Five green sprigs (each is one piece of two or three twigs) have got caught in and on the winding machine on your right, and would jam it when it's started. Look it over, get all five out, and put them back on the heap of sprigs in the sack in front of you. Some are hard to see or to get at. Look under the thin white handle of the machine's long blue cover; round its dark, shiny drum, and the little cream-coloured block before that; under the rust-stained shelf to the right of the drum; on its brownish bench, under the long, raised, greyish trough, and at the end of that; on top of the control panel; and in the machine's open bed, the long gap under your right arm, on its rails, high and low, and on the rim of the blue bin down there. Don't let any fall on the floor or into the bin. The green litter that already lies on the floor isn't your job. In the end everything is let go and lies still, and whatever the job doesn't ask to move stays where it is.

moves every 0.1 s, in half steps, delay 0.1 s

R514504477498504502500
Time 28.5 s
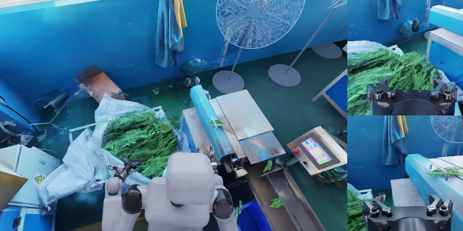C559 R555812370487527596599503512088e579787208 L430813348528555579595498468088e421769199

R529508455497510507500
R539510443497512507500
R541508440497512507500e512438449
R543510442495512507500e519434454
R541510442495512505500
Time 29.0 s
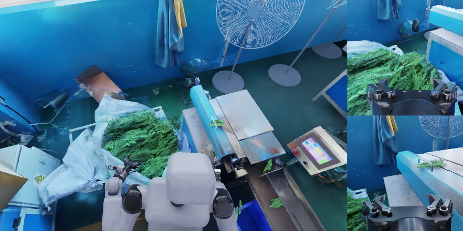C559 R562814360494528596600508504088e578778199 L430813348528555579595498468088e421769199

R545508444497512505500
R545510444495512505500
R548510445495514505500e509436470
R548508447495514505500e516436473
R546510448493512505500
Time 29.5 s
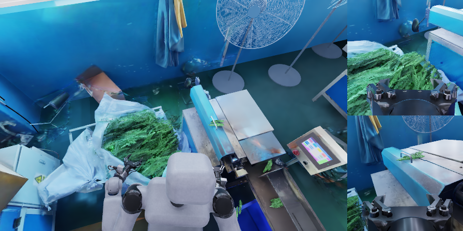C559 R575817344504532595599514491088e577762188 L430813348528555579595498468088e421769199

R550508449495514505500
R551508451495514505500
R551510451493514505500e512444486
R554508450492514503500e520442488
R553508453492514503500
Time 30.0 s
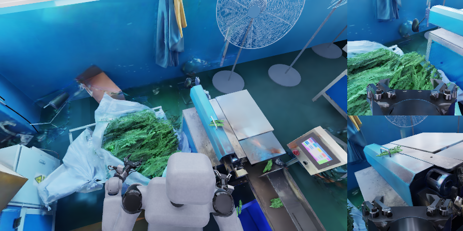C559 R588820331514538591596518477088e577748183 L430813348528555579595498468088e421769199

R555508454492516503500
R555508456492516503500
R555506456490516504500e515452495
R557506456490516504500e522450498
R554506458490514504500
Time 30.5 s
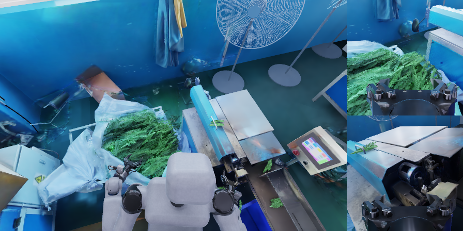C559 R602823319526546585590520462088e577737181 L430813348528555579595498468088e421769199

R556508460490514504500
R560508457490516504500
R562510457490516504500
R562510457489516504500e515468504
R562510457489516504500e517470505
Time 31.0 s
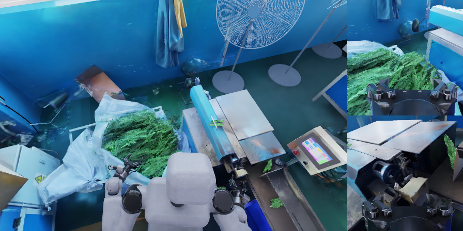C559 R617825308535554577583521448088e577729180 L430813348528555579595498468088e421769199

R558510460487516504500
R562510459487516504500
R561508463489514504500
R562510461488516502500
R562510461488516502500
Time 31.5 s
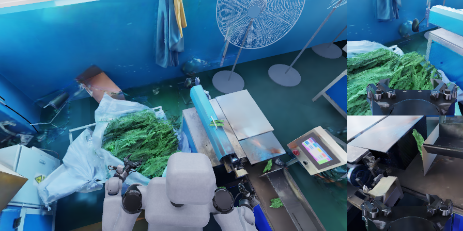C559 R632828298542564564573518434088e580724181 L430813348528555579595498468088e421769199

R560512461487516504500
R562512459487516504500
R562510461489516504500
R562512459487518506500
R562514461487516506500e511520504
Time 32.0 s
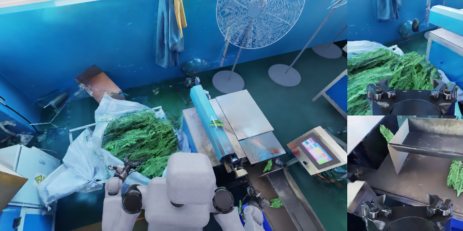C559 R647831287547573549561513422088e583725182 L430813348528555579595498468088e421769199

R563514465489516504500e513524504
R564514461489518504500
R560516461487516506500
R562516461487516506500
R539508479494508503500
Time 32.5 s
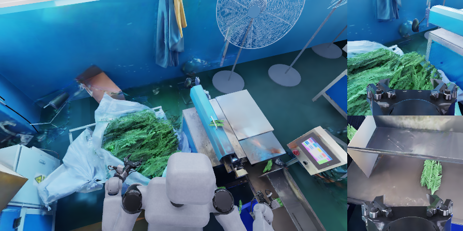C559 R662836277549581533547507412088e588728184 L430813348528555579595498468088e421769199

R533508480494508503500
R534512474493510505500
R539510477492510503500
R524506486496506501500
R519504493498504500500
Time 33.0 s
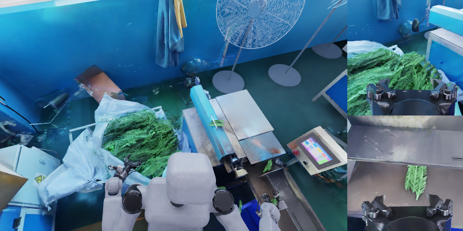C559 R670839271548585524540503408088e593730186 L430813348528555579595498468088e421769199

R520506488496504503500
R520506488496504503500
R518504489496504501500
R515504491498504500500
R513504494498504502500
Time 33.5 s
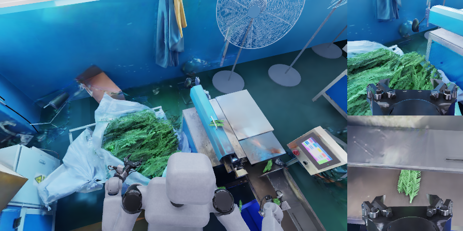C559 R674840268547586520536501407088e595730187 L430813348528555579595498468088e421769199

R513504494e520486511
R515502493498502500500e520484511
R509502492
R506502497
hold
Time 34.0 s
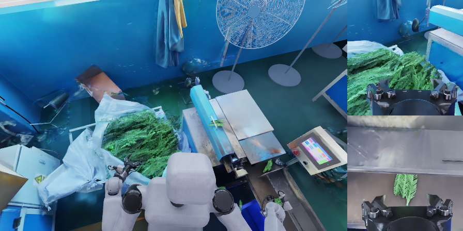C559 R676841267546587518534501406088e598729189 L430813348528555579595498468088e421769199

hold
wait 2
R509518505500504500500
R515530508
R514530510498504502500
R513524504
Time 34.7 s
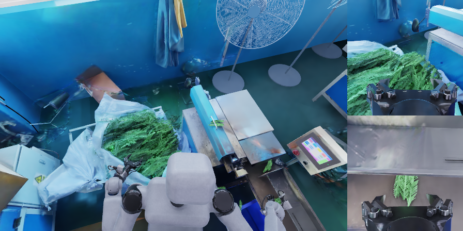C559 R678845268547587516532500405088e601732191 L430813348528555579595498468088e421769199

R513520506
R510518500
R509514503
R507510503
R507510503
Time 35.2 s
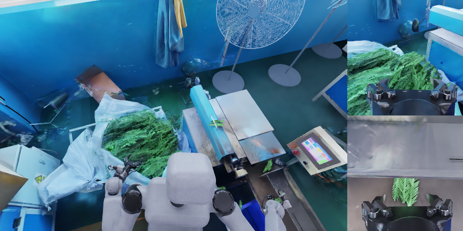C559 R680849269546587515531500405088e604735193 L430813348528555579595498468088e421769199

R509512503
R509514503
R505508503
R502502502502500500460
R502500502502500498460
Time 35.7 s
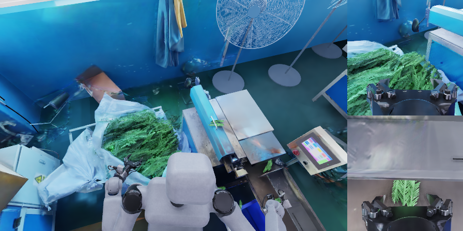C559 R682852269546587516532500405083e605736194 L430813348528555579595498468088e421769199

R502500500500500498460
R498500498500500500460
R498500498500500500460
R498500500500500500462
R498500500500500500462
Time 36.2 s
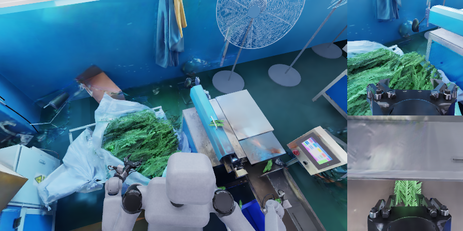C559 R682852269547587516531500405039e605736194 L430813348528555579595498468088e421769199

R500500500500500500462
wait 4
R481492493
R461482486
R444482483
R438488484
R432494481
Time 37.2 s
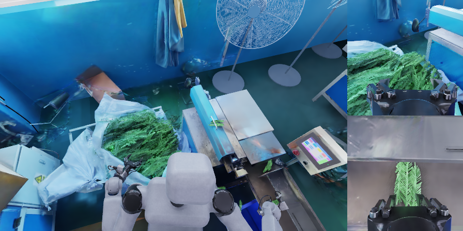C559 R674849266547587516531500405039e599733190 L430813348528555579595498468088e421769199

R430496479
R430496481
R430494481
R428478480e443474473
R427462478e433464473
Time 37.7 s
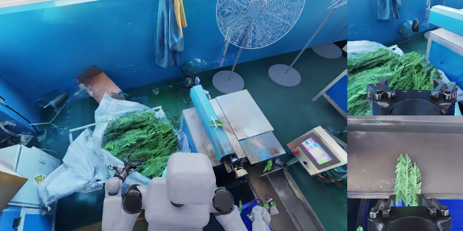C559 R657848260547587516531500405039e588727184 L430813348528555579595498468088e421769199

R430436481501496504490
R435414485503490506490
R447434501506478509490
R455468512508470513490e457450497
R457488523511470514490e469480497
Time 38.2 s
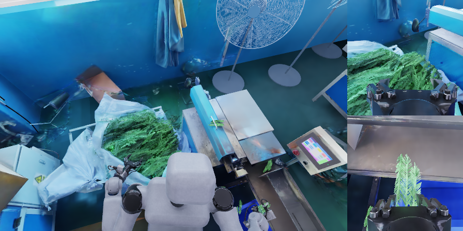C559 R640833258539589524542506410039e573711180 L430813348528555579595498468088e421769199

R454496528510474512490
R449500535508476511490
R445504536508478511490
R440504543510478510490
R440504543510480510490
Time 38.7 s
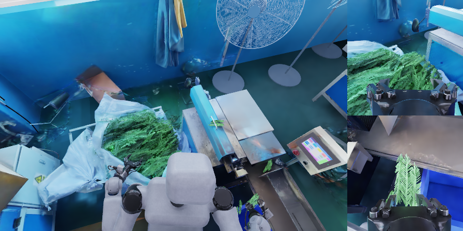C559 R627833267522589539561519423039e571707180 L430813348528555579595498468088e421769199

R443504544510480509490e506512499
R443504544507480507490e508518499
R441506547510482509490
R441506547510482509490
R443506544509482507490
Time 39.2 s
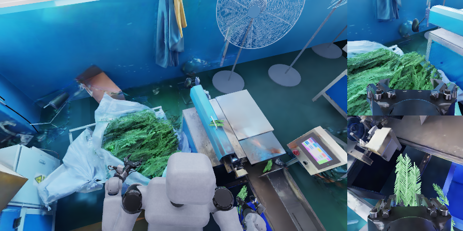C559 R612834277507587549571529436039e573709180 L430813348528555579595498468088e421769199

R441504547509482507490
R441504547509482507490
R441504548509482507490
R441506548509482507490e520536501
R443504548509482505490e520540501
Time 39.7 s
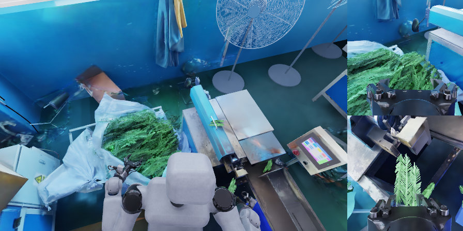C559 R597836288494583555579538451039e580714182 L430813348528555579595498468088e421769199

R443504546509484505490
R441506547507484507490
R441506547507484507490
R443506546509484505490
R443506546509484503490
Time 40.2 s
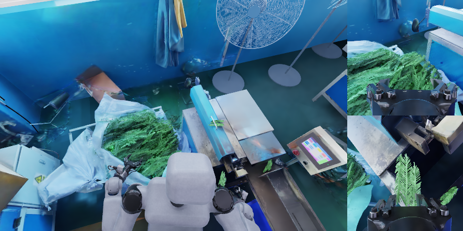C559 R583838300482579559583544466039e588724184 L430813348528555579595498468088e421769199

R443506546509484503490
R441506547509482505490e554538529
R443508546509484505490e556540533
R447510544507484503490
R445510544507484503490
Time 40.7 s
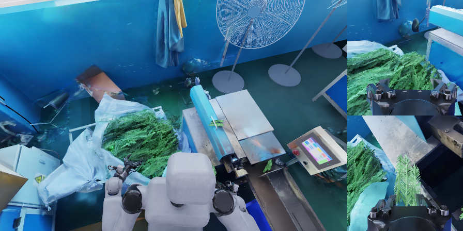C559 R568839312471574561586549482039e599735190 L430813348528555579595498468088e421769199

R445510544506484501490
R446510542506484501490
R447510544509484503490
R447512544508484501490
R447514544506484501490e540552556
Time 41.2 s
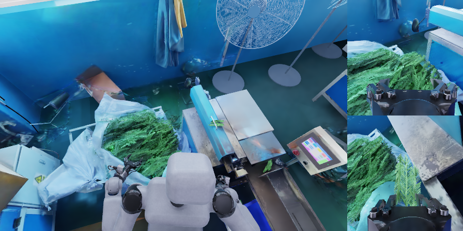C559 R554842323461569561586550498039e607749200 L430813348528555579595498468088e421769199

R447512544506484501490e539550562
R448512543508484499490
R447512544508484499490
R447514544506484501490
R448514543506484499490e517552566
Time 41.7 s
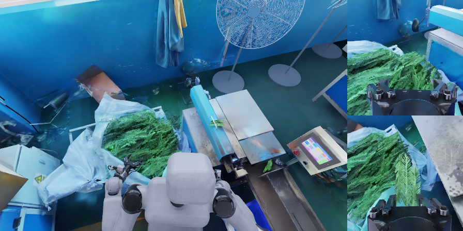C559 R540845334452565559585550514039e613764214 L430813348528555579595498468088e421769199

R448514543508484499490e518548570
R448514543508484499490
R448516543506484497490
R447516546506484497490
R447516546508484499490e502542575
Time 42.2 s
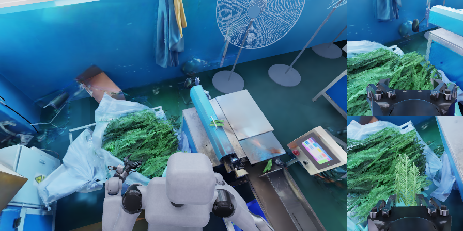C559 R526848345445563555583547529039e614778229 L430813348528555579595498468088e421769199

R448518543508484499490e505534578
R450520543507482495490
R448518543507482495490
R448518543507484495490
R450522543507484495490e491526579
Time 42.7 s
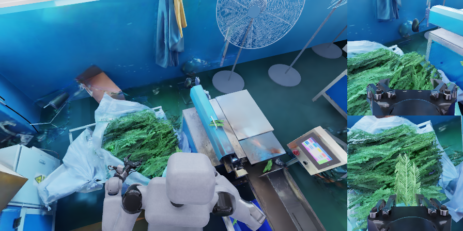C559 R512852356439561550579542546038e612788247 L430813348528555579595498468088e421769199

R448520543507484495490e492520586
R451522545507482493490
R448524541507482493490
R450526543507482493490
R452528541507482491490e479508583
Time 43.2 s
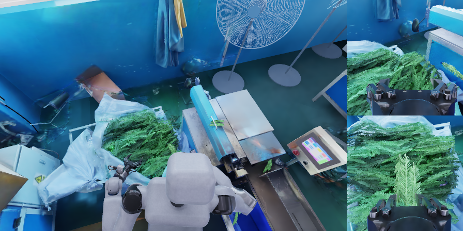C559 R498857367434561544572534560038e607795267 L430813348528555579595498468088e421769199

R452528543507482491490e480502587
R452528543509482490490
R452530543508482488490
R454534540508482488490
R454534542508480486490e465492583
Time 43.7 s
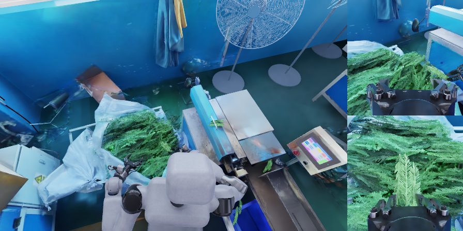C559 R485864377433564537563523574038e598797287 L430813348528555579595498468088e421769199

R458538540509480484490e464486585
R458536542511480484490
R457544536509478484490
R459544535509478484490
R482530525506488489490
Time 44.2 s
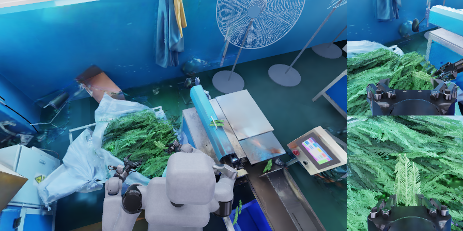C559 R472873386435570530549508587038e587795306 L430813348528555579595498468088e421769199

R487528518504490489490
R483534517506486487490
R477526518506486489490e465480546
R490522514505492491490e479482534
R496520513505494491490
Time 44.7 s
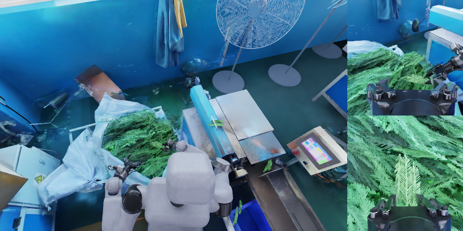C559 R467879391439575527539499592038e578792316 L430813348528555579595498468088e421769199

R491518508503494493490
R491516508503494495490
R495514507503494495490
R497514505503494495490
R495512507503494495490
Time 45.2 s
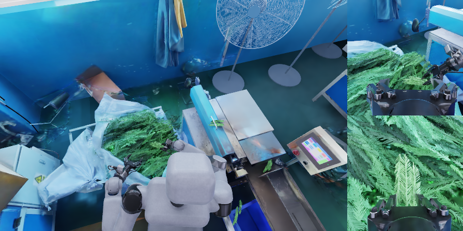C559 R465883393442577526534494594038e573790320 L430813348528555579595498468088e421769199

R495514505501494494490e483486519
R496510503499496496523e489488516
R498506500500498500524
R500504498500500500520
R502504498500500500506
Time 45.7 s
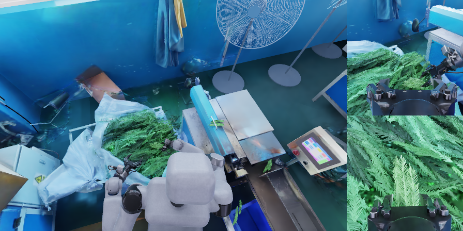C559 R464885394443578525530492595058e571788323 L430813348528555579595498468088e421769199

hold
hold
hold
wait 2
R519480495508494497500
R541460489515488493500
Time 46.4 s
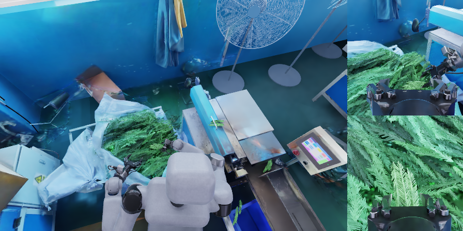C559 R464885393443578525529491595060e573787322 L430813348528555579595498468088e421769199

R560436482523480492519
R563422475527476491519
R572420470527476489513
R571420464527474489500
R575424461526476487500
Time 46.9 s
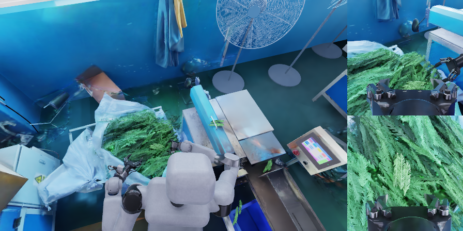C559 R483870388446578532510469594079e595778320 L430813348528555579595498468088e421769199

R577426461526476487500
R570432460523478490500
R565440463519482491500
R555450466517484491500
R548456470515486491500
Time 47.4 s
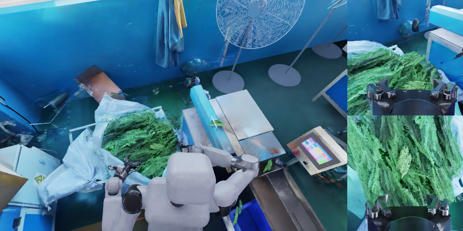C559 R504854380448576538489450586079e617763312 L430813348528555579595498468088e421769199

R548460470513488492500
R548462472513488492500
R550464473513488492500
R550464471513488492500
R552464471513488492500
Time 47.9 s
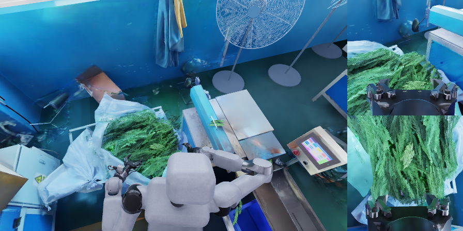C559 R518845374450576542476441577079e628751302 L430813348528555579595498468088e421769199

R552464469511488492500e535466441
R552466471510490490500e532466440
R552466473512490490500
R550466471511490492500
R554468471510490490500
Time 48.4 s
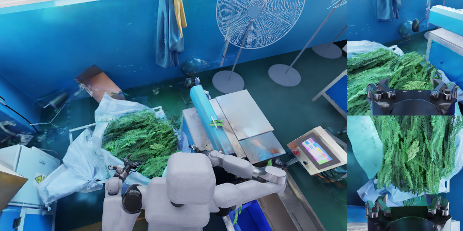C559 R533837367453575546463436567079e636741287 L430813348528555579595498468088e421769199

R554468471510490490500
R552468471510490490500
R554470473510492490500
R554470473510492490500
R554472473510490488500
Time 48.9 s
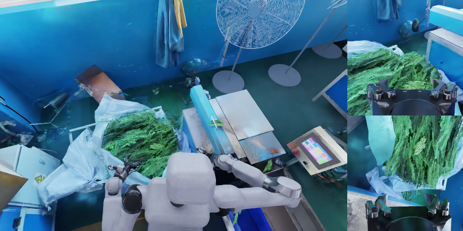C559 R548830359456575549451434557079e641730270 L430813348528555579595498468088e421769199

R554470473510490488500
R554470473509492490500
R556472474509492490500
R557472476510492488500
R557472476510492488500
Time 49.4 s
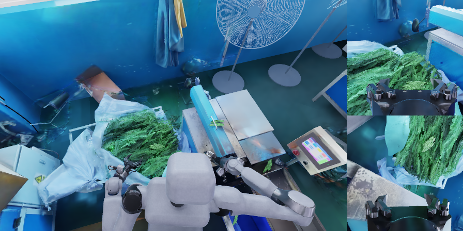C559 R563824352460576551440436548079e640719252 L430813348528555579595498468088e421769199

R556474474508492488500
R559476476508494488500e479450449
R559476476508492488500e478448455
R558480474506492487500
R563480477508494485500
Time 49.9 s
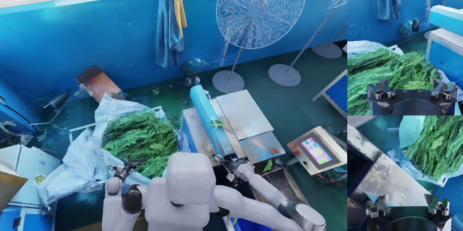C559 R578818345464576554430440538079e635708237 L430813348528555579595498468088e421769199

R565480477508492486500
R565482477506492487500
R569482478506494485500
R567482478506494485500
R567484478504494487500
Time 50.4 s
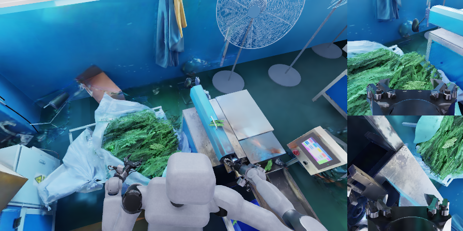C559 R594813338470577556420448529079e628699226 L430813348528555579595498468088e421769199

R568486480504494487500e478464488
R572486482504494485500e480464491
R572488480503494483500
R572488482503494483500
R570490484502492486500
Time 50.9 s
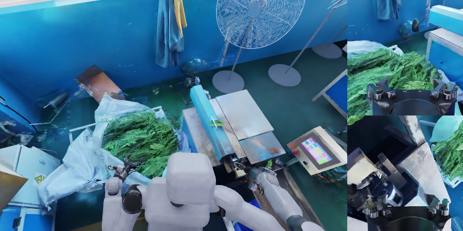C559 R611810332476579556412457522079e623692222 L430813348528555579595498468088e421769199

R573492486502492486500
R575492487501494484500
R575494487499494484500e495480509
R574494492499494484500e499480516
R576498491499494484500
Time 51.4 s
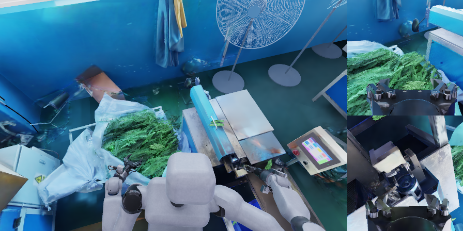C559 R629809328482582555406470515079e621689222 L430813348528555579595498468088e421769199

R574500494499492484500
R574502496497492484500
R573504500495492485500
R573506502495494485500
R572508504495494485500e516498534
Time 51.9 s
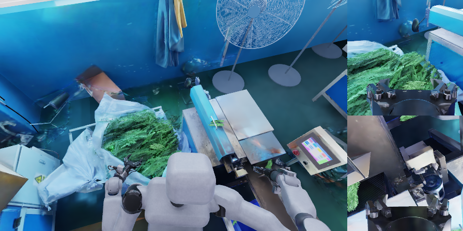C559 R647810326490585551402484509079e623688226 L430813348528555579595498468088e421769199

R572510506495492485500e519498537
R570514508493492485500
R571516510491494485500
R567518515491494485500
R568520517491492485500
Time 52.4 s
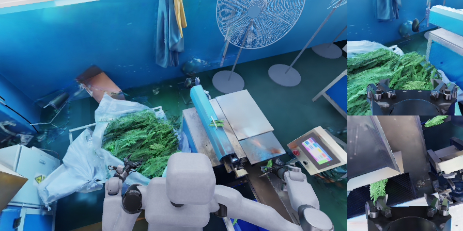C559 R665814327499589545400497503079e628690234 L430813348528555579595498468088e421769199

R560520516492494487500
R551518516492496489500
R541514515495496493500e516512532
R522506512e508504523
R520506509497498496500
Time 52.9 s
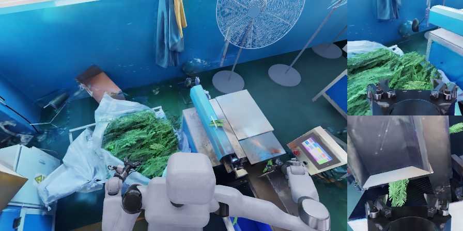C559 R677819330505592539400507498079e633695242 L430813348528555579595498468088e421769199

R518508511497498494500
R516508511497498496500
R514506510497498496500
R514504508
R514504508498498498500
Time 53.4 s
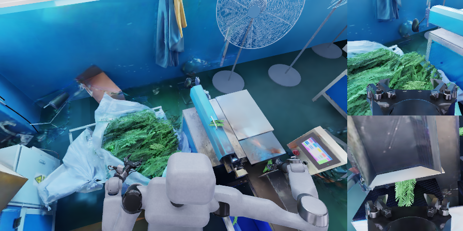C559 R682821332508593536401510497079e635698245 L430813348528555579595498468088e421769199

R514506508497498496500
R512506510
R507502505
R503498504
R501498504
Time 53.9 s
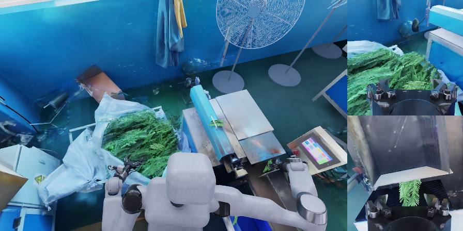C559 R684822333509593535401511496079e636700246 L430813348528555579595498468088e421769199

R499498504
hold
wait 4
R488514502505500493507
R478526504512500486507
R475522496507498493505
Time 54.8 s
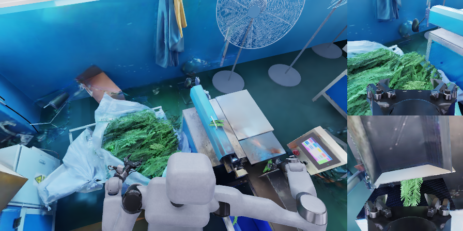C559 R684824334514592538401516496083e635699246 L430813348528555579595498468088e421769199

R484520501504498497500
R499518508
R495526507502500498500
R499520506
R499514504
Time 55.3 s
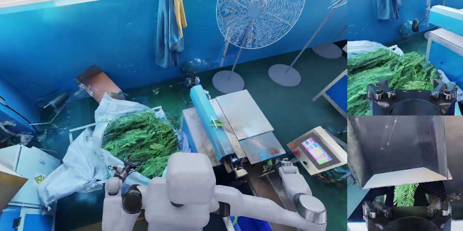C559 R681829335517590541402520496085e636701246 L430813348528555579595498468088e421769199

R501512504
R507512503
R507514503
R507514503
R504508501502502498460
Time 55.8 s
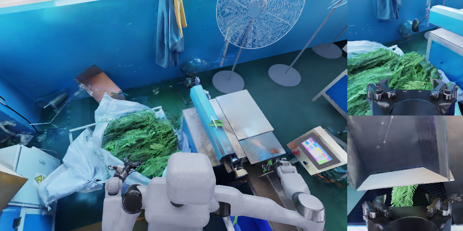C559 R681832337516590541402520496085e637703248 L430813348528555579595498468088e421769199

R506502499502502498460
R500502498500500500460
R500500498500500502460
R500500498500500500460
R502500500500500500460
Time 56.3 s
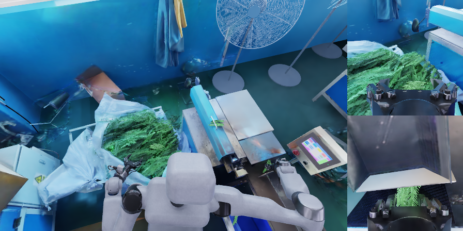C559 R681833337517589541402520497043e637703248 L430813348528555579595498468088e421769199

R502500500500500500460
R502500498500500500460
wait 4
R499476494
R496454489
R480422491
R466406494
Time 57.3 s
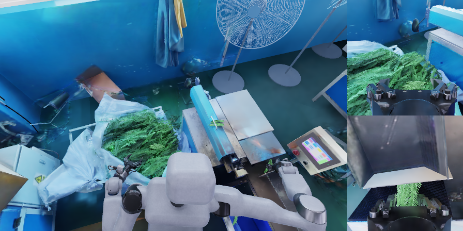C559 R681827335517589541402521497043e635699245 L430813348528555579595498468088e421769199

R447400497
R429406498e456428467
R413414499e450428470
R408422495500498502490
R406438498506502513490
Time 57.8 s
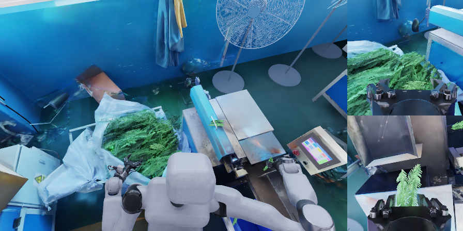C559 R667802333518589541402521498042e624682235 L430813348528555579595498468088e421769199

R413446501512508524490
R419470500513510528490
R425486501511512531490e481488481
R423500503509510531490e488492492
R428504504507510529490
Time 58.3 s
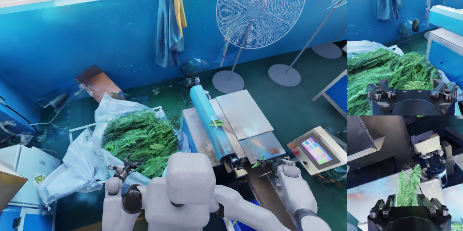C559 R647792333502587549400498508042e616677227 L430813348528555579595498468088e421769199

R424512507507510529490
R424514507505510528490
R424518509502508526490
R425520511502506524490
R425522511500506524490e513504516
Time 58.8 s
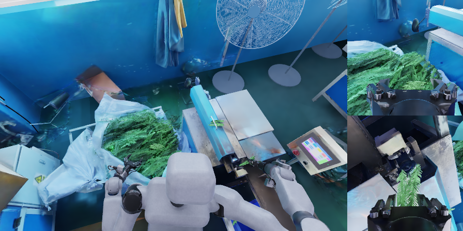C559 R629795335486583554405473516042e617679226 L430813348528555579595498468088e421769199

R425524511500508524490e514504520
R428526508500506522490
R426526508498506523490
R429526510497506521490
R427526512497506521490
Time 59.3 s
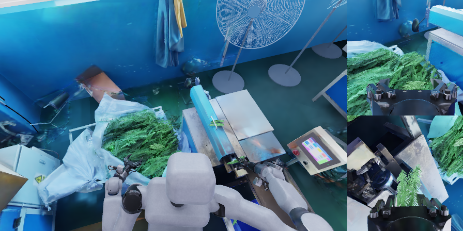C559 R611801338473579556414454523042e621682229 L430813348528555579595498468088e421769199

R427526510495506521490
R427526510495504521490
R427528512495504521490
R429528512495506519490e526524536
R429528510495506519490e527526538
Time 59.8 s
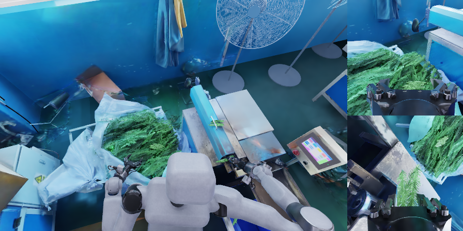C559 R594808341463575555426440530042e628689235 L430813348528555579595498468088e421769199

R427528510495504519490
R429526512493504517490
R429528512493504517490
R429526514495504517490
R429526512493504517490
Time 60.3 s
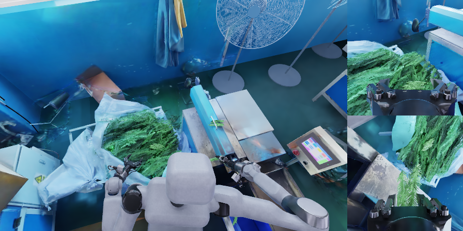C559 R578815345454571554438431537042e634699244 L430813348528555579595498468088e421769199

R429526512491504518490
R431526514491504518490
R434528515492504515490
R436528517492504514490
R436528515490504514490
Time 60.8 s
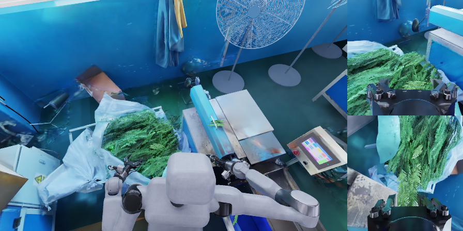C559 R560822349446567551450426545042e640713253 L430813348528555579595498468088e421769199

R436528515491504516490
R436528517491504516490
R438530517490504514490
R438528515488504512490
R438530515488504512490
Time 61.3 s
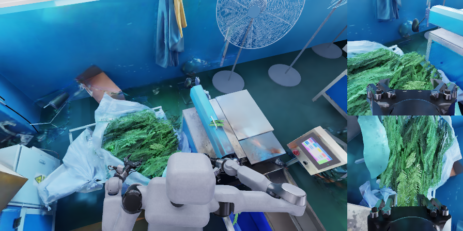C559 R544830352440565547462425554042e641730264 L430813348528555579595498468088e421769199

R436528519490504514490
R436528519488504512490
R438530517488504512490
R439528521488504512490e478574528
R440530518488504510490e476576524
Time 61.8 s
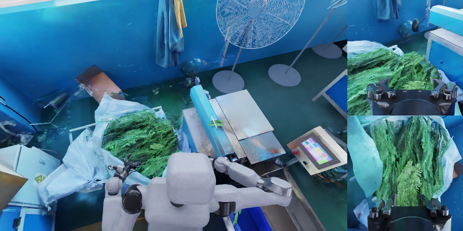C559 R527838356434562542472428564042e638746274 L430813348528555579595498468088e421769199

R439528521488506512490
R439530521486504513490
R441530520486504511490
R441528522487504508490
R439530523487504508490
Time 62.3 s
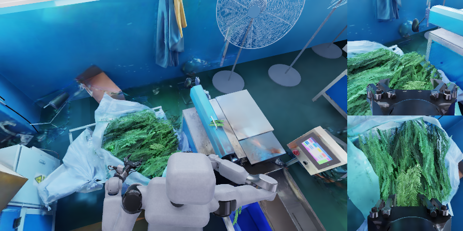C559 R511846361429561536482435573042e630763282 L430813348528555579595498468088e421769199

R441532522486504511490
R443534520485504509490
R443534520485504509490
R441532520483504509490
R443536520483504507490
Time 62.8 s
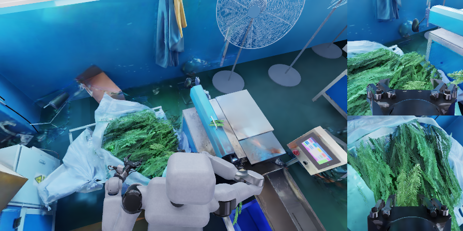C559 R495854365425559531490444582042e619777291 L430813348528555579595498468088e421769199

R441536522485504507490
R443538522483504507490
R445538522481504507490
R447538521483502505490e437540521
R447538523483502505490e435540521
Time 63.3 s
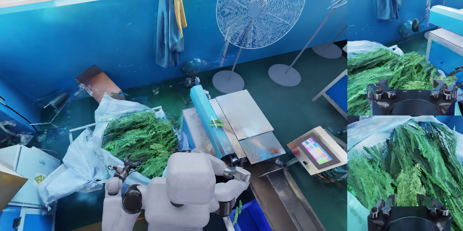C559 R480863369423559523495458591042e605787299 L430813348528555579595498468088e421769199

R445540523481504507490
R447544521481504505490
R449542525480504503490
R451542524480504503490
R457542523482504503490
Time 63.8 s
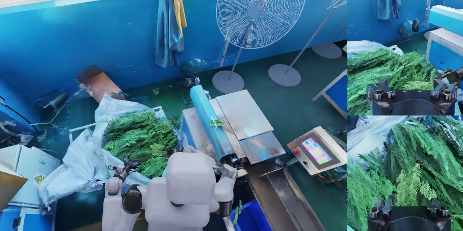C559 R466874373420559514499475597042e587795305 L430813348528555579595498468088e421769199

R467540518484504501490
R472532517488504500490
R486514511494502501490
R489512508494502501490
R486514511492502501490
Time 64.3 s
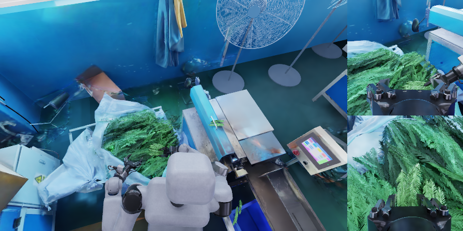C559 R458882376420559509501486599041e574797310 L430813348528555579595498468088e421769199

R481510509494502503490
R487510508496502501490
R491510506494502501490
R487506506
R489506508496500501490e481492517
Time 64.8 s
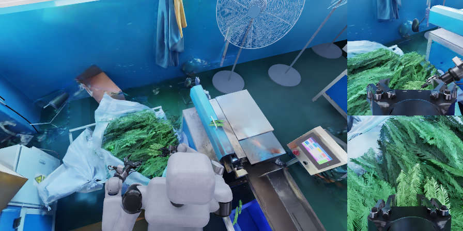C559 R455885377420559507502491600041e568797312 L430813348528555579595498468088e421769199

R489506506e483490519
R492504503498500500523
R496504501498500500523
R498500500500500500520
R496496501500500502506
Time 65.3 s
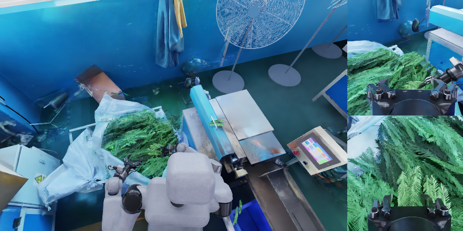C559 R454887378420559506503494600060e565796314 L430813348528555579595498468088e421769199

R496496499
R496498501
hold
hold
hold
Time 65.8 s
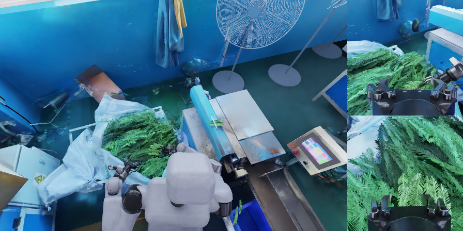C559 R454887378419559506503493600063e566795315 L430813348528555579595498468088e421769199

hold
R517476507499494492500
R537454514495488485500
R556428529497486480525
R566420527496484476525
R572418528498482476516
R572418532498484476500
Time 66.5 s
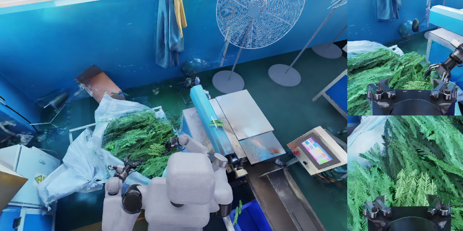C559 R467874382430572494491500600086e575786323 L430813348528555579595498468088e421769199

R578424531500486476500
R579426533502486475500
R580428531504488477500
R580428531504490477500
R584432530504492477500
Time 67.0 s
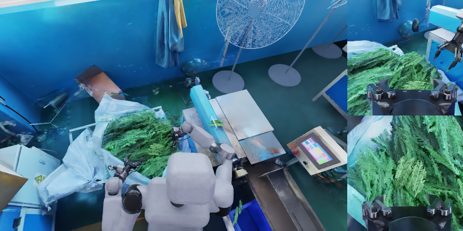C559 R488854390449585486479503598087e584770333 L430813348528555579595498468088e421769199

R583430533507492479500
R587430532508492478500
R586432530509494480500
R584432530511496482500
R586434530511496482500
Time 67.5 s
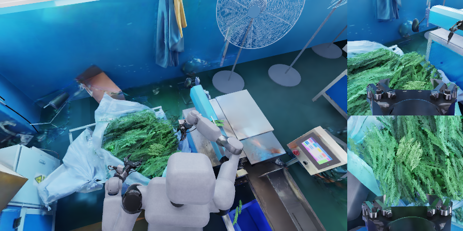C559 R510836398466594489474502596087e592754337 L430813348528555579595498468088e421769199

R586432526511496482500e539422502
R586434528511496484500e538418500
R590434529511498484500
R589436525511498484500
R589438525512498486500
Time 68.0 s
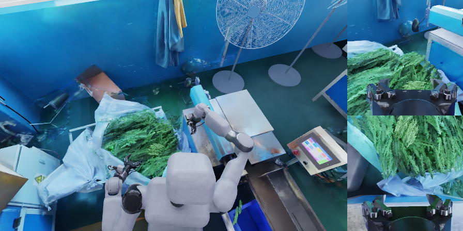C559 R532819405481598498471497596087e602737336 L430813348528555579595498468088e421769199

R589440525512500488500e537436480
R578452519509500490500e531438481
R568462517507500491500
R561472514505502493500
R563472514505502493500
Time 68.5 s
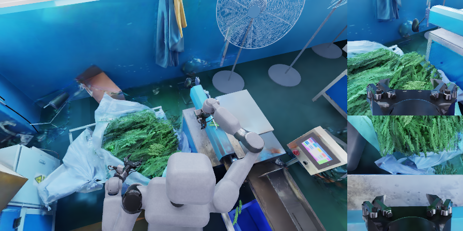C559 R552806410490599505470492595087e609725332 L430813348528555579595498468088e421769199

R567474513505502493500e517460483
R567476515503502493500e514456485
R574482516501502494500
R571486514501504494500
R573494512499504494500
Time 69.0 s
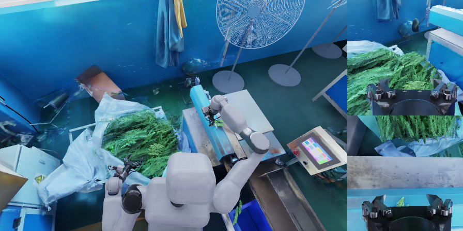C559 R568800414495600508470491595087e613718328 L430813348528555579595498468088e421769199

R571498512497504496500e501478496
R569508511495504497500e494476501
R561510512495504495500
R544510509495504497500
R525506504
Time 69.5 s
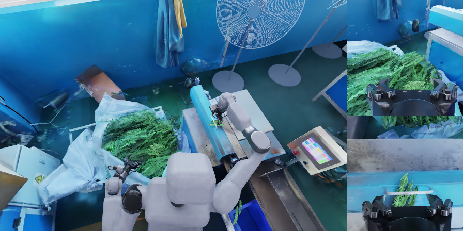C559 R583801417498600505472495596087e613715328 L430813348528555579595498468088e421769199

R523510502498502498500e491484506
R520512501495500497500e487480508
R527508504
R521506503
R518506501498502498500
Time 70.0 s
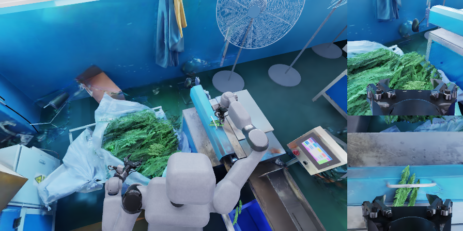C559 R588803417500600502473498596087e611713329 L430813348528555579595498468088e421769199

R518510501e487486508
R516510501496502499500e485482509
R519504503
R511502502
R506502499
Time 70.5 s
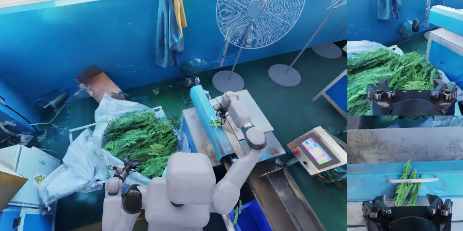C559 R591805418500600500474500597087e608711331 L430813348528555579595498468088e421769199

hold
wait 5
R509520507500506500491
R514536512500510500491
R512534510500510500494
R505526505
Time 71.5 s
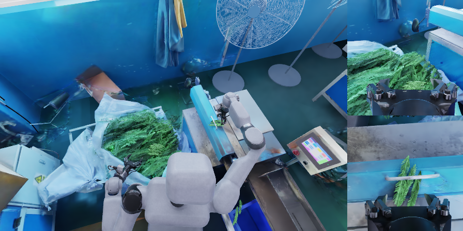C559 R593809419500600500478500598080e608713332 L430813348528555579595498468088e421769199

R501524504e489498508
R500524502e488496510
R504516501
R503510504
R498512502
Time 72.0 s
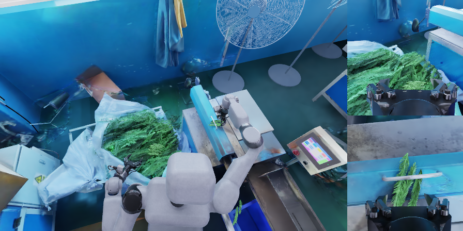C559 R594815419500600500479500598079e606714333 L430813348528555579595498468088e421769199

R498514502
R498516502
R500512500e489494508
R500506500500500500460e491490506
R500498502500500498460
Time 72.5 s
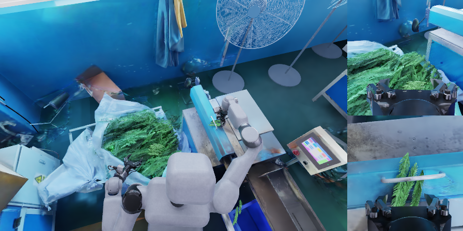C559 R594818419500600500480500598074e605715334 L430813348528555579595498468088e421769199

R496498503500500500460
R498498502500500500460
R500498502500500500460
R498498502500500500460
R498500500500500500460
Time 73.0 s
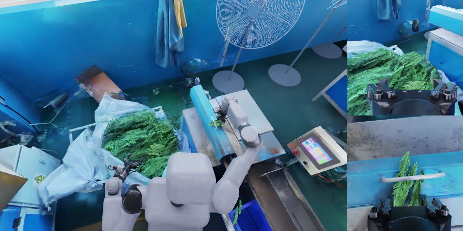C559 R594818419500600500480500598048e605714334 L430813348528555579595498468088e421769199

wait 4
R521494505
R544490509
R565488515
R572490516
R547494512
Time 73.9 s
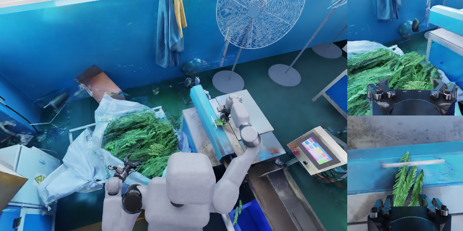C559 R603816421500600499479501598048e605715334 L430813348528555579595498468088e421769199

R526452508
R521410507
R498388512509506507490
R471396507514512512490
R440438496510510512490
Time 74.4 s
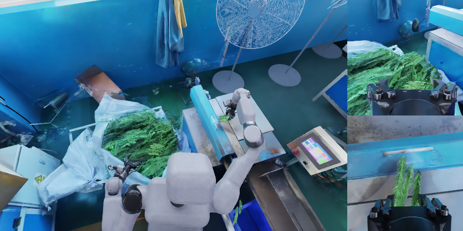C559 R608799423498600503483497599046e606710332 L430813348528555579595498468088e421769199

R426472494506508513490e513466480
R421494491502508514490e504478489
R434498491502510512490
R430506492500510512490
R428510492500508512490
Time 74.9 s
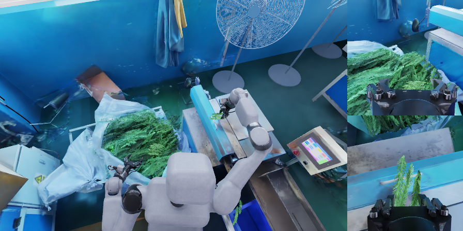C559 R590793421487599508494491599046e610703327 L430813348528555579595498468088e421769199

R426512494500508512490
R427516490498508512490
R430520492500510512490
R430522492500510512490
R431526489498510512490
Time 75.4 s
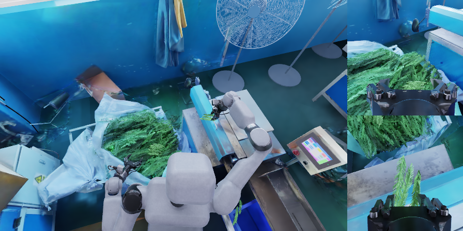C559 R572797420477597510505491599046e611705327 L430813348528555579595498468088e421769199

R432528491498510512490
R434530491498510511490
R434530491498510511490
R432532491498510511490
R434534491498510511490
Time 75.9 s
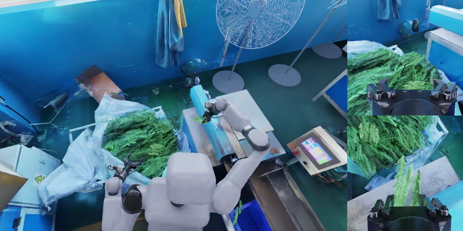C559 R555804419468594512517494598046e611709328 L430813348528555579595498468088e421769199

R434536491498512511490
R436536491498512511490
R435538489498512511490
R436540491498512511490
R438542490497512509490
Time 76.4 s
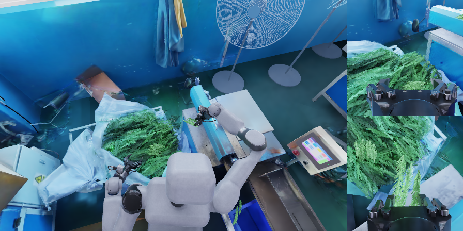C559 R539813417461591515529497596046e610716330 L430813348528555579595498468088e421769199

R438542492497512509490
R440544492497514509490
R442546492497514509490
R441546490497514509490e482524515
R442546492497514509490e478520516
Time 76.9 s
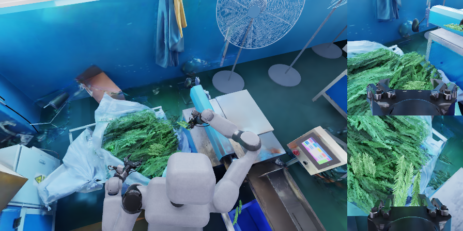C559 R524824416456588519542502591046e607726333 L430813348528555579595498468088e421769199

R446550491497514507490
R448554491495516507490
R448552491495516507490
R448550495497516507490e470526517
R453552496497518507490e467522518
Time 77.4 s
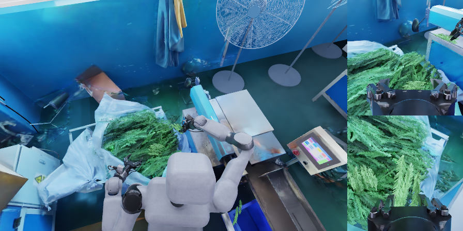C559 R510837414453585523555508583046e602735337 L430813348528555579595498468088e421769199

R457556497497518505490
R459558497494518503490
R455556497495520505490
R454554502495520505490
R457558499494520503490e456534514
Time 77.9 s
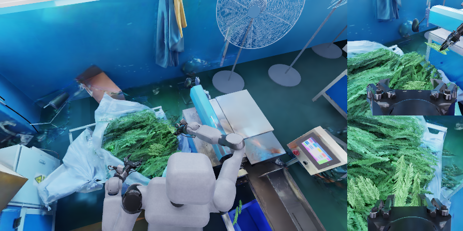C559 R498851414454584528568513572046e593744340 L430813348528555579595498468088e421769199

R458558501496522503490e451532512
R464560502496522503490
R467564499494524501490
R466562504494524501490
R476534504496514503490
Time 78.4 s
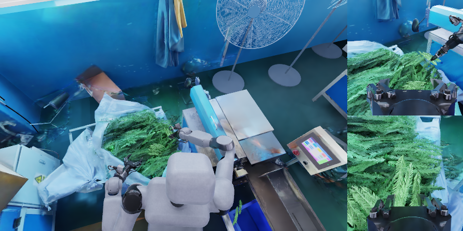C559 R488866413458585533581518556046e581755341 L430813348528555579595498468088e421769199

R485532505496514501490
R484534513496518501490
R474538500496514501490
R492522503498508500490
R495516507498508500490
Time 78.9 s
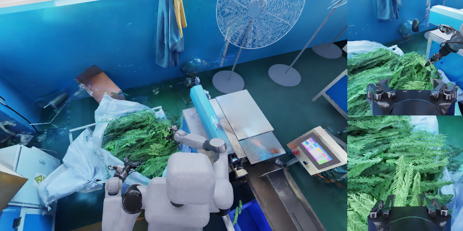C559 R482875413462586534587521545045e572763341 L430813348528555579595498468088e421769199

R493518509498510500490
R488520502498510500490
R492516503498508498490
R495514505498506500490
R495512505500506500490
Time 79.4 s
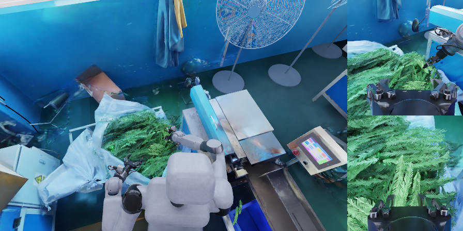C559 R480879414464587535590521539045e568767340 L430813348528555579595498468088e421769199

R496514503500508500490
R492512501
R496508503498502500524
R501504504500502500524
R501500504500502500520
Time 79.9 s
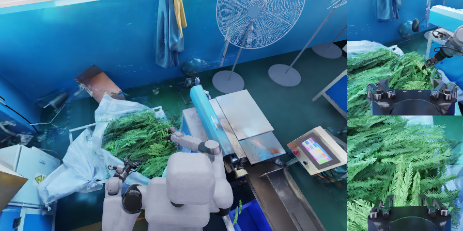C559 R479882414466587536591522535055e565769339 L430813348528555579595498468088e421769199

R498500502500500500506
hold
hold
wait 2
R516476485496496501500
R531454470492492501500
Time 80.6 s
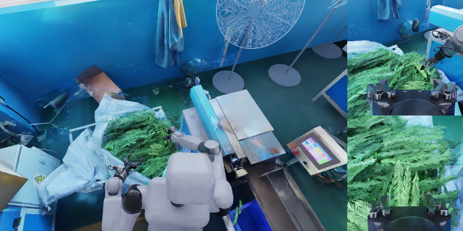C559 R479882414466587535591522535068e567768339 L430813348528555579595498468088e421769199

R552430461492492503513
R553422444491490506513
R558424433491490506509
R558426433491490506500
R550442439493492505500
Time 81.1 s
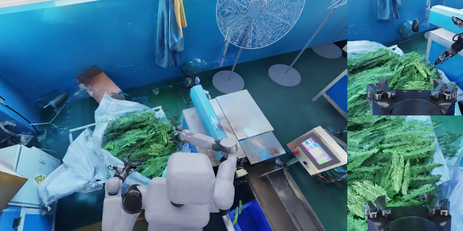C559 R493867404462589526588527539080e588758338 L430813348528555579595498468088e421769199

R540452451497496505500
R522472464e534456494
R527474465496498503500e532452495
R540470459
R551472455496500501500
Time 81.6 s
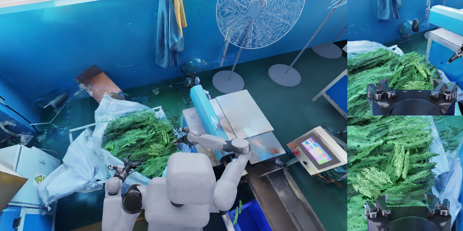C559 R505855392458588521586531541080e604746333 L430813348528555579595498468088e421769199

R544472448
R544472450496500503500
R546474448e547458464
R546476450498500502500e545456464
R546476450498502502500
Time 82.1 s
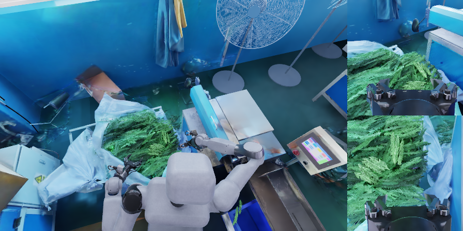C559 R518849380457588519586533539080e617739323 L430813348528555579595498468088e421769199

R546480450
R546482448498502502500
R546482446496504503500
R548484445498504502500
R546484446500504502500e536474439
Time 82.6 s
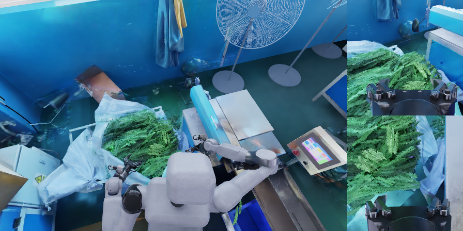C559 R531844368456588519586535536080e628732309 L430813348528555579595498468088e421769199

R546486446498506502500e532474438
R546488448498506502500
R546490448500506500500
R546492446500506500500
R546492446498506502500
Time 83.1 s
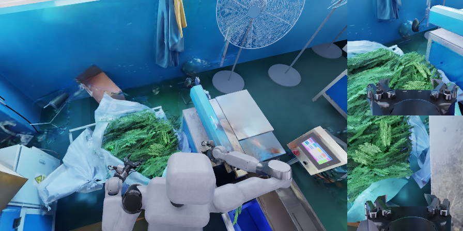C559 R544841355457588522588536532080e637728291 L430813348528555579595498468088e421769199

R546494446498508502500
R546496446500508500500
R543498444500508500500
R545500444500508500500
R545502444498508500500
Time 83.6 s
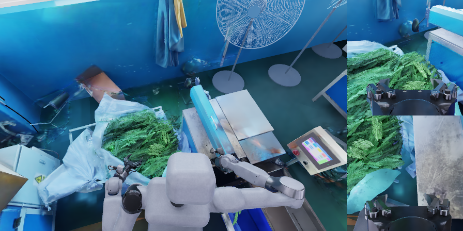C559 R557840343458587525590535526080e641725268 L430813348528555579595498468088e421769199

R543502444498510500500
R544504446500510500500
R543506444500510500500
R546508446500510498500
R544510446500510498500
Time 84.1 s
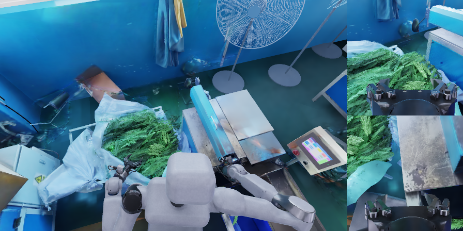C559 R569841329462588529592534518080e639722246 L430813348528555579595498468088e421769199

R544512446500512500500e483462448
R543512444500512500500e483456458
R547516443499510496500
R548516447501512496500
R546518446500512498500
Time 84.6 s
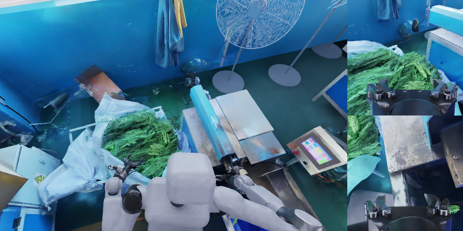C559 R581844316466588533594532510081e635714233 L430813348528555579595498468088e421769199

R547522443499512496500
R548524447499512496500
R546524446499512496500e490472491
R548526447499512494500e494474499
R547530441497512494500
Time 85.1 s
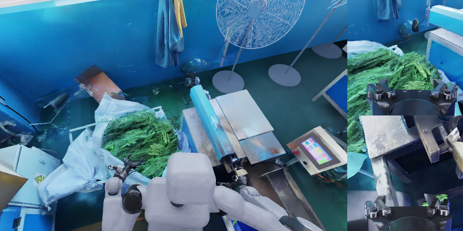C559 R593849304473589537596529501081e631708226 L430813348528555579595498468088e421769199

R547530443499514494500
R545532444499514494500
R544534446497512494500
R544534448497512494500
R544536450499512492500e509502519
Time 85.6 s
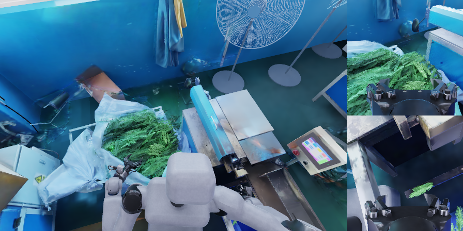C559 R603856292480590539596525491081e630706225 L430813348528555579595498468088e421769199

R542538448499510492500e515506526
R537540445497510492500
R540542447497512492500
R536542451497510492500
R538544451497510492500
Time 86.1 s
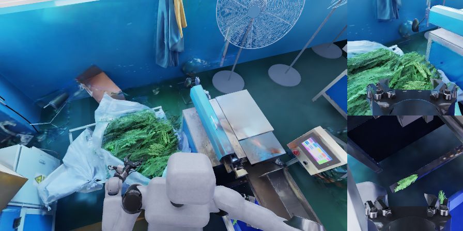C559 R614866278491592539596518480081e633710230 L430813348528555579595498468088e421769199

R536546451497510492500
R536548451494510491500e522538549
R533548454494508491500e523542555
R531548454494508491500
R521530470497506494500
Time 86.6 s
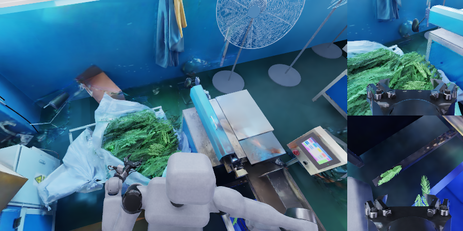C559 R622878267502593536595510471081e637719238 L430813348528555579595498468088e421769199

R517526479497504496500
R518530477497504494500
R520532472497504492500e472526420
R511518484e471516422
R513514492501506496500
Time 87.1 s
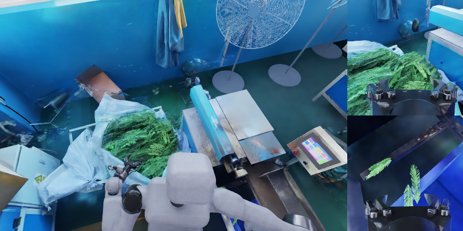C559 R626886260507594533595504468081e635726232 L430813348528555579595498468088e421769199

R511516496
R508516486498502498500e476516453
R506514487498502498500e471514448
R509510494500504498500
R508510497500502498500
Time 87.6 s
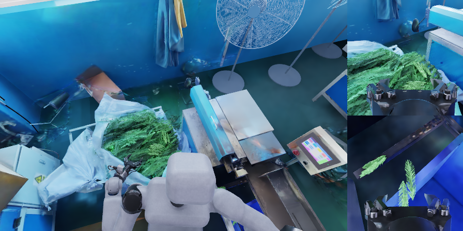C559 R628889257510594532594502466081e629729220 L430813348528555579595498468088e421769199

R507512493500502498500e476516464
R504512487498504498500e470516456
R505506495
R505502505
hold
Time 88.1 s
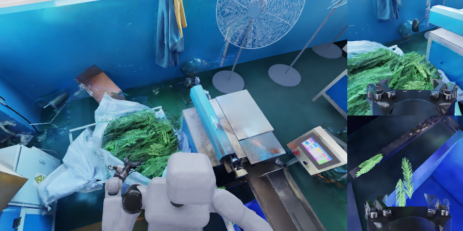C559 R629892256511594531593501465081e626732215 L430813348528555579595498468088e421769199

hold
hold
hold
R499516508500498498480
R498528514502496498480
R498528512502496500486e475536472
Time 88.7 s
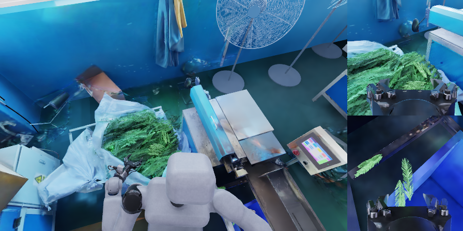C559 R630894257512594532594500465070e625734214 L430813348528555579595498468088e421769199

R501524506e468532467
R505520507
R506516511
R501514504
R498510500e473518474
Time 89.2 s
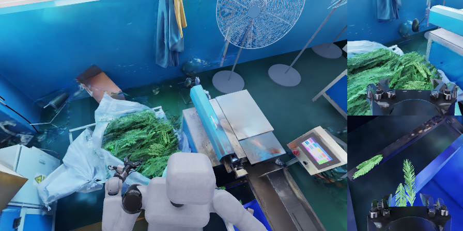C559 R630899260512594532594500467061e620741210 L430813348528555579595498468088e421769199

R498512502e468522469
R505512505
R506510509
R500506502500500500460
R497504496500500500460e488506490
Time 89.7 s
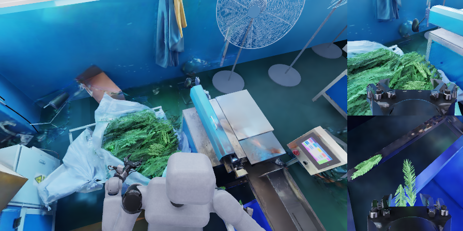C559 R631902261512594532594500467056e617745207 L430813348528555579595498468088e421769199

R497502496500500500460e488506490
R500500500500502500470
R500500500498500502471
R498500500500500502471
R500500502500500500471
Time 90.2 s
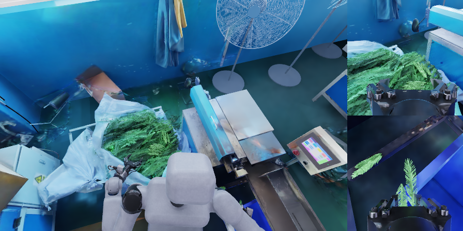C559 R630902260511594532594500466031e615746205 L430813348528555579595498468088e421769199

hold
hold
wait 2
R498476500
R498452500
R496422499
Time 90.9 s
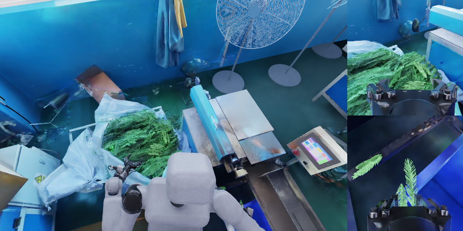C559 R630899260512594532594500466031e616742205 L430813348528555579595498468088e421769199

R492400501
R490388502
R489384504e488388488
R490382504e478388488
R492382501
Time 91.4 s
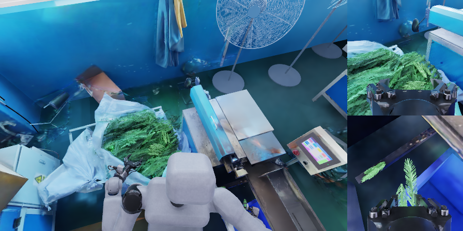C559 R630873260512594532594500466031e616718203 L430813348528555579595498468088e421769199

R494384501500494502490
R494386503498490502490
R493424505497478505490
R485462509497466509490e515450540
R478484516497462509490e530472546
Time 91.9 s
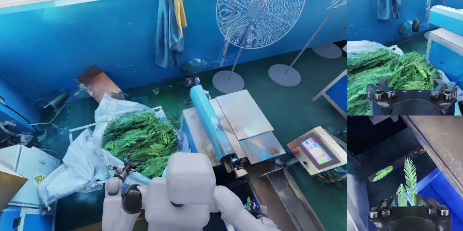C559 R628848261504595532597503477031e609694204 L430813348528555579595498468088e421769199

R473490519497462509490
R456490530500464510490
R451490535501464508490
R442492540501466508490
R438492543504468510490
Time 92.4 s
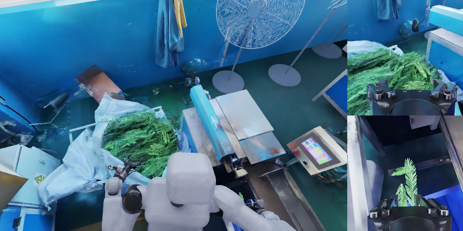C559 R618845267487595530599511511031e615690213 L430813348528555579595498468088e421769199

R436492541504470510490
R440492541503472508490e524500534
R438492541503472506490e526502536
R436492539503472506490
R436492539503476508490
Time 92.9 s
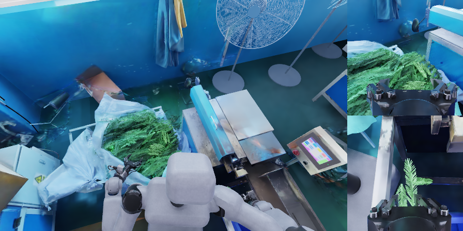C559 R603843278473593527592516537031e621691220 L430813348528555579595498468088e421769199

R436494539505476507490
R436494539505476505490
R436494539503476506490
R436494541505478507490
R436494539505478507490
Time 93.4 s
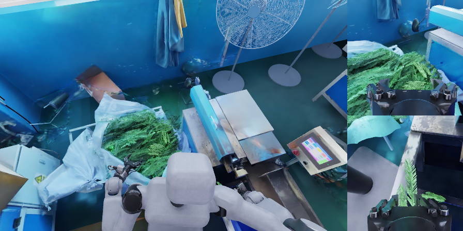C559 R588842288463590523581519556031e627695226 L430813348528555579595498468088e421769199

R435494537505478505490e527522540
R434494542507478505490e528524544
R435496535505478503490
R437496535505480503490
R436494539505480505490
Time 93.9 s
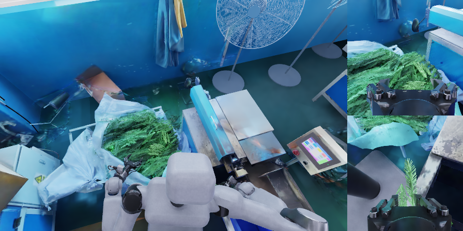C559 R572841297456588519568519571031e633703235 L430813348528555579595498468088e421769199

R436496539505480505490
R436496539507480505490
R435496537507482505490
R438496539507482503490
R438498539507482503490
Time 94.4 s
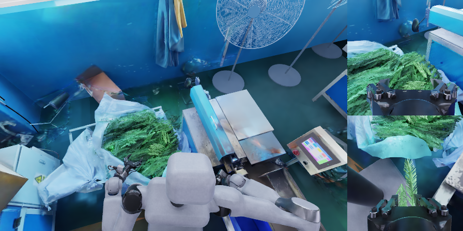C559 R556840307450585515555518582031e639714247 L430813348528555579595498468088e421769199

R436498539507482503490
R437498537507482503490
R440500539507482503490
R442502538507482503490
R442502538507484503490
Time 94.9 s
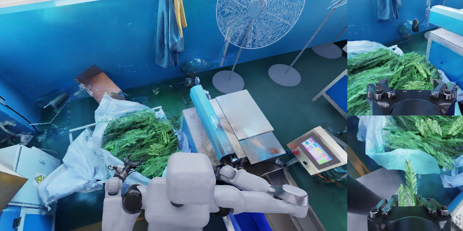C559 R540840316445583511540514591031e641726263 L430813348528555579595498468088e421769199

R442504538506484501490
R440504539506484501490
R440504539507484503490
R440506539507486503490e482552560
R442506538508486501490e477552559
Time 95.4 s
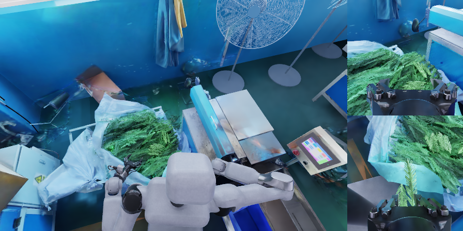C559 R524841326442581507526510596031e638738281 L430813348528555579595498468088e421769199

R439506535506486501490
R439508535506486501490
R442510538508486501490
R441512536506486501490
R441512536506488501490
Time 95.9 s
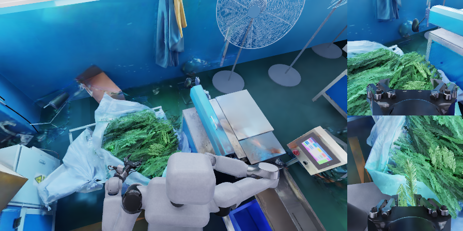C559 R508842334441581504513504599031e631749298 L430813348528555579595498468088e421769199

R442512538508488501490
R441514536508488501490e453514569
R441516536508488499490e449510570
R443520534508488499490
R441522534508488499490
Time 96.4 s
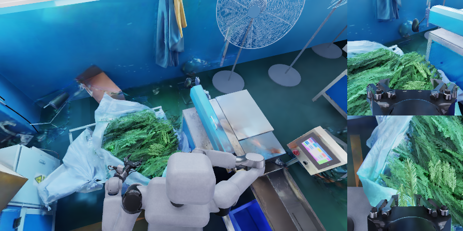C559 R492845343440580503502497600031e619755314 L430813348528555579595498468088e421769199

R443524532506490499490
R443524532506490499490
R445528532508490499490e442506550
R443528532508492499490e439504549
R446532531508492499490
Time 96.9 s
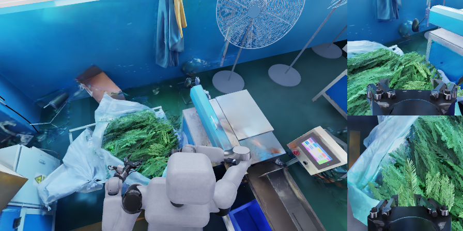C559 R477851351440580503492491599031e604759327 L430813348528555579595498468088e421769199

R446534531510492498490
R448540529510494496490
R447542525508496497490
R449546525508496497490
R451548524508496497490
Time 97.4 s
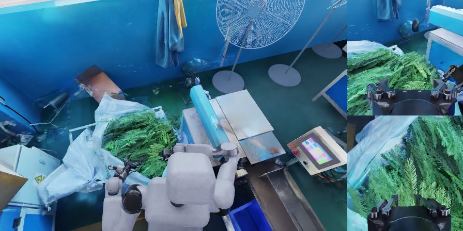C559 R462859358441581506486483597031e588764334 L430813348528555579595498468088e421769199

R455554522510498496490
R459556521510500496490
R466556516508500497490e444524503
R472548515506500497490
R480542512506502497490
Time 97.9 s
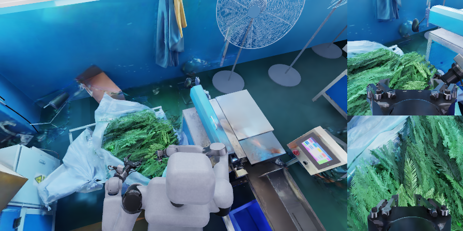C559 R451871364443581511484476596031e574770337 L430813348528555579595498468088e421769199

R489524506
R494522499
R492522503502500498490
R490524502
R490520502504500497490
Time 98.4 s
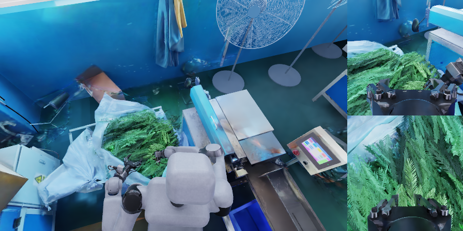C559 R448877365444582514485474595031e568773336 L430813348528555579595498468088e421769199

R494518503e490518490
R494516499e492520487
R494516501500502500490
R492512501
R494508501502502500522
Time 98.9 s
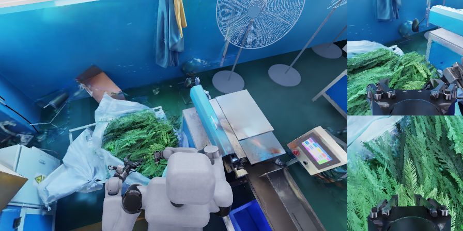C559 R447882366446582515485472595031e566776334 L430813348528555579595498468088e421769199

R496504501502500500522
R497502496500500500518
R498502498500500500505
hold
hold
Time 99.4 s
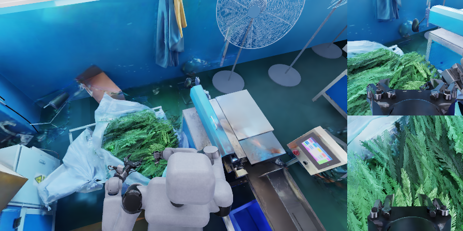C559 R446882366446582516485472595051e566777334 L430813348528555579595498468088e421769199

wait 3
R519476495493506505500
R541452489487514508500
R564430483482520511532
R566414473478522516532
R574414471479526518522
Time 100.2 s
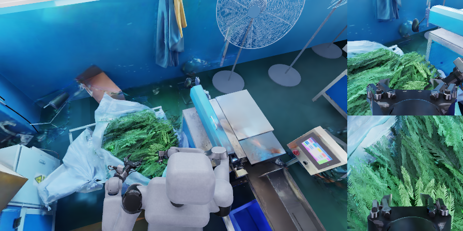C559 R457873364443581514498482598069e580775330 L430813348528555579595498468088e421769199

R576418467479526518505
R578426460478526516500
R579426464480526516500
R567440466484522513500
R556454472488520510500e566466456
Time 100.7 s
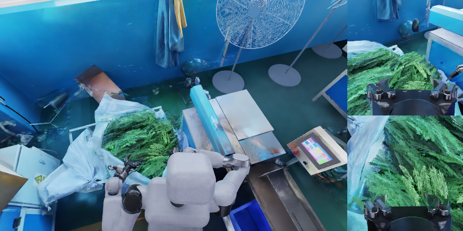C559 R478855357436575515524502597082e607770316 L430813348528555579595498468088e421769199

R552460473488518510500e558462460
R556464474488516510500
R557464476490518510500
R557466476490520510500
R556468474488520510500
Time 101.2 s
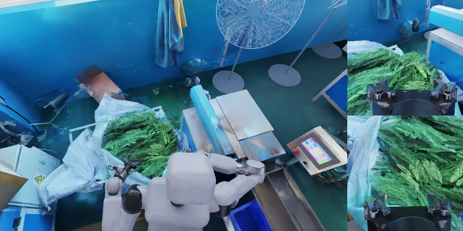C559 R493846351432571518541515590082e623762302 L430813348528555579595498468088e421769199

R558470474488520510500
R558472474489520508500
R558474474489520508500e539450443
R558474474490520510500
R562480471489522508500
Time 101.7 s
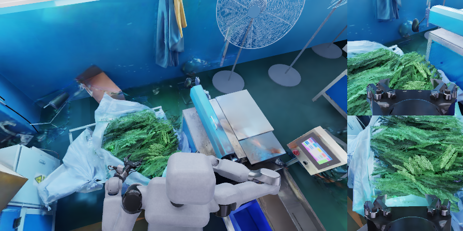C559 R509839345431568524555528578082e634751287 L430813348528555579595498468088e421769199

R562482469487522508500
R560482470487520508500
R562486471489522506500
R562490471489522506500
R561494467487522508500
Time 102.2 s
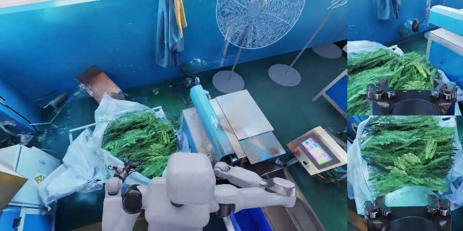C559 R526835339432566532568540562082e640737271 L430813348528555579595498468088e421769199

R564494471487522508500
R566498469487524506500
R564498471489524506500
R561502467489522506500
R564506471489524506500
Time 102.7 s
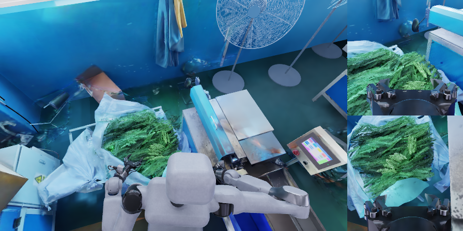C559 R543834332435565539576550542082e641722259 L430813348528555579595498468088e421769199

R566510471487524504500
R568514470486524502500
R567516475489524504500
R566520473489524504500
R566524473488526502500
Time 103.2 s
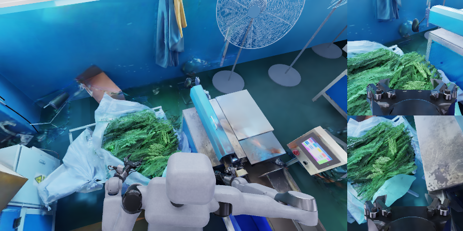C559 R559837325441567546580557518082e640712253 L430813348528555579595498468088e421769199

R564526473488526502500e497476505
R562530471488524502500e498482511
R564532473488522500500
R563536475488522500500
R561538476490524500500
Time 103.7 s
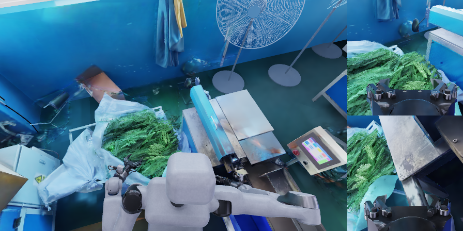C559 R575844319451571550580560494082e639709254 L430813348528555579595498468088e421769199

R555542477490524500500
R551546477488522500500
R549550479488520498500
R549552479489520498500
R545554480489520498500
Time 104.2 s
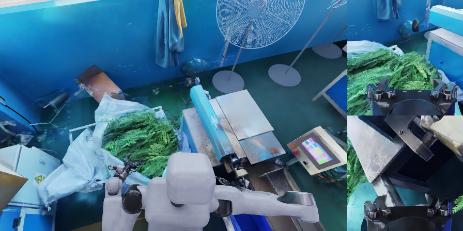C559 R589856313462577552577557471082e640712256 L430813348528555579595498468088e421769199

R543556479489520498500
R540558483489518496500
R537562481487518496500
R534562486489516496500
R532564484489516496500
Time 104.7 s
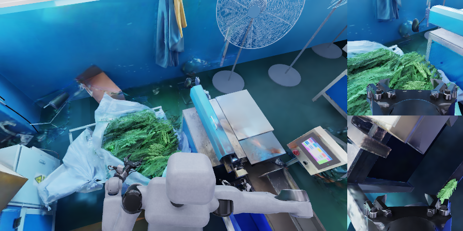C559 R599871309473583550571552453082e641722260 L430813348528555579595498468088e421769199

R530566487489516496500
R528566487491514495500
R524566488491514493500
R522568488489512494500
R517568491489512496500
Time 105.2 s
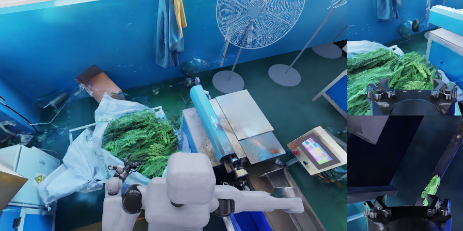C559 R605888306483588545566544439082e641734264 L430813348528555579595498468088e421769199

R521570490491512493500
R515570493491510493500
R515570495491510493500e486558502
R512570500491510493500e484560499
R511570494491510493500
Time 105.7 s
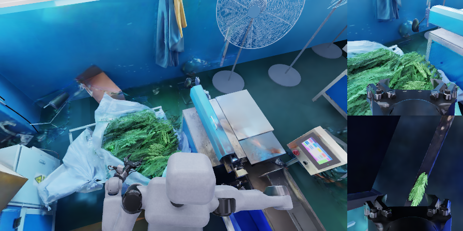C559 R608906304492592537561534429082e638749268 L430813348528555579595498468088e421769199

R508568499491508493500
R508570499491508493500
R506564501491508493500
R506554501493506493500
R505542503495504495500
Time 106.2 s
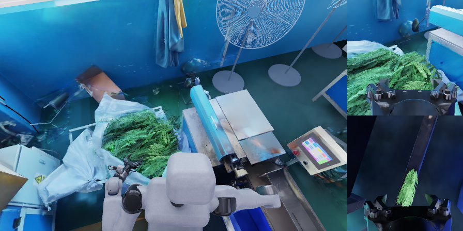C559 R609924302500596529557524422082e632764270 L430813348528555579595498468088e421769199

R505522503
R505518503498502498500e491516493
R500522502498504498500
R498522502
R502518500498502498500
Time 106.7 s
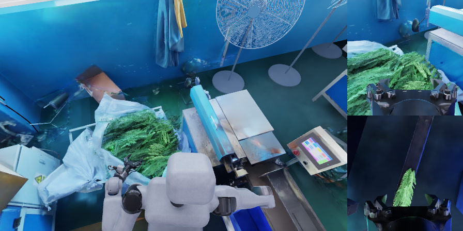C559 R609930303502596526556521420082e628771271 L430813348528555579595498468088e421769199

R502514502
R498514502498502498500
R501514504
R501514506498502498500
R503508506
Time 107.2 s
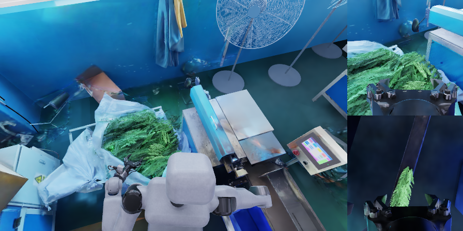C559 R609935302504597524555518419082e626774272 L430813348528555579595498468088e421769199

R499500506
R501498504
hold
R501498504
R501498504
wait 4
R497520509500496502500
R498534514500492502500
R502532514502492500500
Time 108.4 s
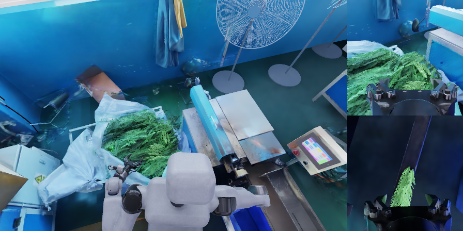C559 R608937304503597524556518419082e624776273 L430813348528555579595498468088e421769199

R507526507
R504526501
R502524502
R504518499
R504514499
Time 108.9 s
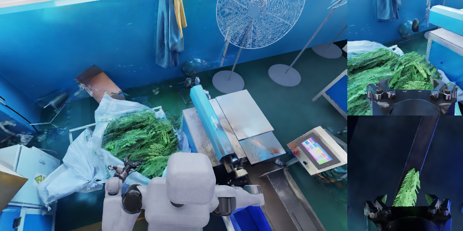C559 R609943307502597525558519421082e620782274 L430813348528555579595498468088e421769199

R502514498
R500516500
R502516500
R502512500
R502506498500500498460
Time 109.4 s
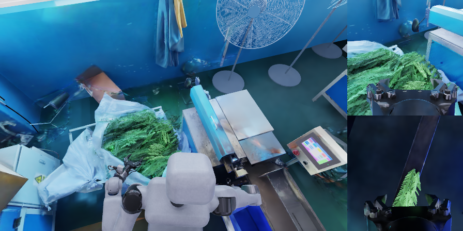C559 R609947307503597525558519421082e617785275 L430813348528555579595498468088e421769199

R501502496500500500460
R499502496498498500460
R499502496498500500460
R502502498500500500460
R500502500500500500471
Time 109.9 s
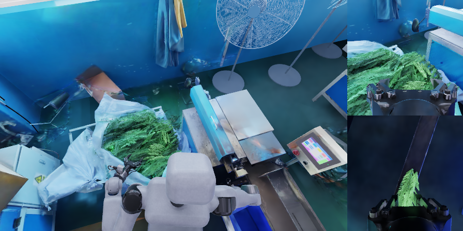C559 R609947307503597524558518421031e617785275 L430813348528555579595498468088e421769199

R500500500500500500471
R498500500500500500470
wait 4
R500478498
R500454498
R509422494
R506402489
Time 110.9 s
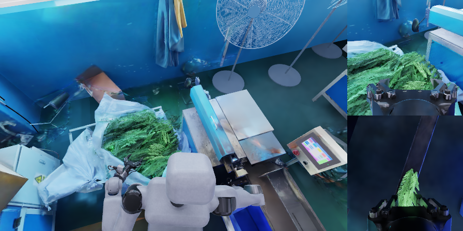C559 R610941306504597524558518421031e622779274 L430813348528555579595498468088e421769199

R509392482
R505390481
R507390479e548400461
R509390480e540400461
R509388480
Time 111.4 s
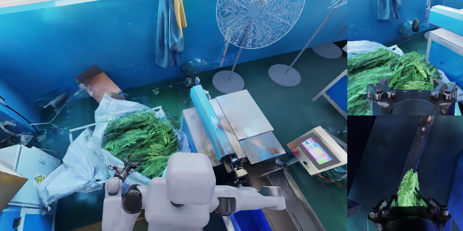C559 R616913302504597524558518421031e636754268 L430813348528555579595498468088e421769199

R511388480
R508386485
R502386489
R495384497
R492384499
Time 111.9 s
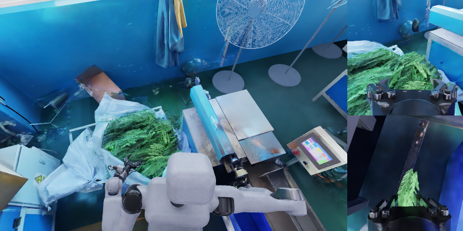C559 R620884298504597524558518421031e641726261 L430813348528555579595498468088e421769199

R490384504
R490386504
R490384502
R488384500501498504490e458378491
R469390495498492512490e449380497
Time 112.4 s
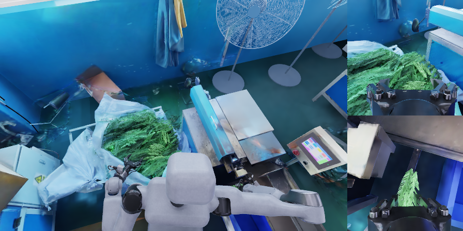C559 R620854298503597524558518421031e636697255 L430813348528555579595498468088e421769199

R451398488495488517490
R441428500495490517490
R437454511497490517490
R455474512500492510490
R456482516501494508490
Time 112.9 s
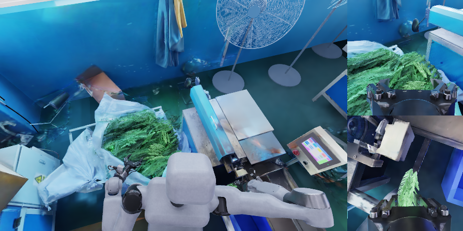C559 R607835298488597520562524425031e626678253 L430813348528555579595498468088e421769199

R441484520500492510490
R434486527500492510490
R432490530499492508490
R430494532499494508490
R431496534499494508490
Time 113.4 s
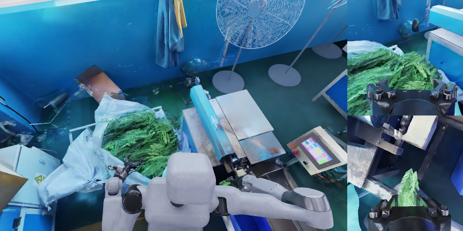C559 R593833303480596519565527429031e628680252 L430813348528555579595498468088e421769199

R435500535501494508490
R435502537501494506490
R437504537501494504490
R436504541501494506490
R438506541501496506490
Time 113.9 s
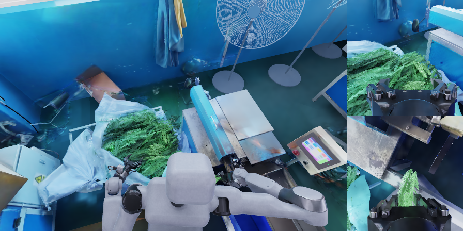C559 R577834312474595517567530432030e634694255 L430813348528555579595498468088e421769199

R442506542503496504490
R444508542
R445510544502496502490
R443512546
R447512547
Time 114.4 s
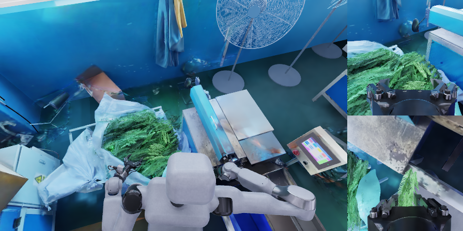C559 R562836322472595516569532435030e640717259 L430813348528555579595498468088e421769199

R447512547500498502490
R449514547
R450516551502498500490
R449516549
R449518549
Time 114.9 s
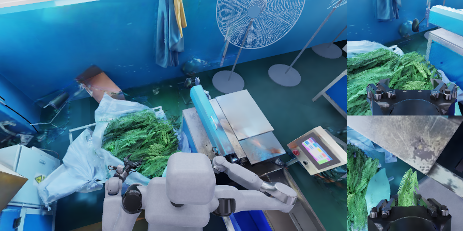C559 R548840333471594516570532436030e638746268 L430813348528555579595498468088e421769199

R453520545502500500490
R453522545
R453524545500498498490e455580544
R455524546499500496490e451574547
R453524548502500498490
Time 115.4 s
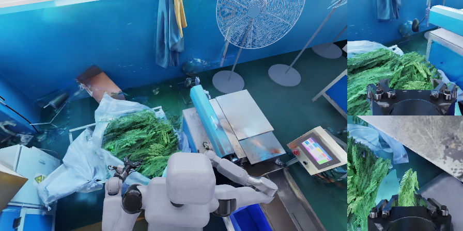C559 R535845345472595516571532437030e628768280 L430813348528555579595498468088e421769199

R455526548502500498490
R459528545499500496490
R459528545501500494490
R459530545
R459532544499502496490e455518556
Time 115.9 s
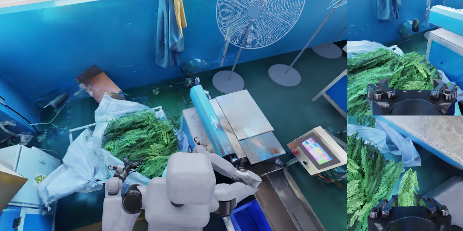C559 R523851357475595518572530438030e615780292 L430813348528555579595498468088e421769199

R461534547499502494490e455512558
R461534547501502494490
R463536545501502494490
R465540543501502492490
R465540544501502492490
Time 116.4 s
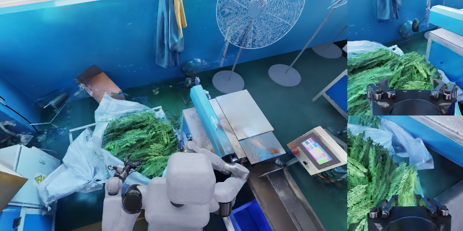C559 R511859368480596519573528437030e602785305 L430813348528555579595498468088e421769199

R467542542501502492490e449502547
R469544542501502492490e451498545
R471548542503502491490
R470550540503504491490
R471554535501504492490
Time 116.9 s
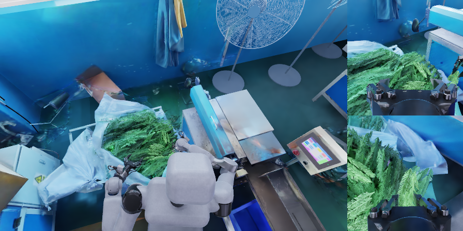C559 R501870379486597521574524437030e587788315 L430813348528555579595498468088e421769199

R472554537501504492490
R481554530502502489490
R486548523503502491490e453496522
R491542516501502494490e463494519
R500522512
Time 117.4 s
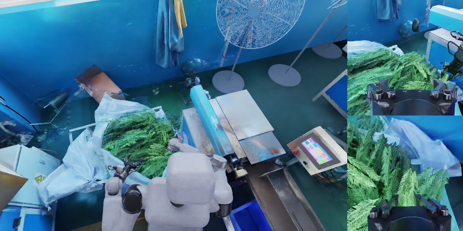C559 R494882386493597522574520436030e573789321 L430813348528555579595498468088e421769199

R499520506501502496490
R497522509
R493522505499500496490
R499520504
R498518502502500498490
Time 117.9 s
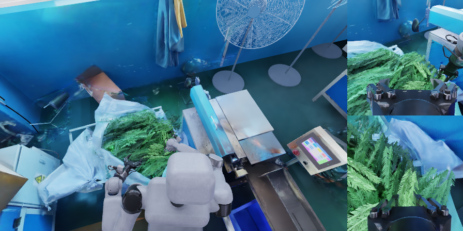C559 R492887388496597523574518435030e567789322 L430813348528555579595498468088e421769199

R501516504
R498518500500500498490e487494508
R496516501e486492511
R498510500500500498523
R500510498500500498523
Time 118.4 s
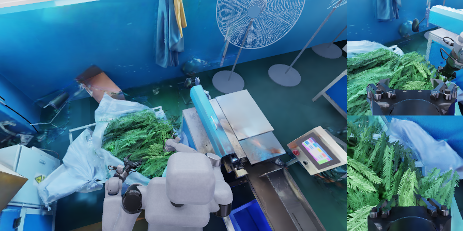C559 R492889389498597524574518435030e564789323 L430813348528555579595498468088e421769199

R501508496500500500520
R502504498500500500506
R504504497
R504502499
hold
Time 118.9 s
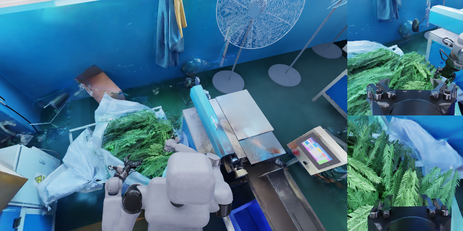C559 R491890389498597524574518435051e564789324 L430813348528555579595498468088e421769199

R503472495
R501442492
R493418495
R491408493
R493418495
R493430495
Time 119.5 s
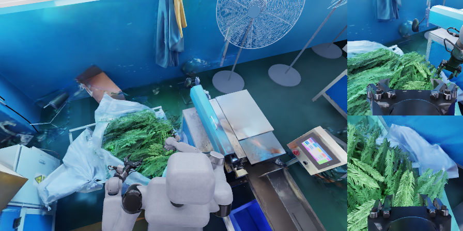C559 R492875387499597523574516435051e570785326 L430813348528555579595498468088e421769199

R495462497
R496486503e506488509
Re503490508
R501496504
hold
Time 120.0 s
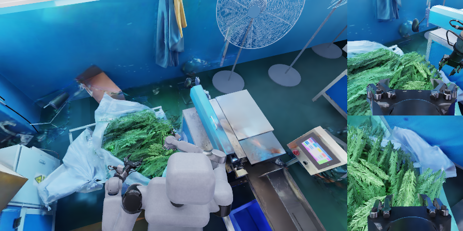C559 R492868386498597524574517435051e572783328 L430813348528555579595498468088e421769199

hold
hold
hold
hold
hold
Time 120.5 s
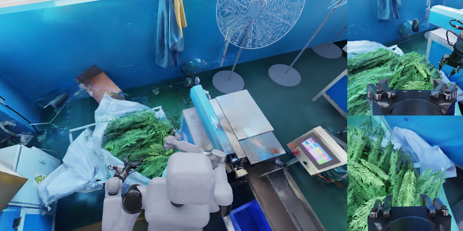C559 R492868386498597524574517435051e572782328 L430813348528555579595498468088e421769199

hold
hold
hold
hold
hold
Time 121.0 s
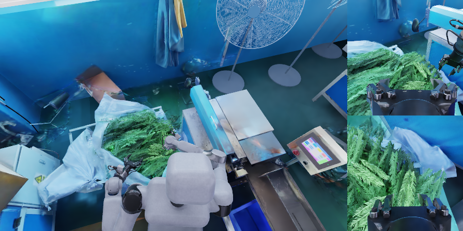C559 R492868386498597524574517435051e572782328 L430813348528555579595498468088e421769199

hold
hold
hold
hold
hold
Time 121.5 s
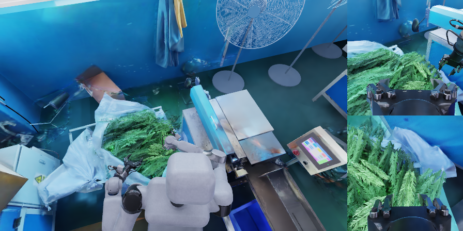C559 R492868386498597524574517435051e572782328 L430813348528555579595498468088e421769199

done
